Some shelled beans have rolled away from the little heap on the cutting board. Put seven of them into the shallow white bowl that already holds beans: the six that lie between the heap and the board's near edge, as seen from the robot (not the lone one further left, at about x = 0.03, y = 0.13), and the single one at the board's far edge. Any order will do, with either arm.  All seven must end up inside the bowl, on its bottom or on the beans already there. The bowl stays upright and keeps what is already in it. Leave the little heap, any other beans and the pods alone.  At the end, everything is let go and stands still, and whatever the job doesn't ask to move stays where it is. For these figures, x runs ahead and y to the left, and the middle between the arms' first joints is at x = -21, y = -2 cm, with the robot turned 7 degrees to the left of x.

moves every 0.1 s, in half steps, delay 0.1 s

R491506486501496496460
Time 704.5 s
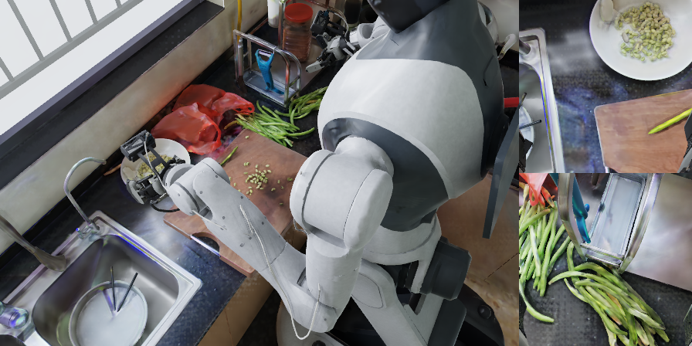C554 R541704507424559528533497594121e635692430 L437703399442561554568501573121e532695321

R482510470500492494460
R469516443500484487460
R461522424503478482460
R452528402501472479460
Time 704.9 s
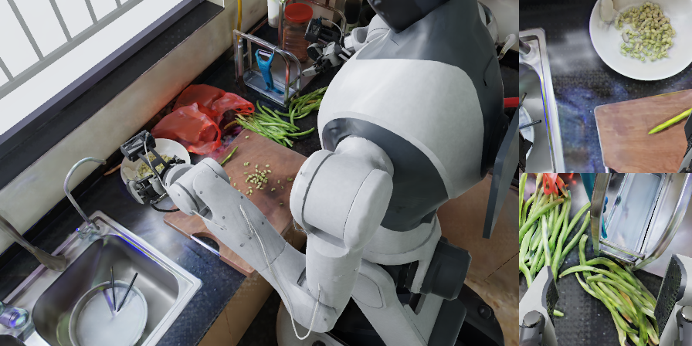C554 R537707500427564523526495596069e635692431 L437703399442561554568501573121e532695321

R447532389501470477460
R445532381503466476475
R447534376502466474489e482506554
R451534375502466474500e472508564
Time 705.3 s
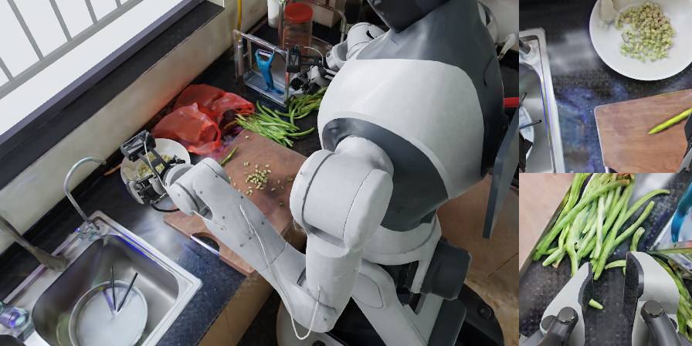C554 R528715477437577509504491600021e632693436 L437703399442561554568501573121e532695321

R456536376504464473500
R456540378502464474500
R455538374500466475500e425496621
R459540374502466474500e401460694
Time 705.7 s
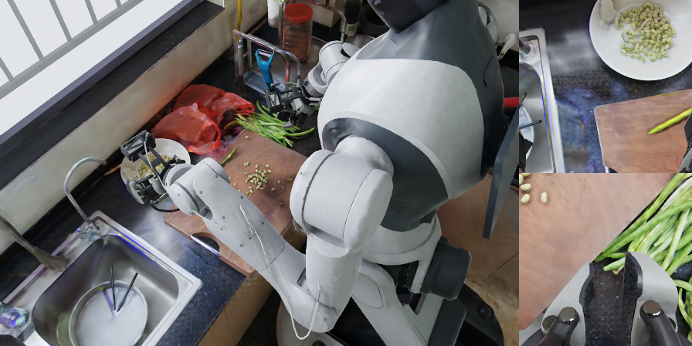C554 R519723451452588496479493597021e621695447 L437703399442561554568501573121e532695321

R474550395512462471500
R477546411511466475500
R475540416510470478500e358456556
R479534427507476483500e383468523
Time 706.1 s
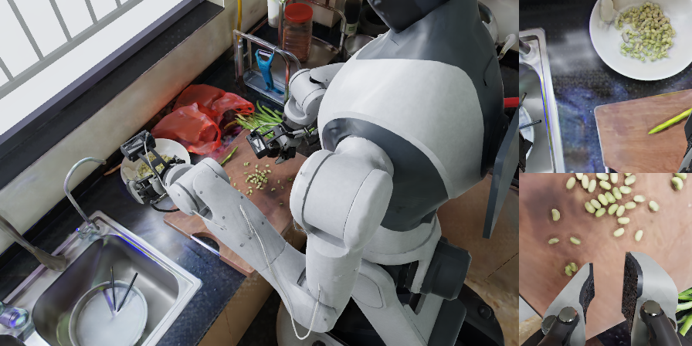C554 R514732427473595489456498590021e598688474 L437703399442561554568501573121e532695321

R482526443505480488500
R490520457501486491500
R494516468502490493500e456484500
R498508486e471484509
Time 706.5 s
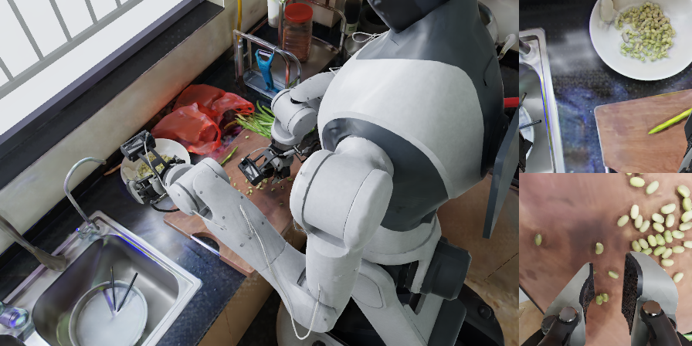C554 R512738414484598487444501583021e582685475 L437703399442561554568501573121e532695321

R494500502
hold
hold
hold
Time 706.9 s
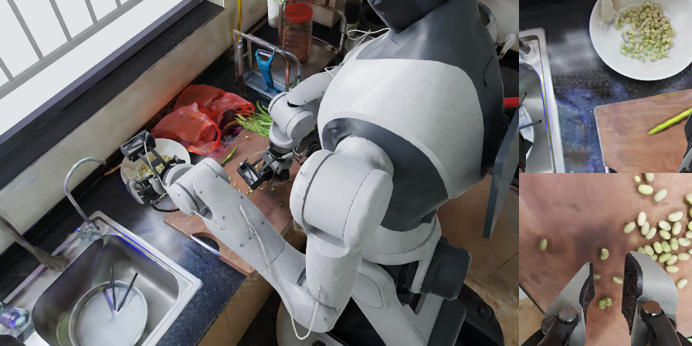C554 R511738415484598488444500583021e579683476 L437703399442561554568501573121e532695321

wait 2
R503512497
R507524496
R510534497
R508538499e493484517
R506528500e484476522
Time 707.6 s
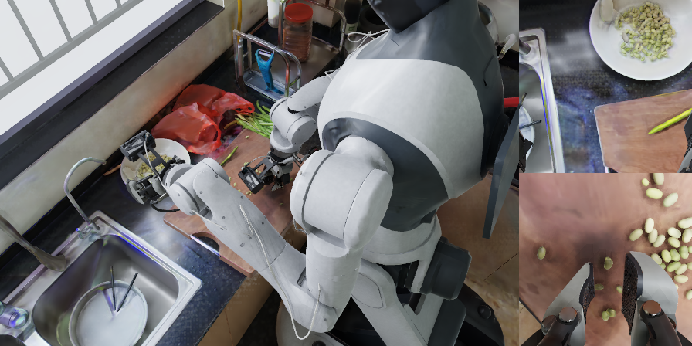C554 R512743413483598488444501583021e580684475 L437703399442561554568501573121e532695321

R499514511
R498506507
R501506504
R501504502500500500479e489484512
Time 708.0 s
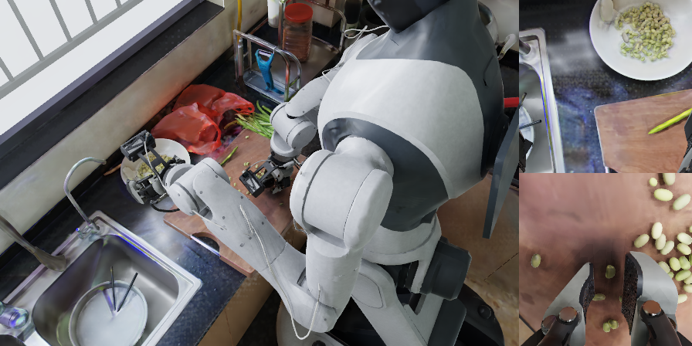C554 R512746414484598488444500583021e578681478 L437703399442561554568501573121e532695321

R503502501500500500479e489484512
R498500507503500501491
hold
hold
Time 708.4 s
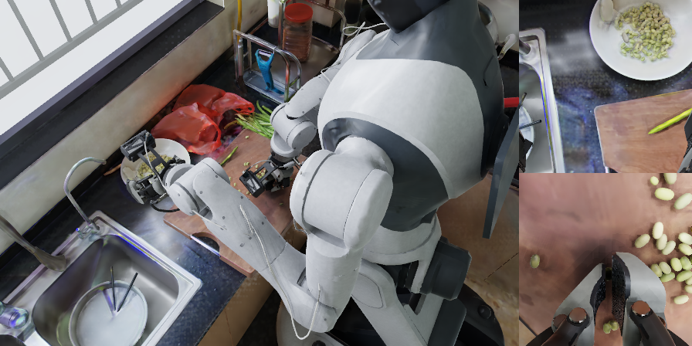C554 R512746414483598489444500583004e577679479 L437703399442561554568501573121e532695321

hold
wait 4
R493484504499504503497
R484470509497506505497
R455458523497510509497
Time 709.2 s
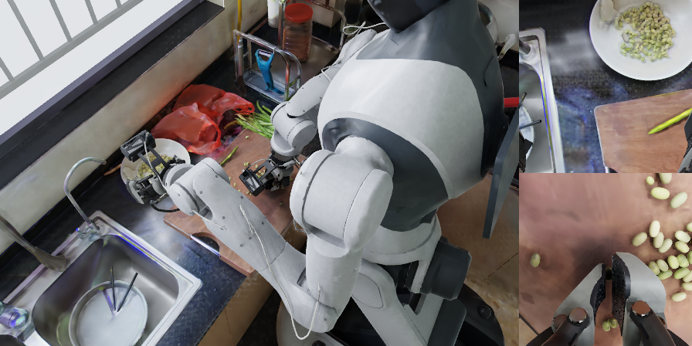C554 R511744415482598488446500584004e576678480 L437703399442561554568501573121e532695321

R431454535498516513497e478470518
R399460545497520516497e471470514
R382468553495520518497
R372476552494524521497
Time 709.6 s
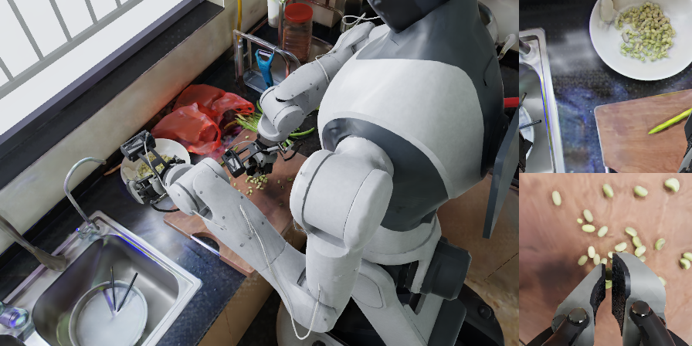C554 R496737421472595487455499589004e572675481 L437703399442561554568501573121e532695321

R371484548495524518497
R369494544495524518497
R366498541493524519497
R367510537493522519497
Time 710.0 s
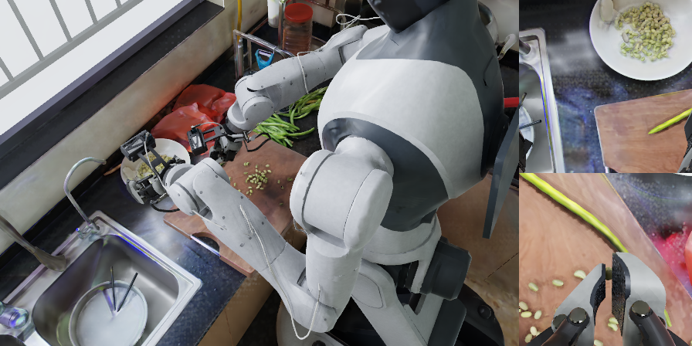C554 R466734432455589490474497596004e564674475 L437703399442561554568501573121e532695321

R368518532493522519497
R382530519495522516497e443508420
R394536511494520514497e442502412
R423544489492514509497
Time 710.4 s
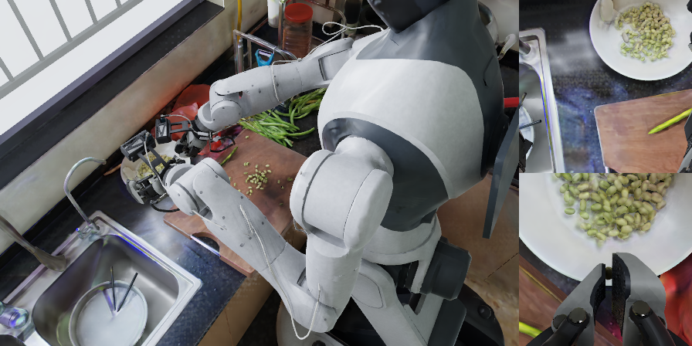C554 R440739438441581495489499599004e553674463 L437703399442561554568501573121e532695321

R443546487496512508497
R463534484497508505497
R482526485499506503497
R491512490
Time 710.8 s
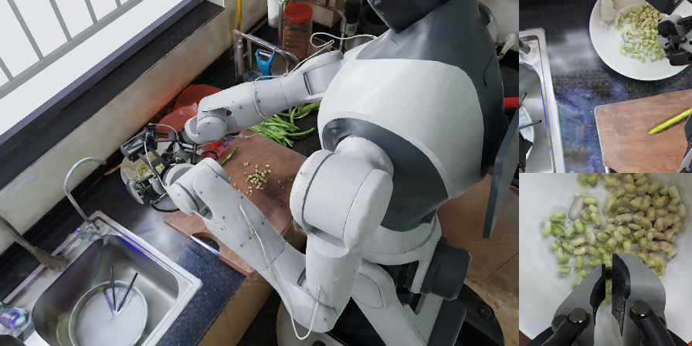C554 R432746436437578497496500600004e546673451 L437703399442561554568501573121e532695321

R499504496
hold
hold
R500500500500500500517
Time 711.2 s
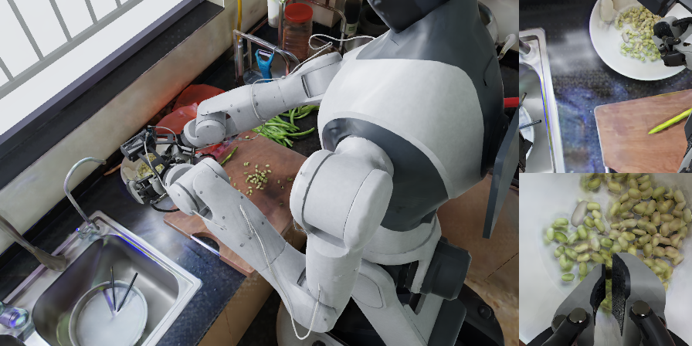C554 R432747436437578497496500600004e546673449 L437703399442561554568501573121e532695321

R500500500500500500517
R507490502501496497513
R514480504501490497500
R530466507505482496500
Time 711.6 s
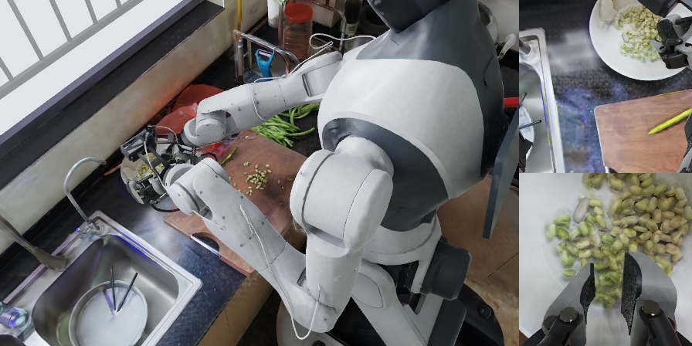C554 R433745436438579495493500600020e548673453 L437703399442561554568501573121e532695321

R545460509508476493500
R561460506508468493500
R575462503510464491500
R586472500511464490500
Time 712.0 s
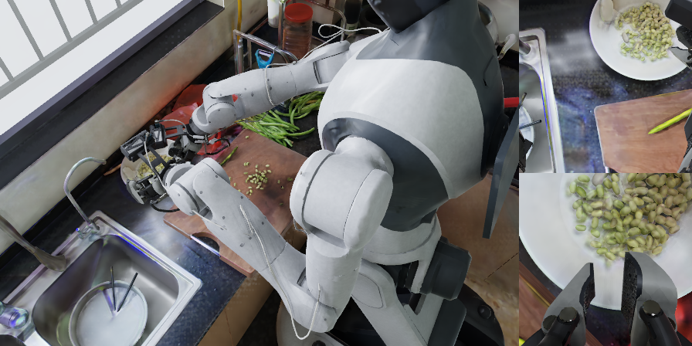C554 R443738436445582488474497597020e554674464 L437703399442561554568501573121e532695321

R589476495510464491500
R593484489509462489500
R591488489511462490500
R592492487511464490500e545502534
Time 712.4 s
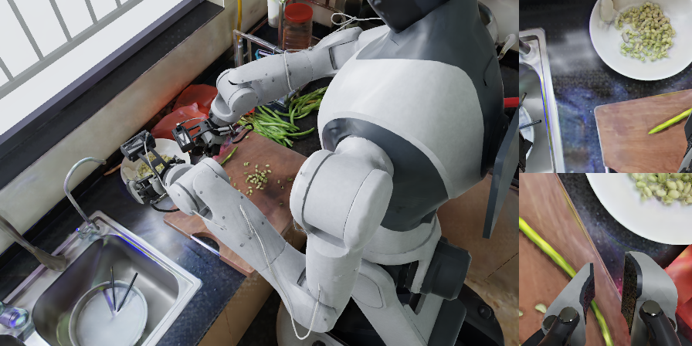C554 R462734433456587480449493586020e563673476 L437703399442561554568501573121e532695321

R594496486509464489500e543504528
R593500481507464489500
R593502483510462491500
R596508479511462488500
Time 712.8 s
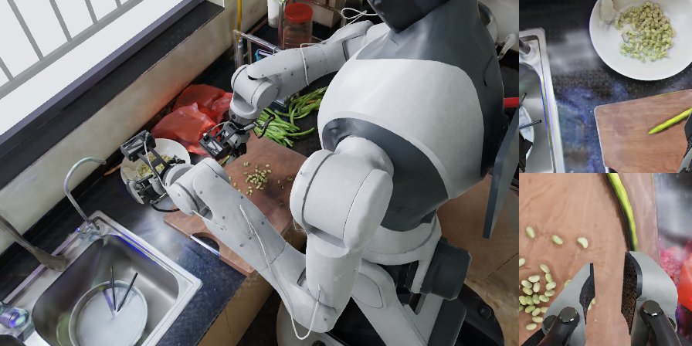C554 R484733429470592476424493565020e571672483 L437703399442561554568501573121e532695321

R593510481511464488500
R592512479509462489500
R592516479509462489500
R584520481510466491500
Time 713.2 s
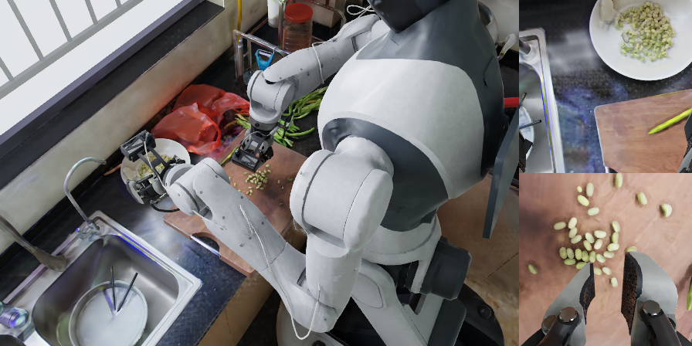C554 R500735425483596476411496545020e575671486 L437703399442561554568501573121e532695321

R576522482510468491500
R560524485508474491500e497486509
R546526487504480492500e492484509
R528520495503486497500
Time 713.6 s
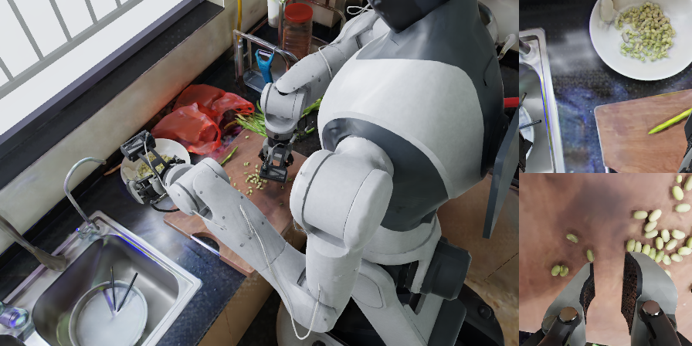C554 R515740421495598479403500524020e576670487 L437703399442561554568501573121e532695321

R518516496503490497500
R510508497501494497500
R504504499e492492502
Re493492504
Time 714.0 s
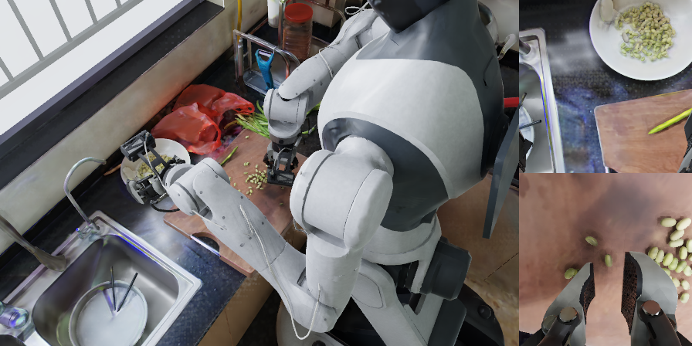C554 R518742420497598480402501519020e576669488 L437703399442561554568501573121e532695321

hold
hold
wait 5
R498512501
R498524501
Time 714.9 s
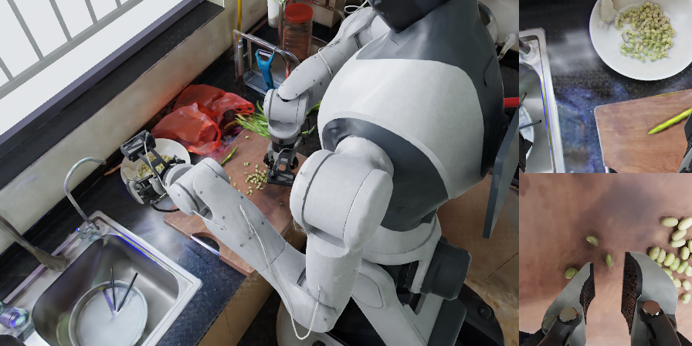C554 R517742420497598480402501519020e575668488 L437703399442561554568501573121e532695321

R503522501
R504514499
R502508499
R504506499e493490504
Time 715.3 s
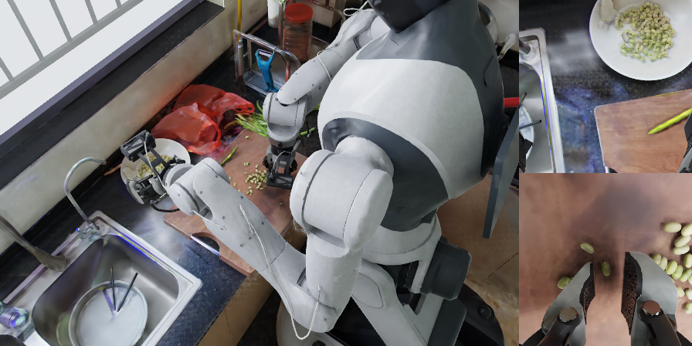C554 R517746421497598480402501520020e575669488 L437703399442561554568501573121e532695321

R504504499500498500480e493490504
R501502502502498499480
R500500500500500500491
hold
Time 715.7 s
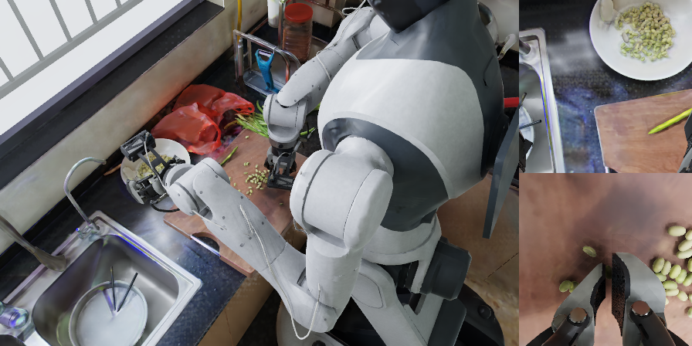C554 R517746420497598480402501519003e574668488 L437703399442561554568501573121e532695321

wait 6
R494490502499506503497
R491478505499510503497
R472468511497518505497
R451464518494524508497
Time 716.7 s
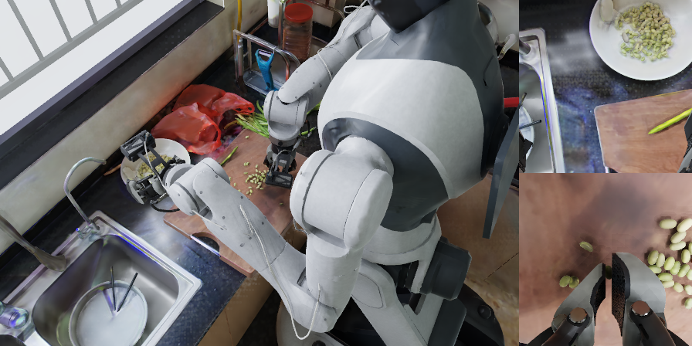C554 R515743421493597479404499527003e575667489 L437703399442561554568501573121e532695321

R430466523493530511497
R418472526493536511497
R409480525491536511497
R406484522491536511497
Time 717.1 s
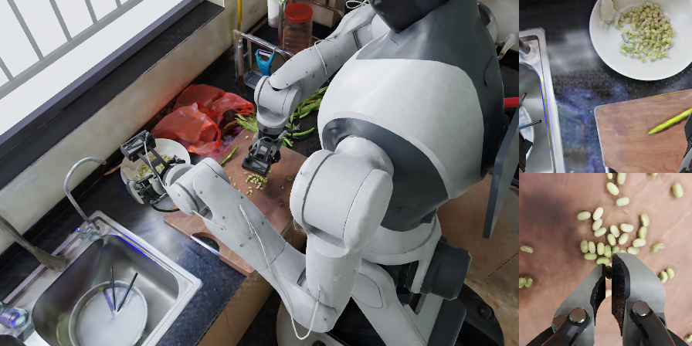C554 R502737425482596476411495546003e574667489 L437703399442561554568501573121e532695321

R406490522490538509497
R407492517489538510497
R407496517491538511497
R407500517491536511497
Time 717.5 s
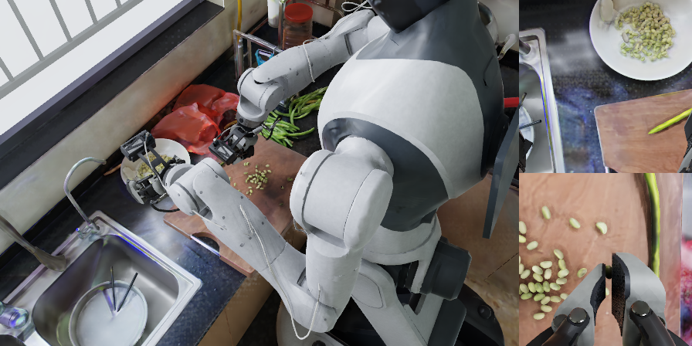C554 R482735430468592477428492569003e570669485 L437703399442561554568501573121e532695321

R408504513490536509497e471528457
R408506513490538509497e469528449
R409510504489538510497
R408514507489536510497
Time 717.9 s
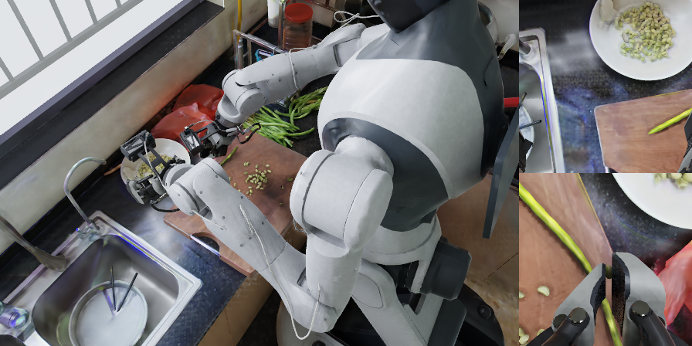C554 R462736434455587482451492587003e563673477 L437703399442561554568501573121e532695321

R408520502489536510497
R408524500490538509497
R420528492492534509497
R431530487492530509497
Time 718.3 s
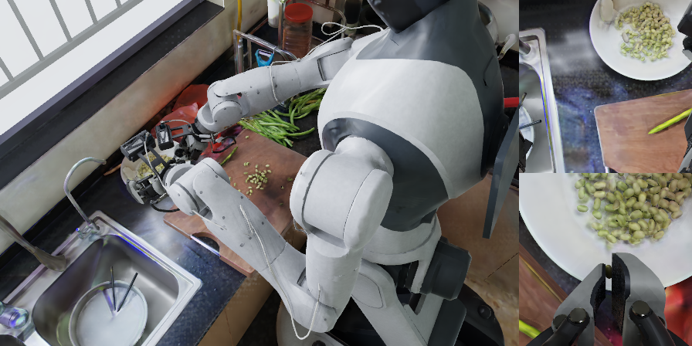C554 R441740436442581491479496598003e553674462 L437703399442561554568501573121e532695321

R448532481494524506497
R462532481493520504497
R477524482494514502497
R489518485498510501497
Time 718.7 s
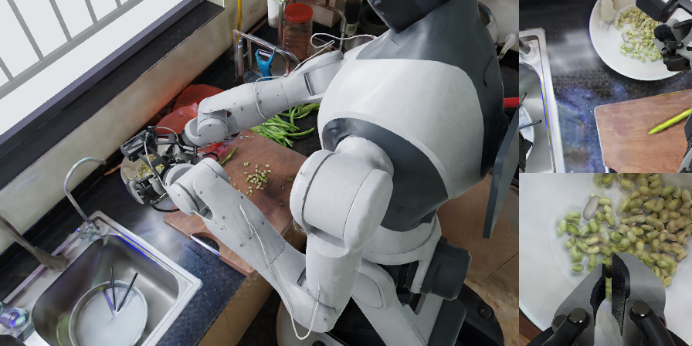C554 R433745434438578496493499600003e547673451 L437703399442561554568501573121e532695321

R495508491
R500504494
hold
hold
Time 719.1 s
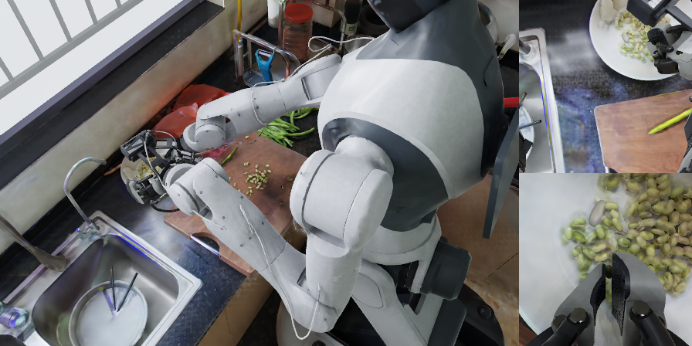C554 R432747432438578498496500600003e545673447 L437703399442561554568501573121e532695321

R500500500500500500517
R500500500500500500517
R509488503499500496513
R520476508
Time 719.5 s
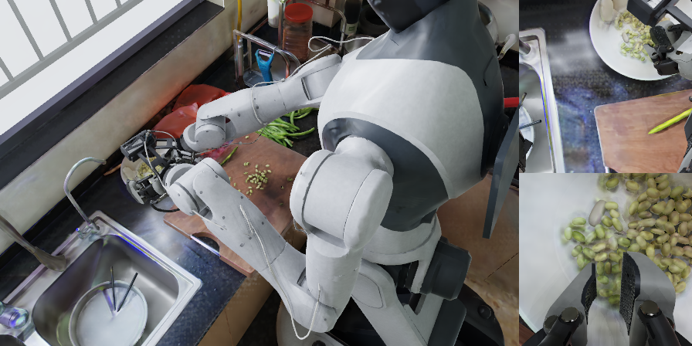C554 R432746432438579498496500600018e546673449 L437703399442561554568501573121e532695321

R542464507500500494500
R567462506501500489500
R589464496500496487500
R604470491501496485500
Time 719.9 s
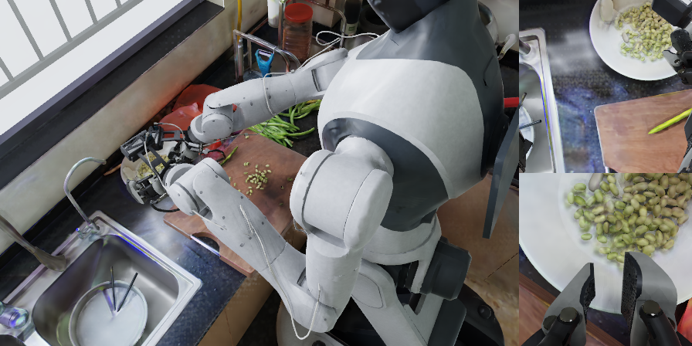C554 R443739433444583498497501600020e553676459 L437703399442561554568501573121e532695321

R615478486501498485500
R618482481501496485500
R620490476501496483500
R620492476501498483500e550512532
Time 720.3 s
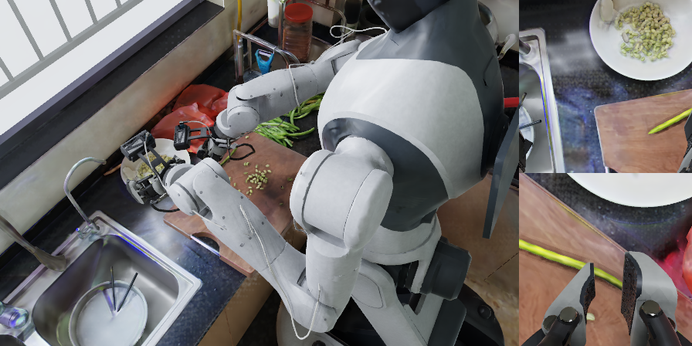C554 R469734429455589498496500600020e565679471 L437703399442561554568501573121e532695321

R620498474501496483500e549510528
R620502470501496483500
R621508471501496483500
R620512470501496483500
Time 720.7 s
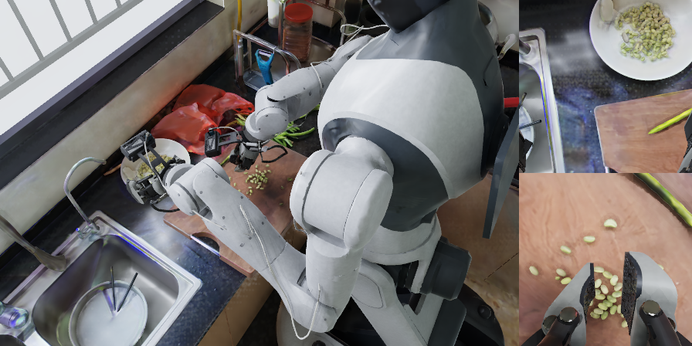C554 R490734424465594498495500600020e572680475 L437703399442561554568501573121e532695321

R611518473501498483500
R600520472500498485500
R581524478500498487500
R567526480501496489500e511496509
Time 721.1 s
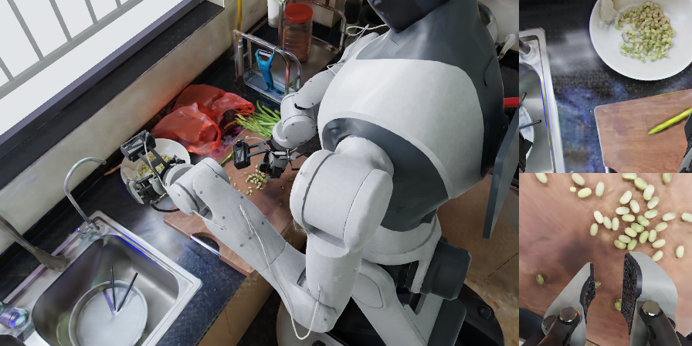C554 R513738418476597498494501600020e579681479 L437703399442561554568501573121e532695321

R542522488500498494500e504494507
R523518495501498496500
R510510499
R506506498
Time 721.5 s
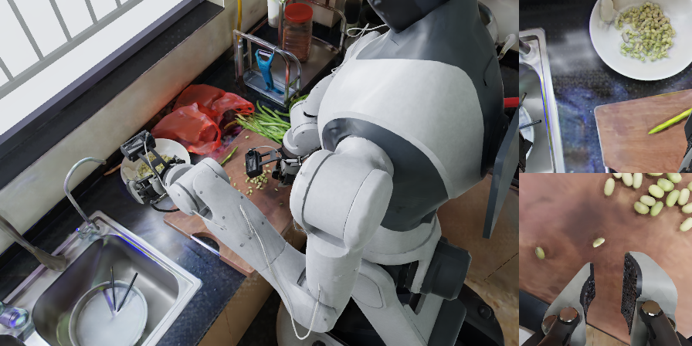C554 R518741417479598498494501600020e580681479 L437703399442561554568501573121e532695321

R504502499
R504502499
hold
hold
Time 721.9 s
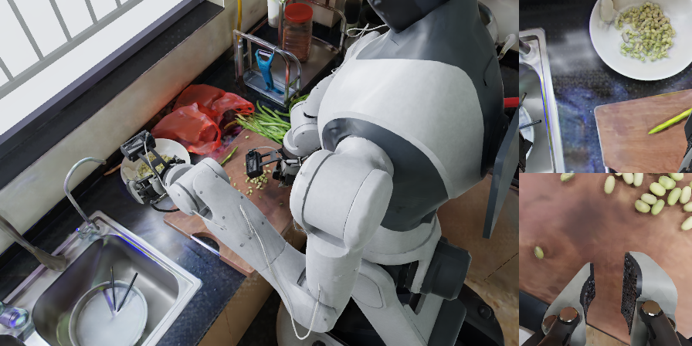C554 R518742416480598498494501600020e580681479 L437703399442561554568501573121e532695321

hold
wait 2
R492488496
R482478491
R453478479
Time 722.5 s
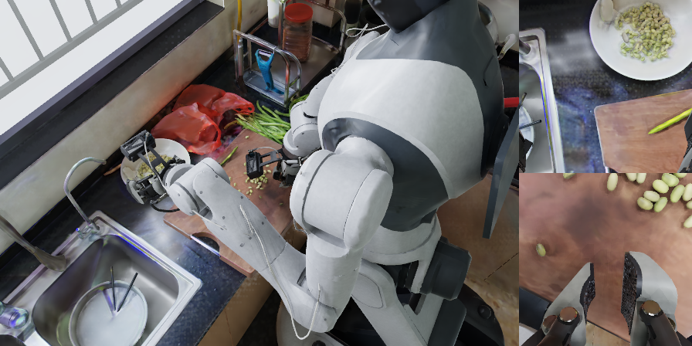C554 R518740415481598498493501600020e577680478 L437703399442561554568501573121e532695321

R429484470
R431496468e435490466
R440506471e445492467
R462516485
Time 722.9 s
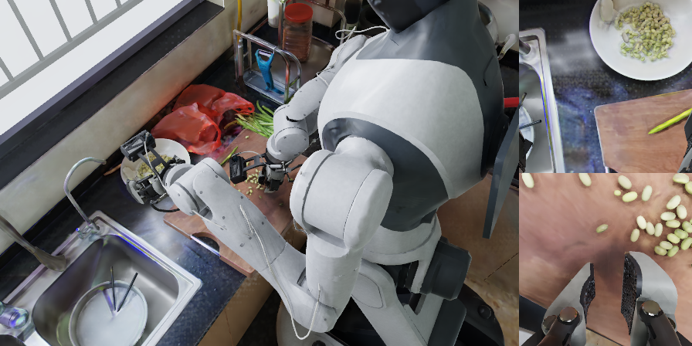C554 R507739410480598497494501600020e569680474 L437703399442561554568501573121e532695321

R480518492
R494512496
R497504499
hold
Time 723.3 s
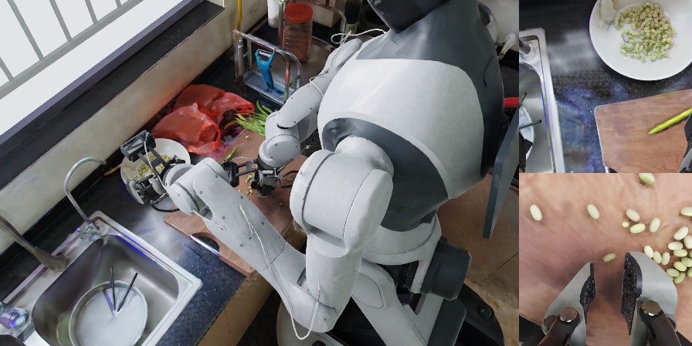C554 R503742409480598498494501600020e566680470 L437703399442561554568501573121e532695321

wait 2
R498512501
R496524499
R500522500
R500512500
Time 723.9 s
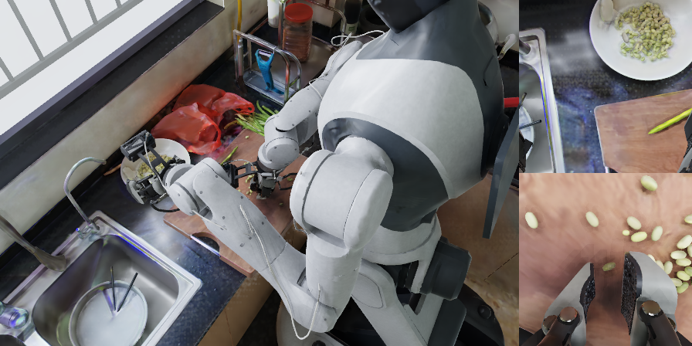C554 R503745409480598498493501600020e567681470 L437703399442561554568501573121e532695321

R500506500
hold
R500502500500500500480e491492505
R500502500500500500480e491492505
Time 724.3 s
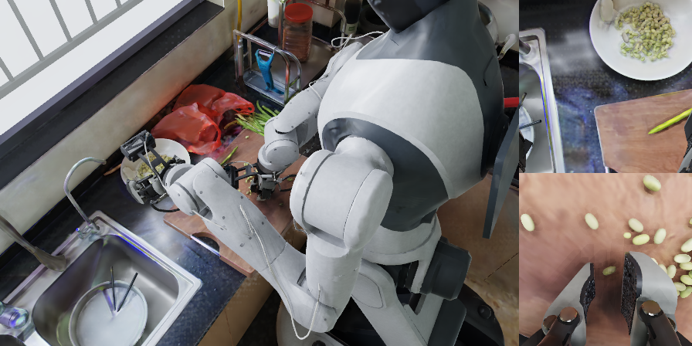C554 R503746408480598497493502600008e567681469 L437703399442561554568501573121e532695321

R497500505503500501491
R497500503503500501494
R499498503502500499494
R500500500500500500494
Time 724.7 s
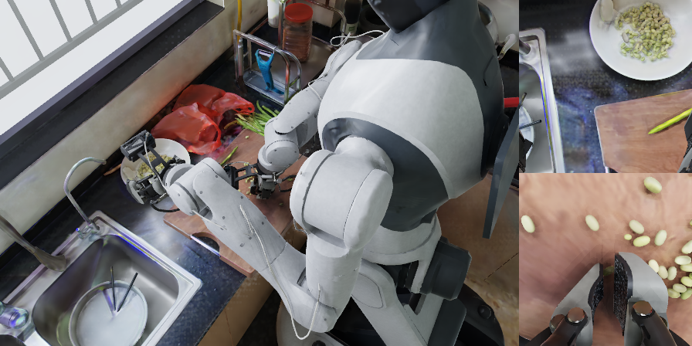C554 R503746409480598498493500600007e566681470 L437703399442561554568501573121e532695321

hold
hold
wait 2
R496486506501502502494
R489470510499504504494
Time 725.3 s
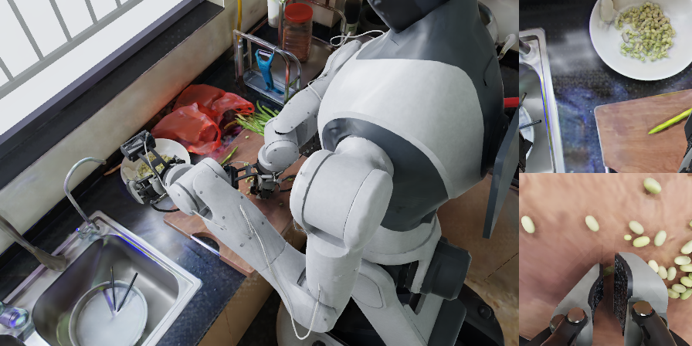C554 R503746409480598498494500600007e566680470 L437703399442561554568501573121e532695321

R459456524501504510494
R436452535501506516494
R411456550500508519494
R397464558502510520494
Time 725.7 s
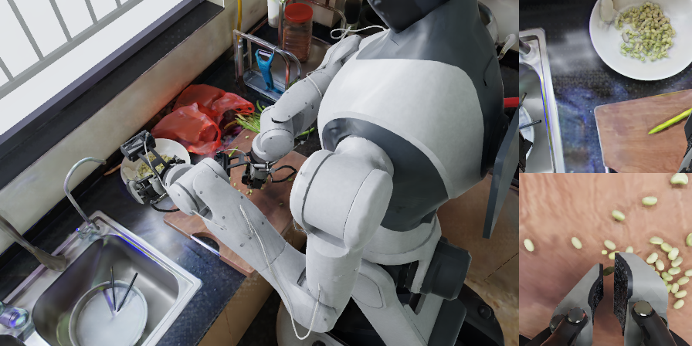C554 R492737415470596499497500600007e564677472 L437703399442561554568501573121e532695321

R386474564503512522494
R384482558501510523494
R384492558500512521494
R384498556500512521493
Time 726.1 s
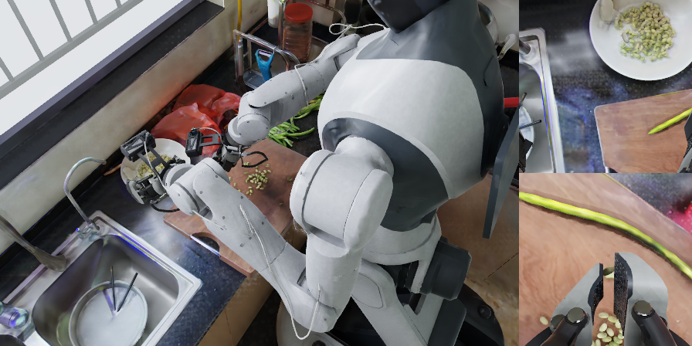C554 R471734426457590503504498600007e561676470 L437703399442561554568501573121e532695321

R382508551500510519494e473512450
R383518548500510519494e466510440
R397532533497512518494
R410538527499510515494
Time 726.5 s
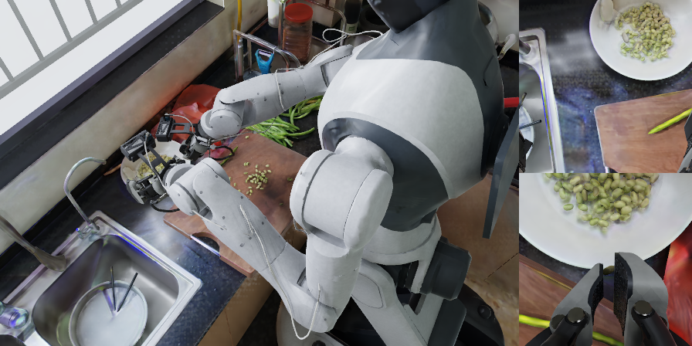C554 R446736437444582508511499599007e555677461 L437703399442561554568501573121e532695321

R432542511500508513494
R447542505499506511494
R467534494498504507494
R482524495
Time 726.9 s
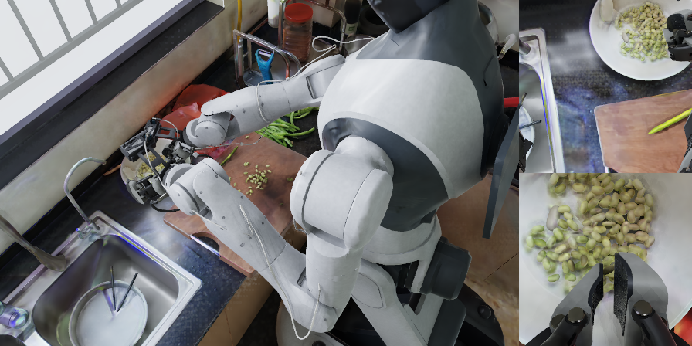C554 R433746441437577511517500599007e548675449 L437703399442561554568501573121e532695321

R491510492
R497500497
R497496499
R497498499
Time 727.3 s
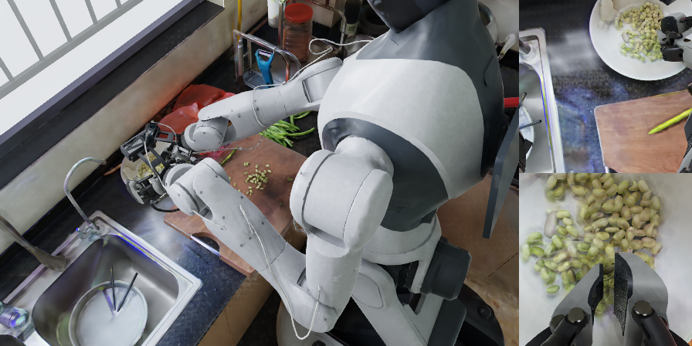C554 R432747440436576511517501598007e546674446 L437703399442561554568501573121e532695321

R497498499
R497496499
R497496499
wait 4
R500500500501500502514
R500498500500500500514
R512488505501496497511
R521476508503492495500
R546464506504484492500
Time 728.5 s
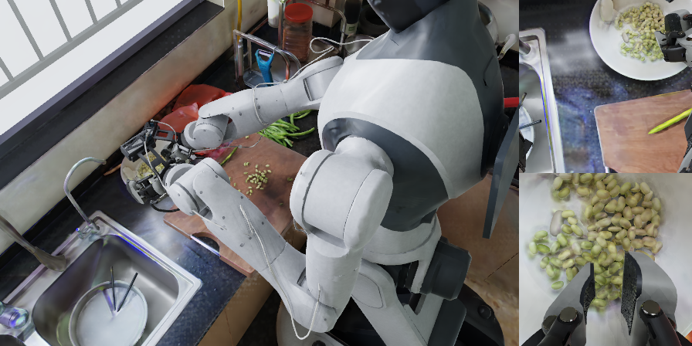C554 R433744440437577509514500599020e549675451 L437703399442561554568501573121e532695321

R569456499505478490500
R592460487506472487500
R609466473506470486500
R618476462505468484500
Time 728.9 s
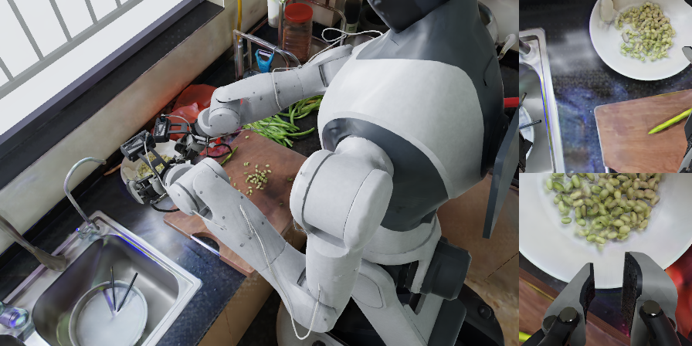C554 R448736437443582501498497600020e557677464 L437703399442561554568501573121e532695321

R620482455507466483500
R620492449507464483500
R619494445505466484500e544508526
R618500443505466484500e537510517
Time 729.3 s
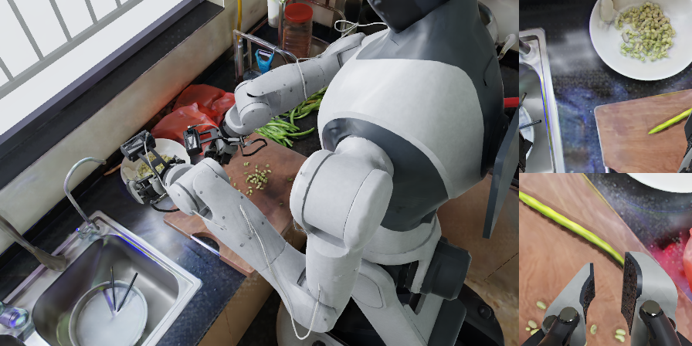C554 R475732426457590492470494595020e567677475 L437703399442561554568501573121e532695321

R618506437505466482500
R618512437507466481500
R618514435505466482500
R609520440505468484500
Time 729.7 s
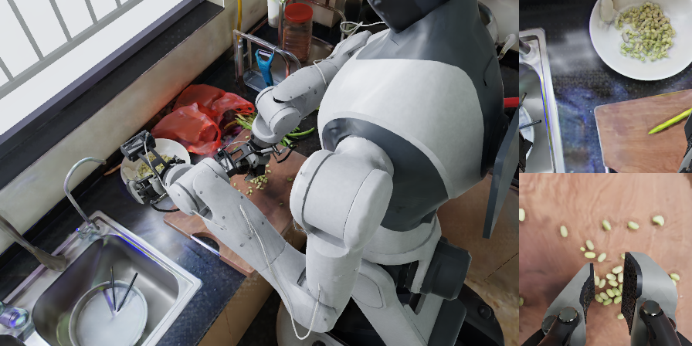C554 R499734413471595487448496585020e571678477 L437703399442561554568501573121e532695321

R597524443503470484500e494492506
R578528454502476487500e485486505
R555526468504482492500
R537524478503486495500
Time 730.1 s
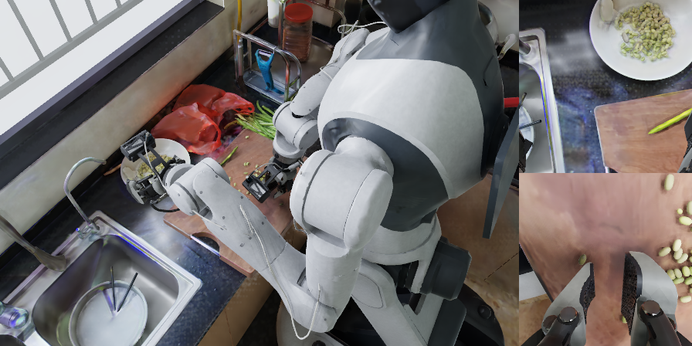C554 R514738404482597485435499576020e571677478 L437703399442561554568501573121e532695321

R525520481503490495500
R511512490e482484504
R505506496e483482507
R497502505
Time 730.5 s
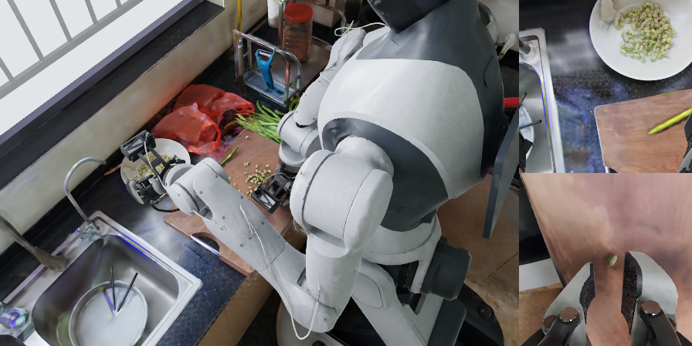C554 R518741401485598486430500572020e569676477 L437703399442561554568501573121e532695321

hold
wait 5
R500512500
R503524501
R504522501
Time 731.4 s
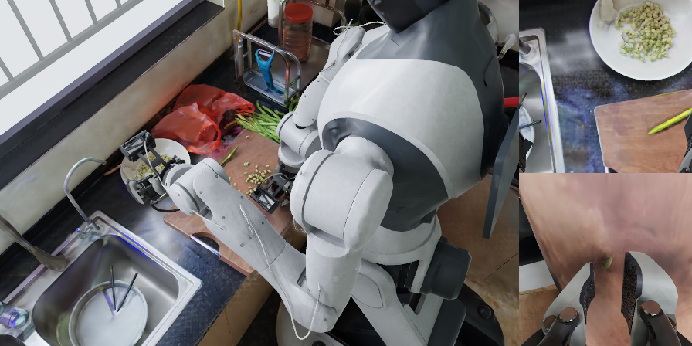C554 R517743401485598486431500572020e568675478 L437703399442561554568501573121e532695321

R504514501e487486506
R500508500e482478510
R497504503
R498502501500500500480
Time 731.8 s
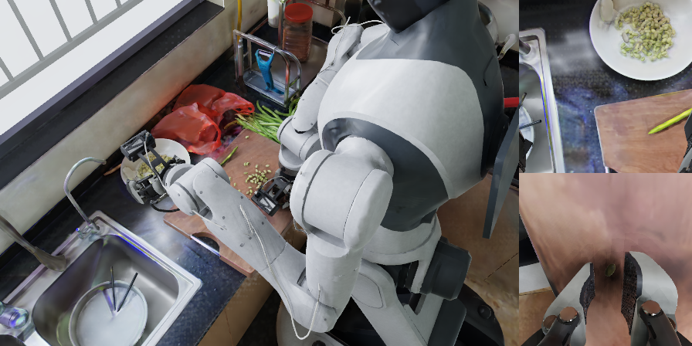C554 R518746401485598486430500572020e567674478 L437703399442561554568501573121e532695321

R500502500500500500479
R500500500500500500491
hold
hold
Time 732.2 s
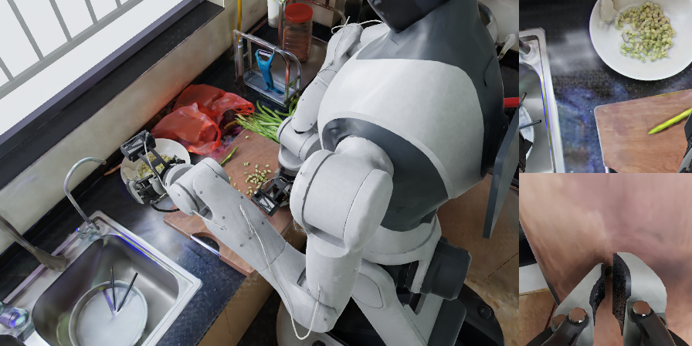C554 R518746402485598486431500572005e567673479 L437703399442561554568501573121e532695321

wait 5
R494486506499502503496
R485472513497506505496
R458462532495514512496
R437460546494518514496
R412464558493522517496e506476525
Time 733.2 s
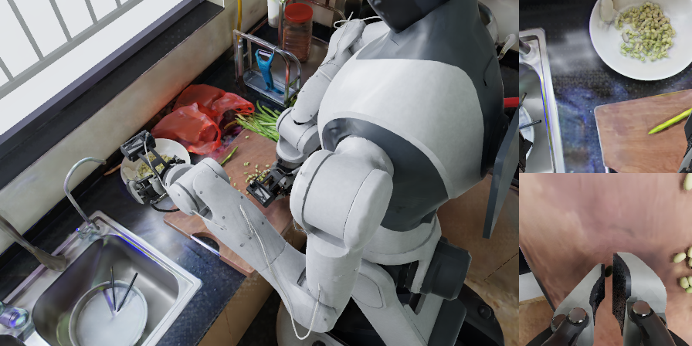C554 R511740407478596484436498577005e568672482 L437703399442561554568501573121e532695321

R393470564492524520496e504482518
R380480572494528521496
R379486568492528521496
R379492562492526520496
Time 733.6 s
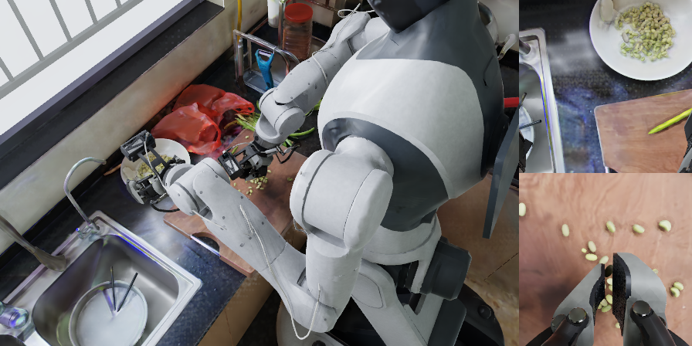C554 R491735418463591484450495586005e569670484 L437703399442561554568501573121e532695321

R380498558492526520496
R378504552492526520496e481530462
R377510548492526520496e475532449
R377518536487528519496
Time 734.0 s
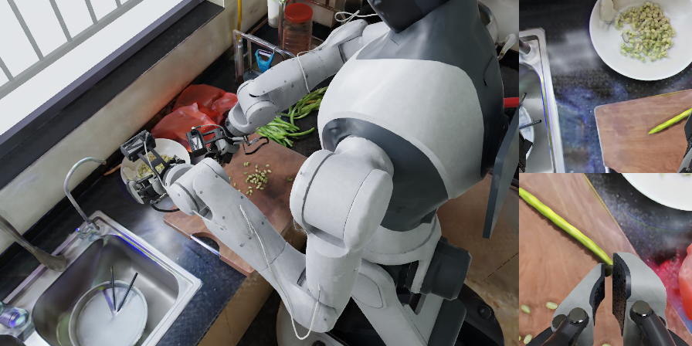C554 R465735430446583487467493594005e565672479 L437703399442561554568501573121e532695321

R376522532489526518496
R385528516491524518496
R396532502490522516496
R422536485493516511496
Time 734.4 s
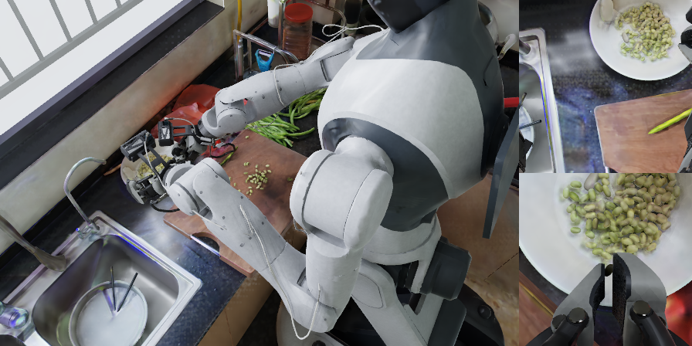C554 R440739437433574493486497599005e556675466 L437703399442561554568501573121e532695321

R440534477494514508496
R464526474496510508496
R479520475497506505496
R492512488
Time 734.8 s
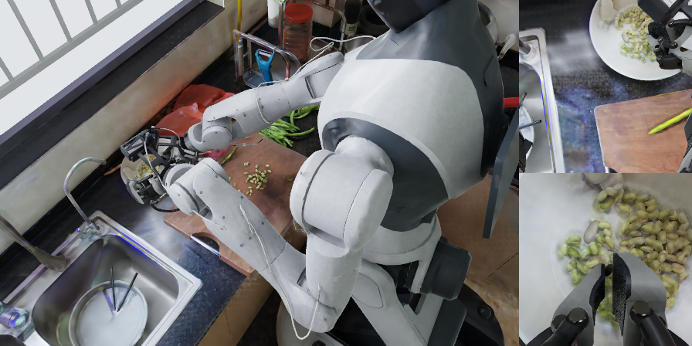C554 R428746433427568497495499600005e548674451 L437703399442561554568501573121e532695321

R498504494
hold
hold
R498498501498500501517
R498496501498500501517
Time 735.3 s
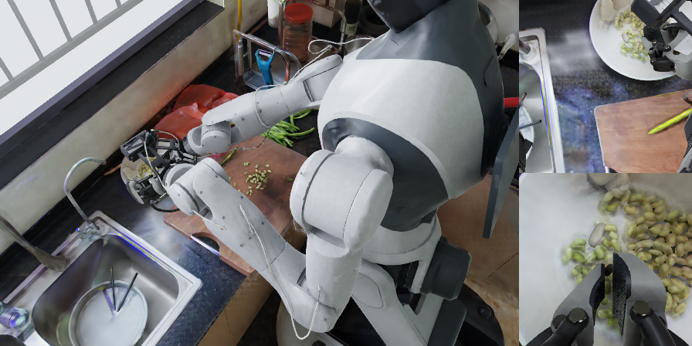C554 R428746432427568497495500600008e547674449 L437703399442561554568501573121e532695321

R510486505501496497512
R520476508503492495500
R540466514506484492500
R561462514509478489500
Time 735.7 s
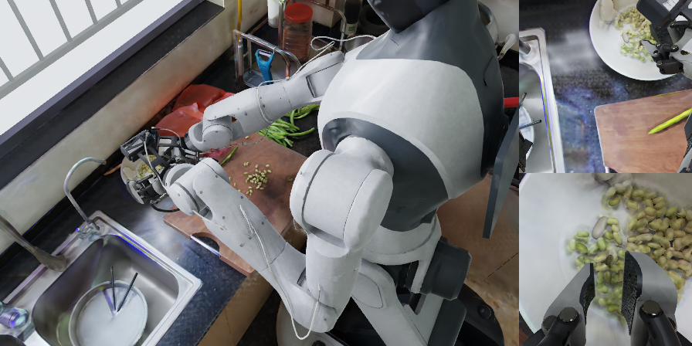C554 R432743432430571494491499600020e550675455 L437703399442561554568501573121e532695321

R583464511511472488500
R599468506511468488500
R610476502512466486500
R613480499513466483500
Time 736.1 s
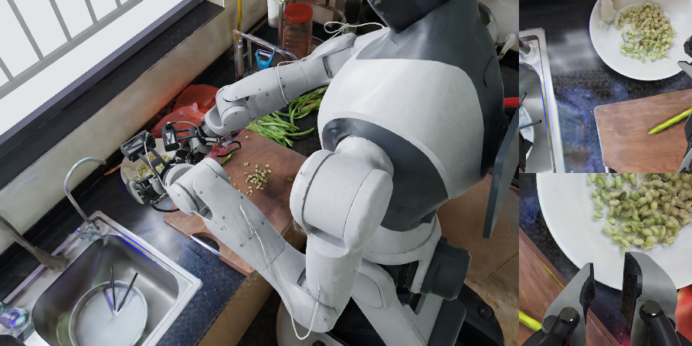C554 R449737432439578485470494595020e560674472 L437703399442561554568501573121e532695321

R614484495512464484500
R613488493512464484500e555494545
R616494494513466483500e554498537
R615496486510468484500
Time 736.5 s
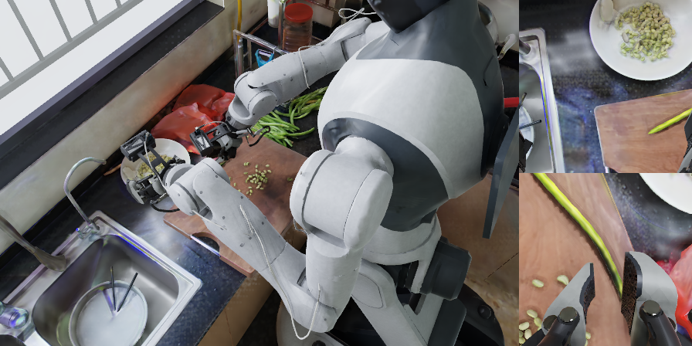C554 R473734431455587479445492583020e570671483 L437703399442561554568501573121e532695321

R617500485512466484500
R618504487512464484500
R615506486512464484500
R615510486513466481500
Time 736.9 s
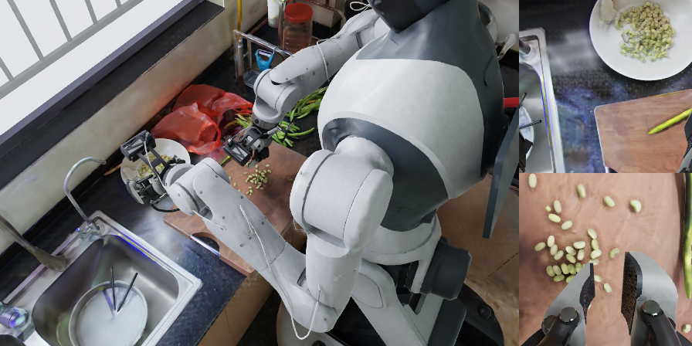C554 R500735427473594477423494564020e579669489 L437703399442561554568501573121e532695321

R606514483512468484500e526500510
R594518484508472487500e523502507
R579524485506478487500
R564524490507480489500
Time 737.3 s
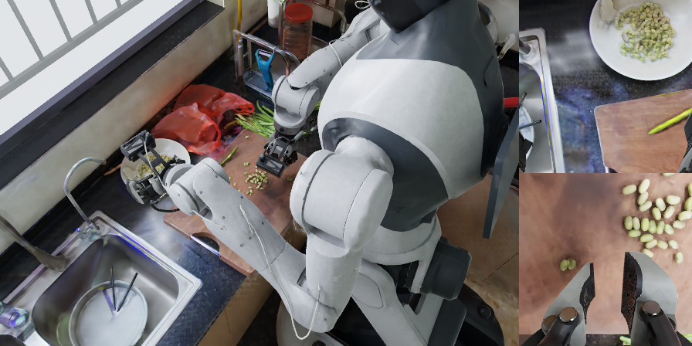C554 R517737424486597479412498548020e583668491 L437703399442561554568501573121e532695321

R542520493504486492500
R526518496503490495500
R512512498e490490503
R506506498e491490505
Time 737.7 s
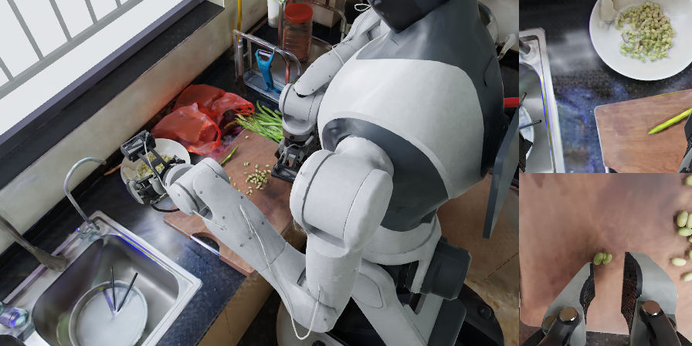C554 R525741422492598481408501540020e584668491 L437703399442561554568501573121e532695321

hold
hold
hold
R503514501
R504526501
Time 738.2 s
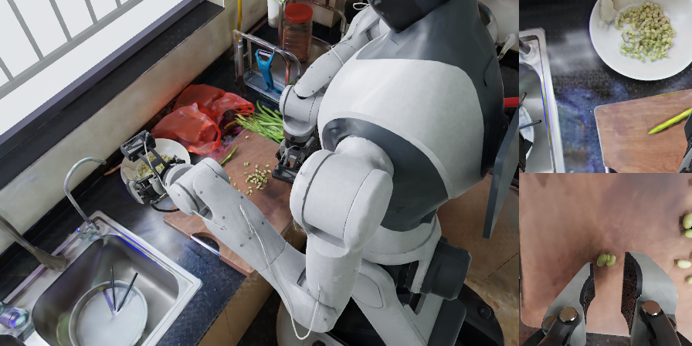C554 R525742422492598481408500539020e583667492 L437703399442561554568501573121e532695321

R506524500
R506514498
R504508499
R502506499
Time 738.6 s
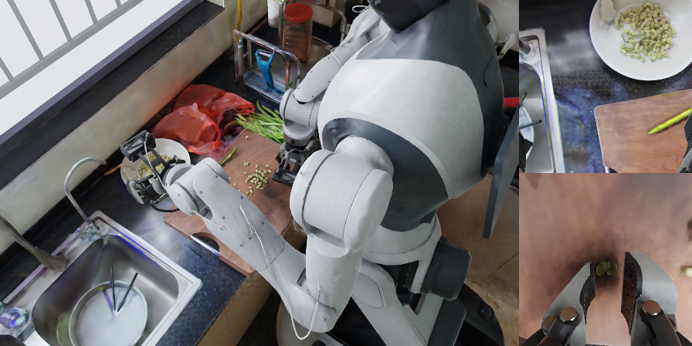C554 R525746423492598481408500540020e583668491 L437703399442561554568501573121e532695321

R502504499500500500480e490490503
R502502499500500500480e491490505
R501500502502500499489
R501500502500500500490
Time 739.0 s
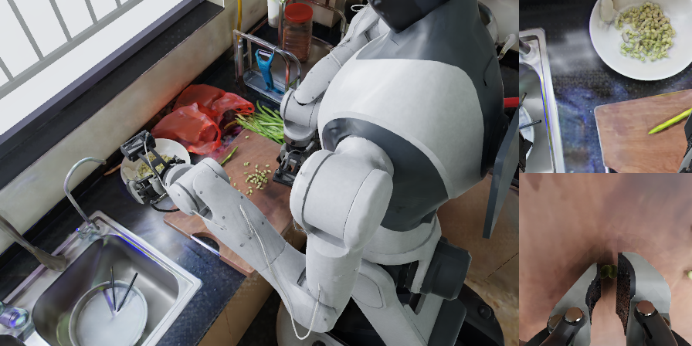C554 R525746422492598481408501540011e582667492 L437703399442561554568501573121e532695321

R500500500500500500490
R500500500
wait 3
R492488502499504503490
R486474502497508505490
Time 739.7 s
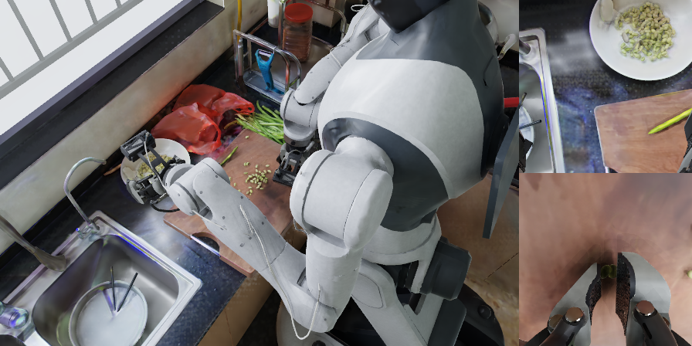C554 R525746423492598481409500541010e582667492 L437703399442561554568501573121e532695321

R458462505494516508490
R433460507491522511490
R406464514490528516490
R393470514489532518490
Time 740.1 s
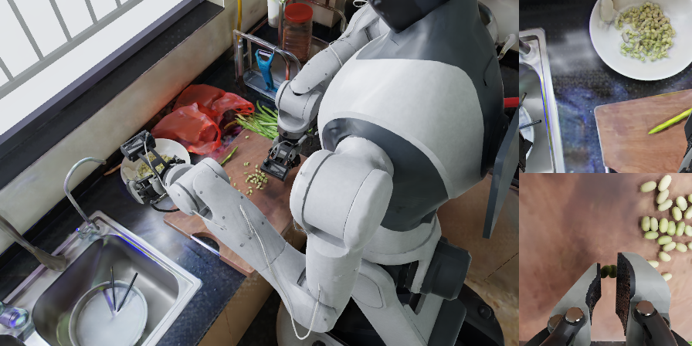C554 R513739424482596478416497554010e581666492 L437703399442561554568501573121e532695321

R383478515487534519490
R382484513487534519490
R382490513487534519490
R382492513487534519490e473534461
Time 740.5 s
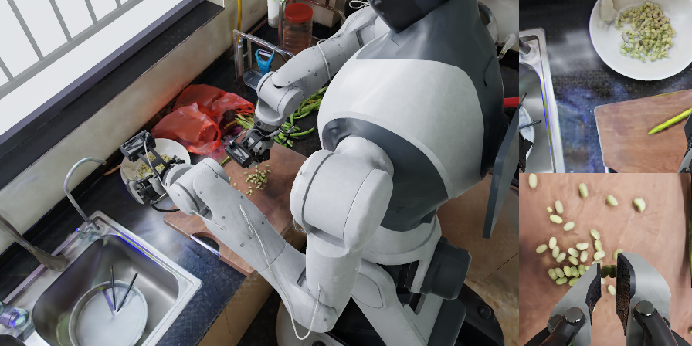C554 R489735427463590477434492574010e576669488 L437703399442561554568501573121e532695321

R382496513487534519490e470538453
R383500508485534518490
R384506510487534517490
R382508511487534517490
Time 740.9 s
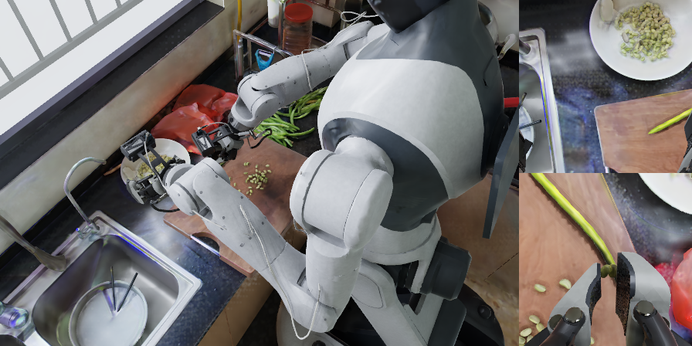C554 R464735432445582481456491589010e568674479 L437703399442561554568501573121e532695321

R385514508487534517490
R385518510487534517490
R397524506488532516490e450516415
R408528507490530514490e448510412
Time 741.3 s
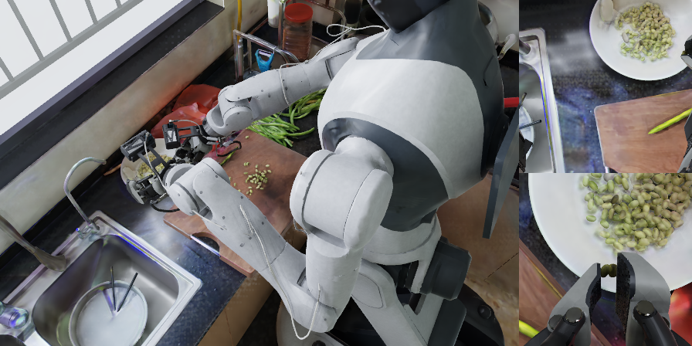C554 R443738435433573488477494597010e559677467 L437703399442561554568501573121e532695321

R432534497489522510490
R447532498492518509490
R468528498494512506490
R480520496495508504490
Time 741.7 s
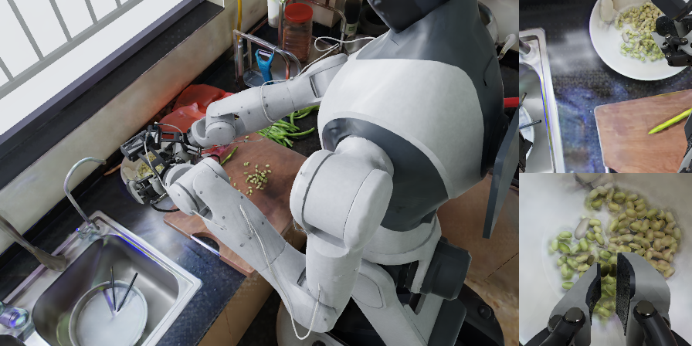C554 R430744436426567496493499600010e551677453 L437703399442561554568501573121e532695321

R489508499
R497500497
R497496497
R497496499
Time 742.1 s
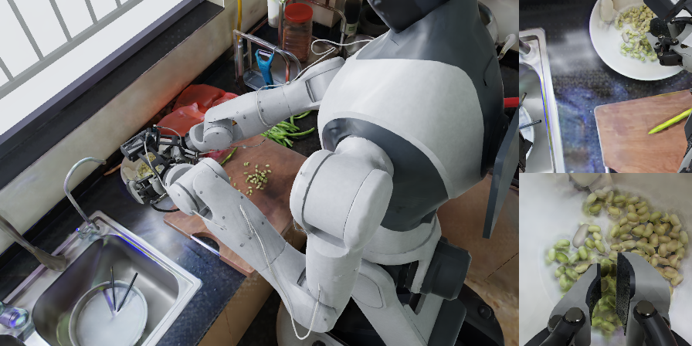C554 R428746436425566497496500600010e549676449 L437703399442561554568501573121e532695321

R497496499
hold
R498496501500500500514
R498496501500500500511
R508486493501496497507
R520478485503492495500
R543466482505486490500
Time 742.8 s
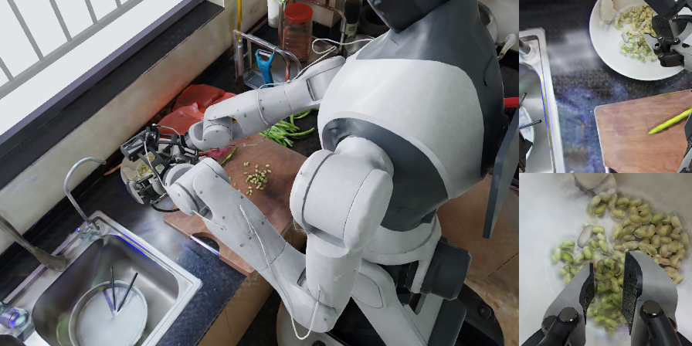C554 R429744435426567496494500600020e550677451 L437703399442561554568501573121e532695321

R563460482508482485500
R583450490510476484500
R598448498512472484500
R609454511511472482500
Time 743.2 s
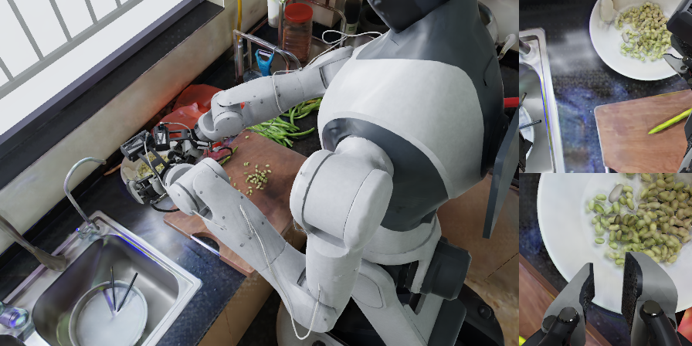C554 R443735430436576489479497598020e558678464 L437703399442561554568501573121e532695321

R615462518512472479500
R616470534512472479500
R615476543513472481500e563488559
R609488559513474481500e565488552
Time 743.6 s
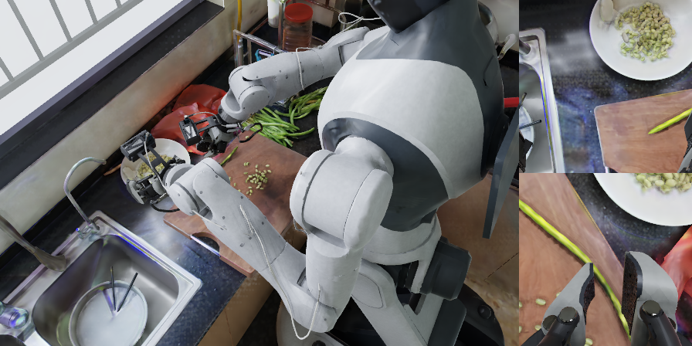C554 R470727435453587483455494589020e570674480 L437703399442561554568501573121e532695321

R607496564510474480500
R597512584512474477500
R584520597512474479500
R557536597513478481500
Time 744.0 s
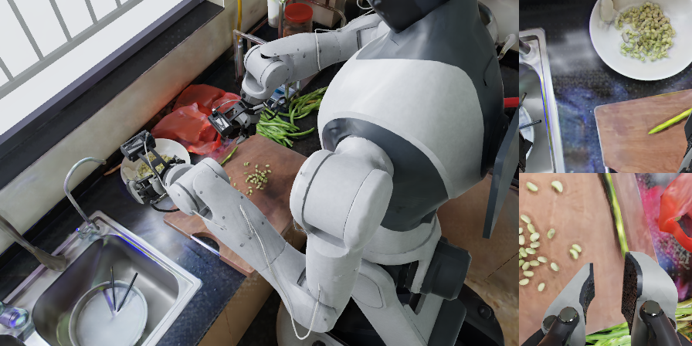C554 R490728449471594480436496577020e580670489 L437703399442561554568501573121e532695321

R536550591511480482500
R515554571507484483500
R500550552506488487500
R493538523506490492500
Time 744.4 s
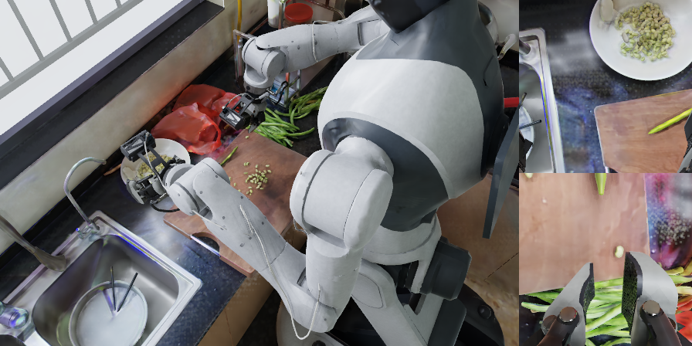C554 R494738464484597483426499568020e581667492 L437703399442561554568501573121e532695321

R494530508504494494500
R496516501
R500506500e492490502
Re495490504
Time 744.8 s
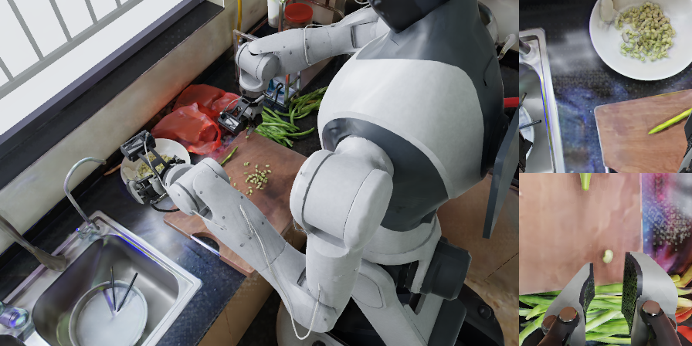C554 R493742464486598484424500565020e578667490 L437703399442561554568501573121e532695321

R502502506
R501502504
R501502504
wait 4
R503506501
R503512501
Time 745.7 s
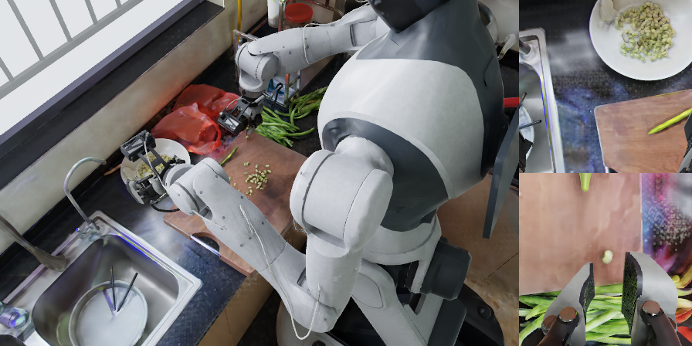C554 R493742465486598485424500565020e578666491 L437703399442561554568501573121e532695321

R504524501
R504534499
R504528494
R502516493
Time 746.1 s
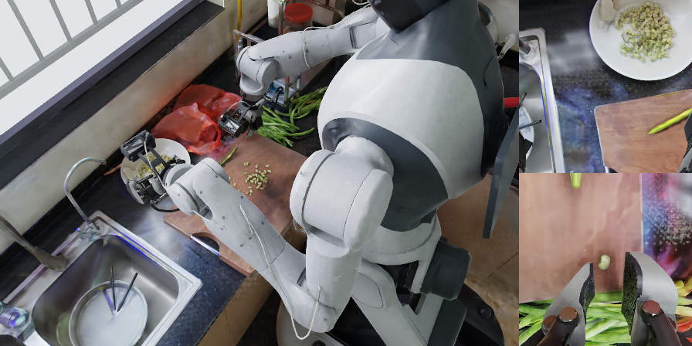C554 R494747466486598485425500566020e578667490 L437703399442561554568501573121e532695321

R500508494
R501506496
R501504496497500499479
R501504496497500499479
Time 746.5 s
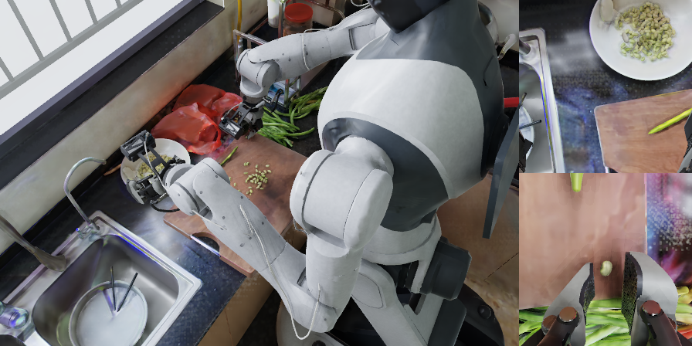C554 R494748465486598485425500566014e578668490 L437703399442561554568501573121e532695321

R501502497500498500491
R501500496500498500495
R501502496500500500495
R501502496500500500495
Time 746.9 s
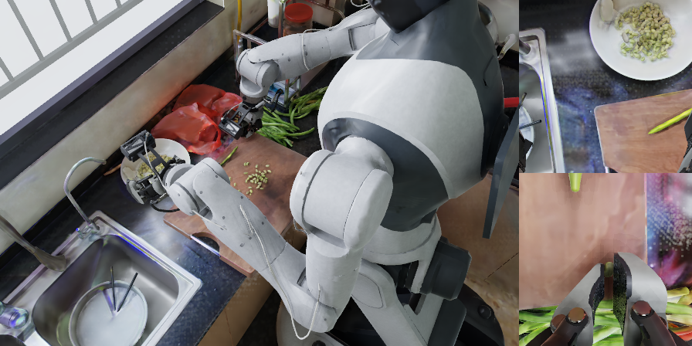C554 R494748465487598485425500566006e578668490 L437703399442561554568501573121e532695321

R501500496
R501500496
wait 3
R505486496499504503495
R508470493497510505495
R503452476497518511495
R500442456496524514495
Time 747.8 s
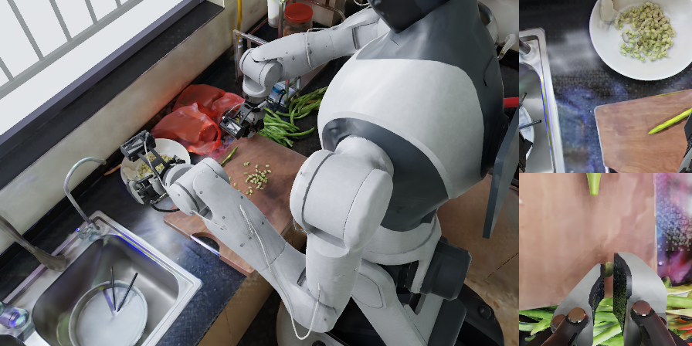C554 R495745463483597484429499570006e580668490 L437703399442561554568501573121e532695321

R482448426493526517495
R463458411494530521495
R436470405492532521495
R417478407490532522495
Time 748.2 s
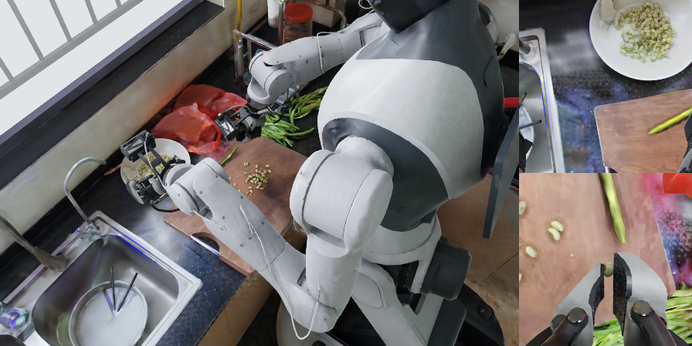C554 R489736448468594486447494584006e581671488 L437703399442561554568501573121e532695321

R400488425490532522495
R392496438492532521495
R384504460492536521495
R380508467492534520495e440530412
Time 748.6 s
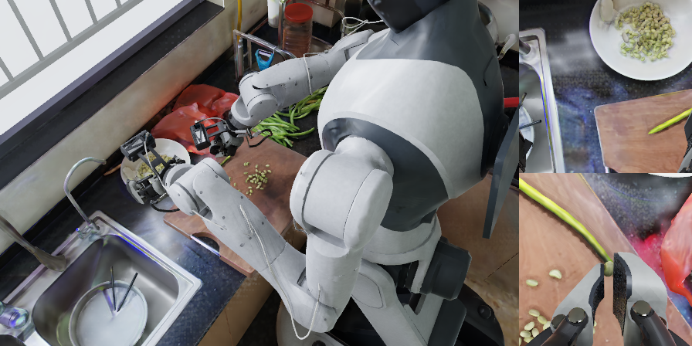C554 R469734434451587492471492595006e570678476 L437703399442561554568501573121e532695321

R381518488492536520495e443522407
R381524496490536520495
R396532515493532517495
R409534525494530514495
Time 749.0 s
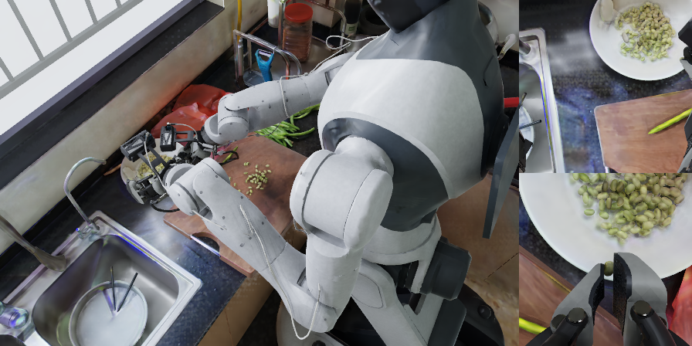C554 R445739433437578501496496600006e559681459 L437703399442561554568501573121e532695321

R430532531495526512495
R447528530495522510495
R466520524496514508495
R478512518497510505495
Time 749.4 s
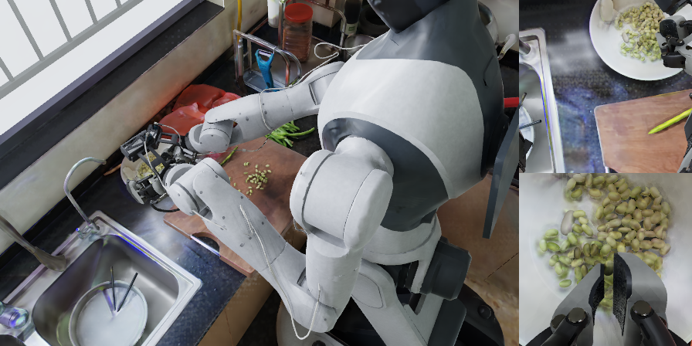C554 R431746438431572510514500599006e550678446 L437703399442561554568501573121e532695321

R487504511
R494498506
R496494506
R496494508
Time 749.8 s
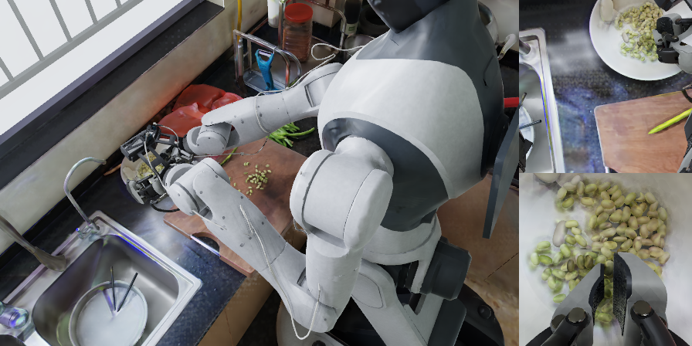C554 R430747439431571511517501599006e548677444 L437703399442561554568501573121e532695321

R496496508
R496496506
R497498505
hold
hold
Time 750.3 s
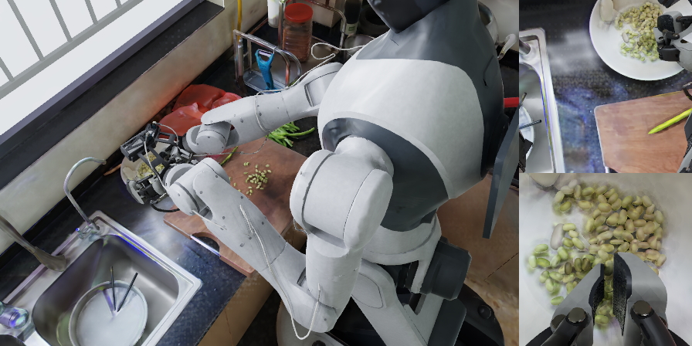C554 R429747440430571511517501599006e548676444 L437703399442561554568501573121e532695321

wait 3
R500498500500500500535
R500496500500500500535
R504486501502500499525
R508478504502500499507
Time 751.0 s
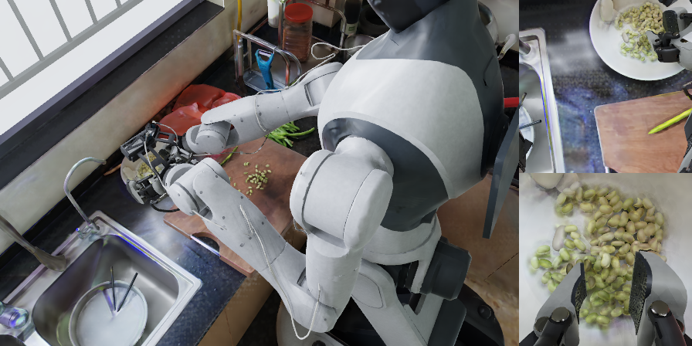C554 R430745440430571512517501599038e549677445 L437703399442561554568501573121e532695321

R514462504
R523452505
R525454505
R526464502
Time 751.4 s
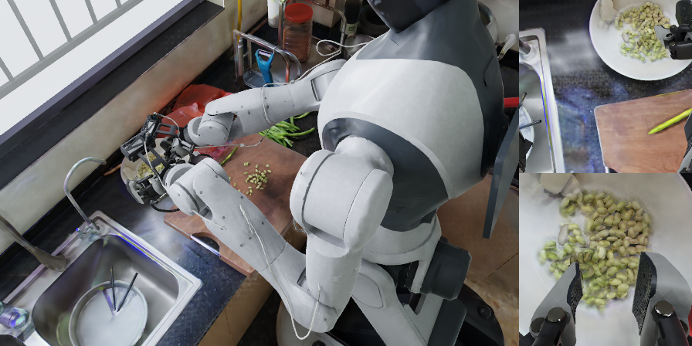C554 R433736440430571511517501599039e552679451 L437703399442561554568501573121e532695321

R523478501
R519488500
R513498500
R506502500
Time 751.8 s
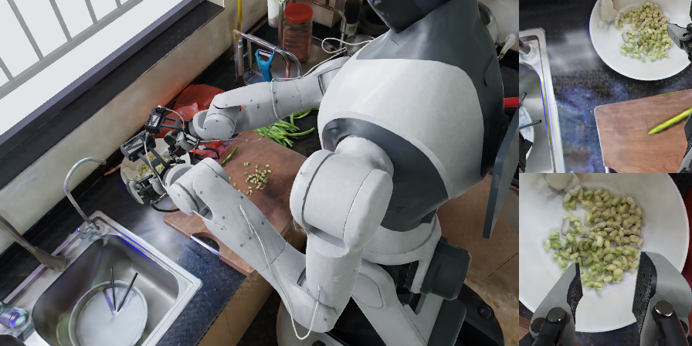C554 R436732440430571511517501599039e556681455 L437703399442561554568501573121e532695321

R504504499
R504504499
R504504499
hold
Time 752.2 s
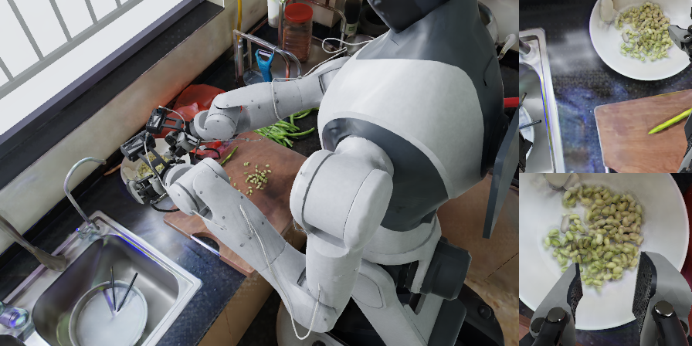C554 R436733440430571512517500599039e556681455 L437703399442561554568501573121e532695321

hold
hold
hold
hold
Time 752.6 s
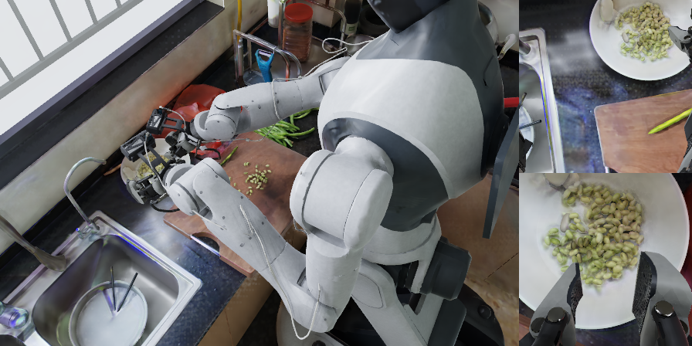C554 R437733440430571512517500599039e556681455 L437703399442561554568501573121e532695321

hold
hold
hold
hold
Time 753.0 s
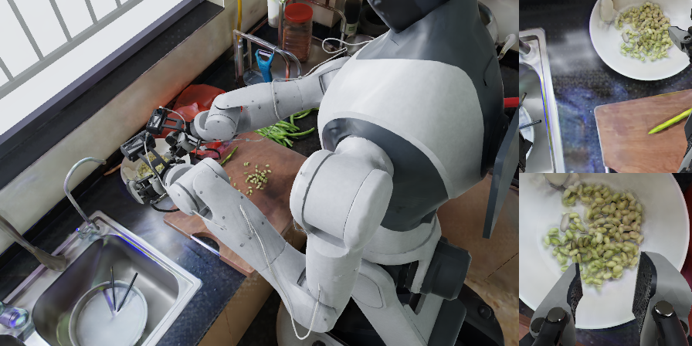C554 R437733440430571512517500599039e556681455 L437703399442561554568501573121e532695321

hold
hold
hold
hold
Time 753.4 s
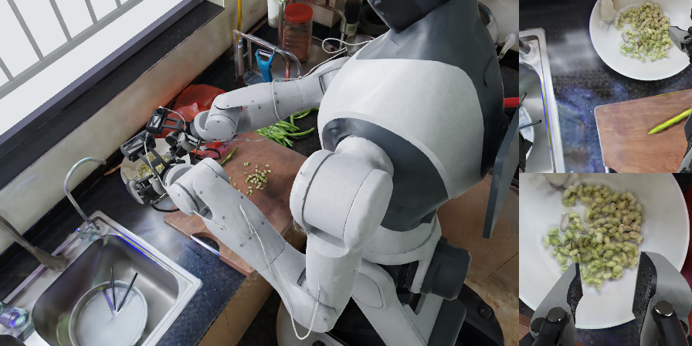C554 R437733440430571512517500599039e556681455 L437703399442561554568501573121e532695321

done
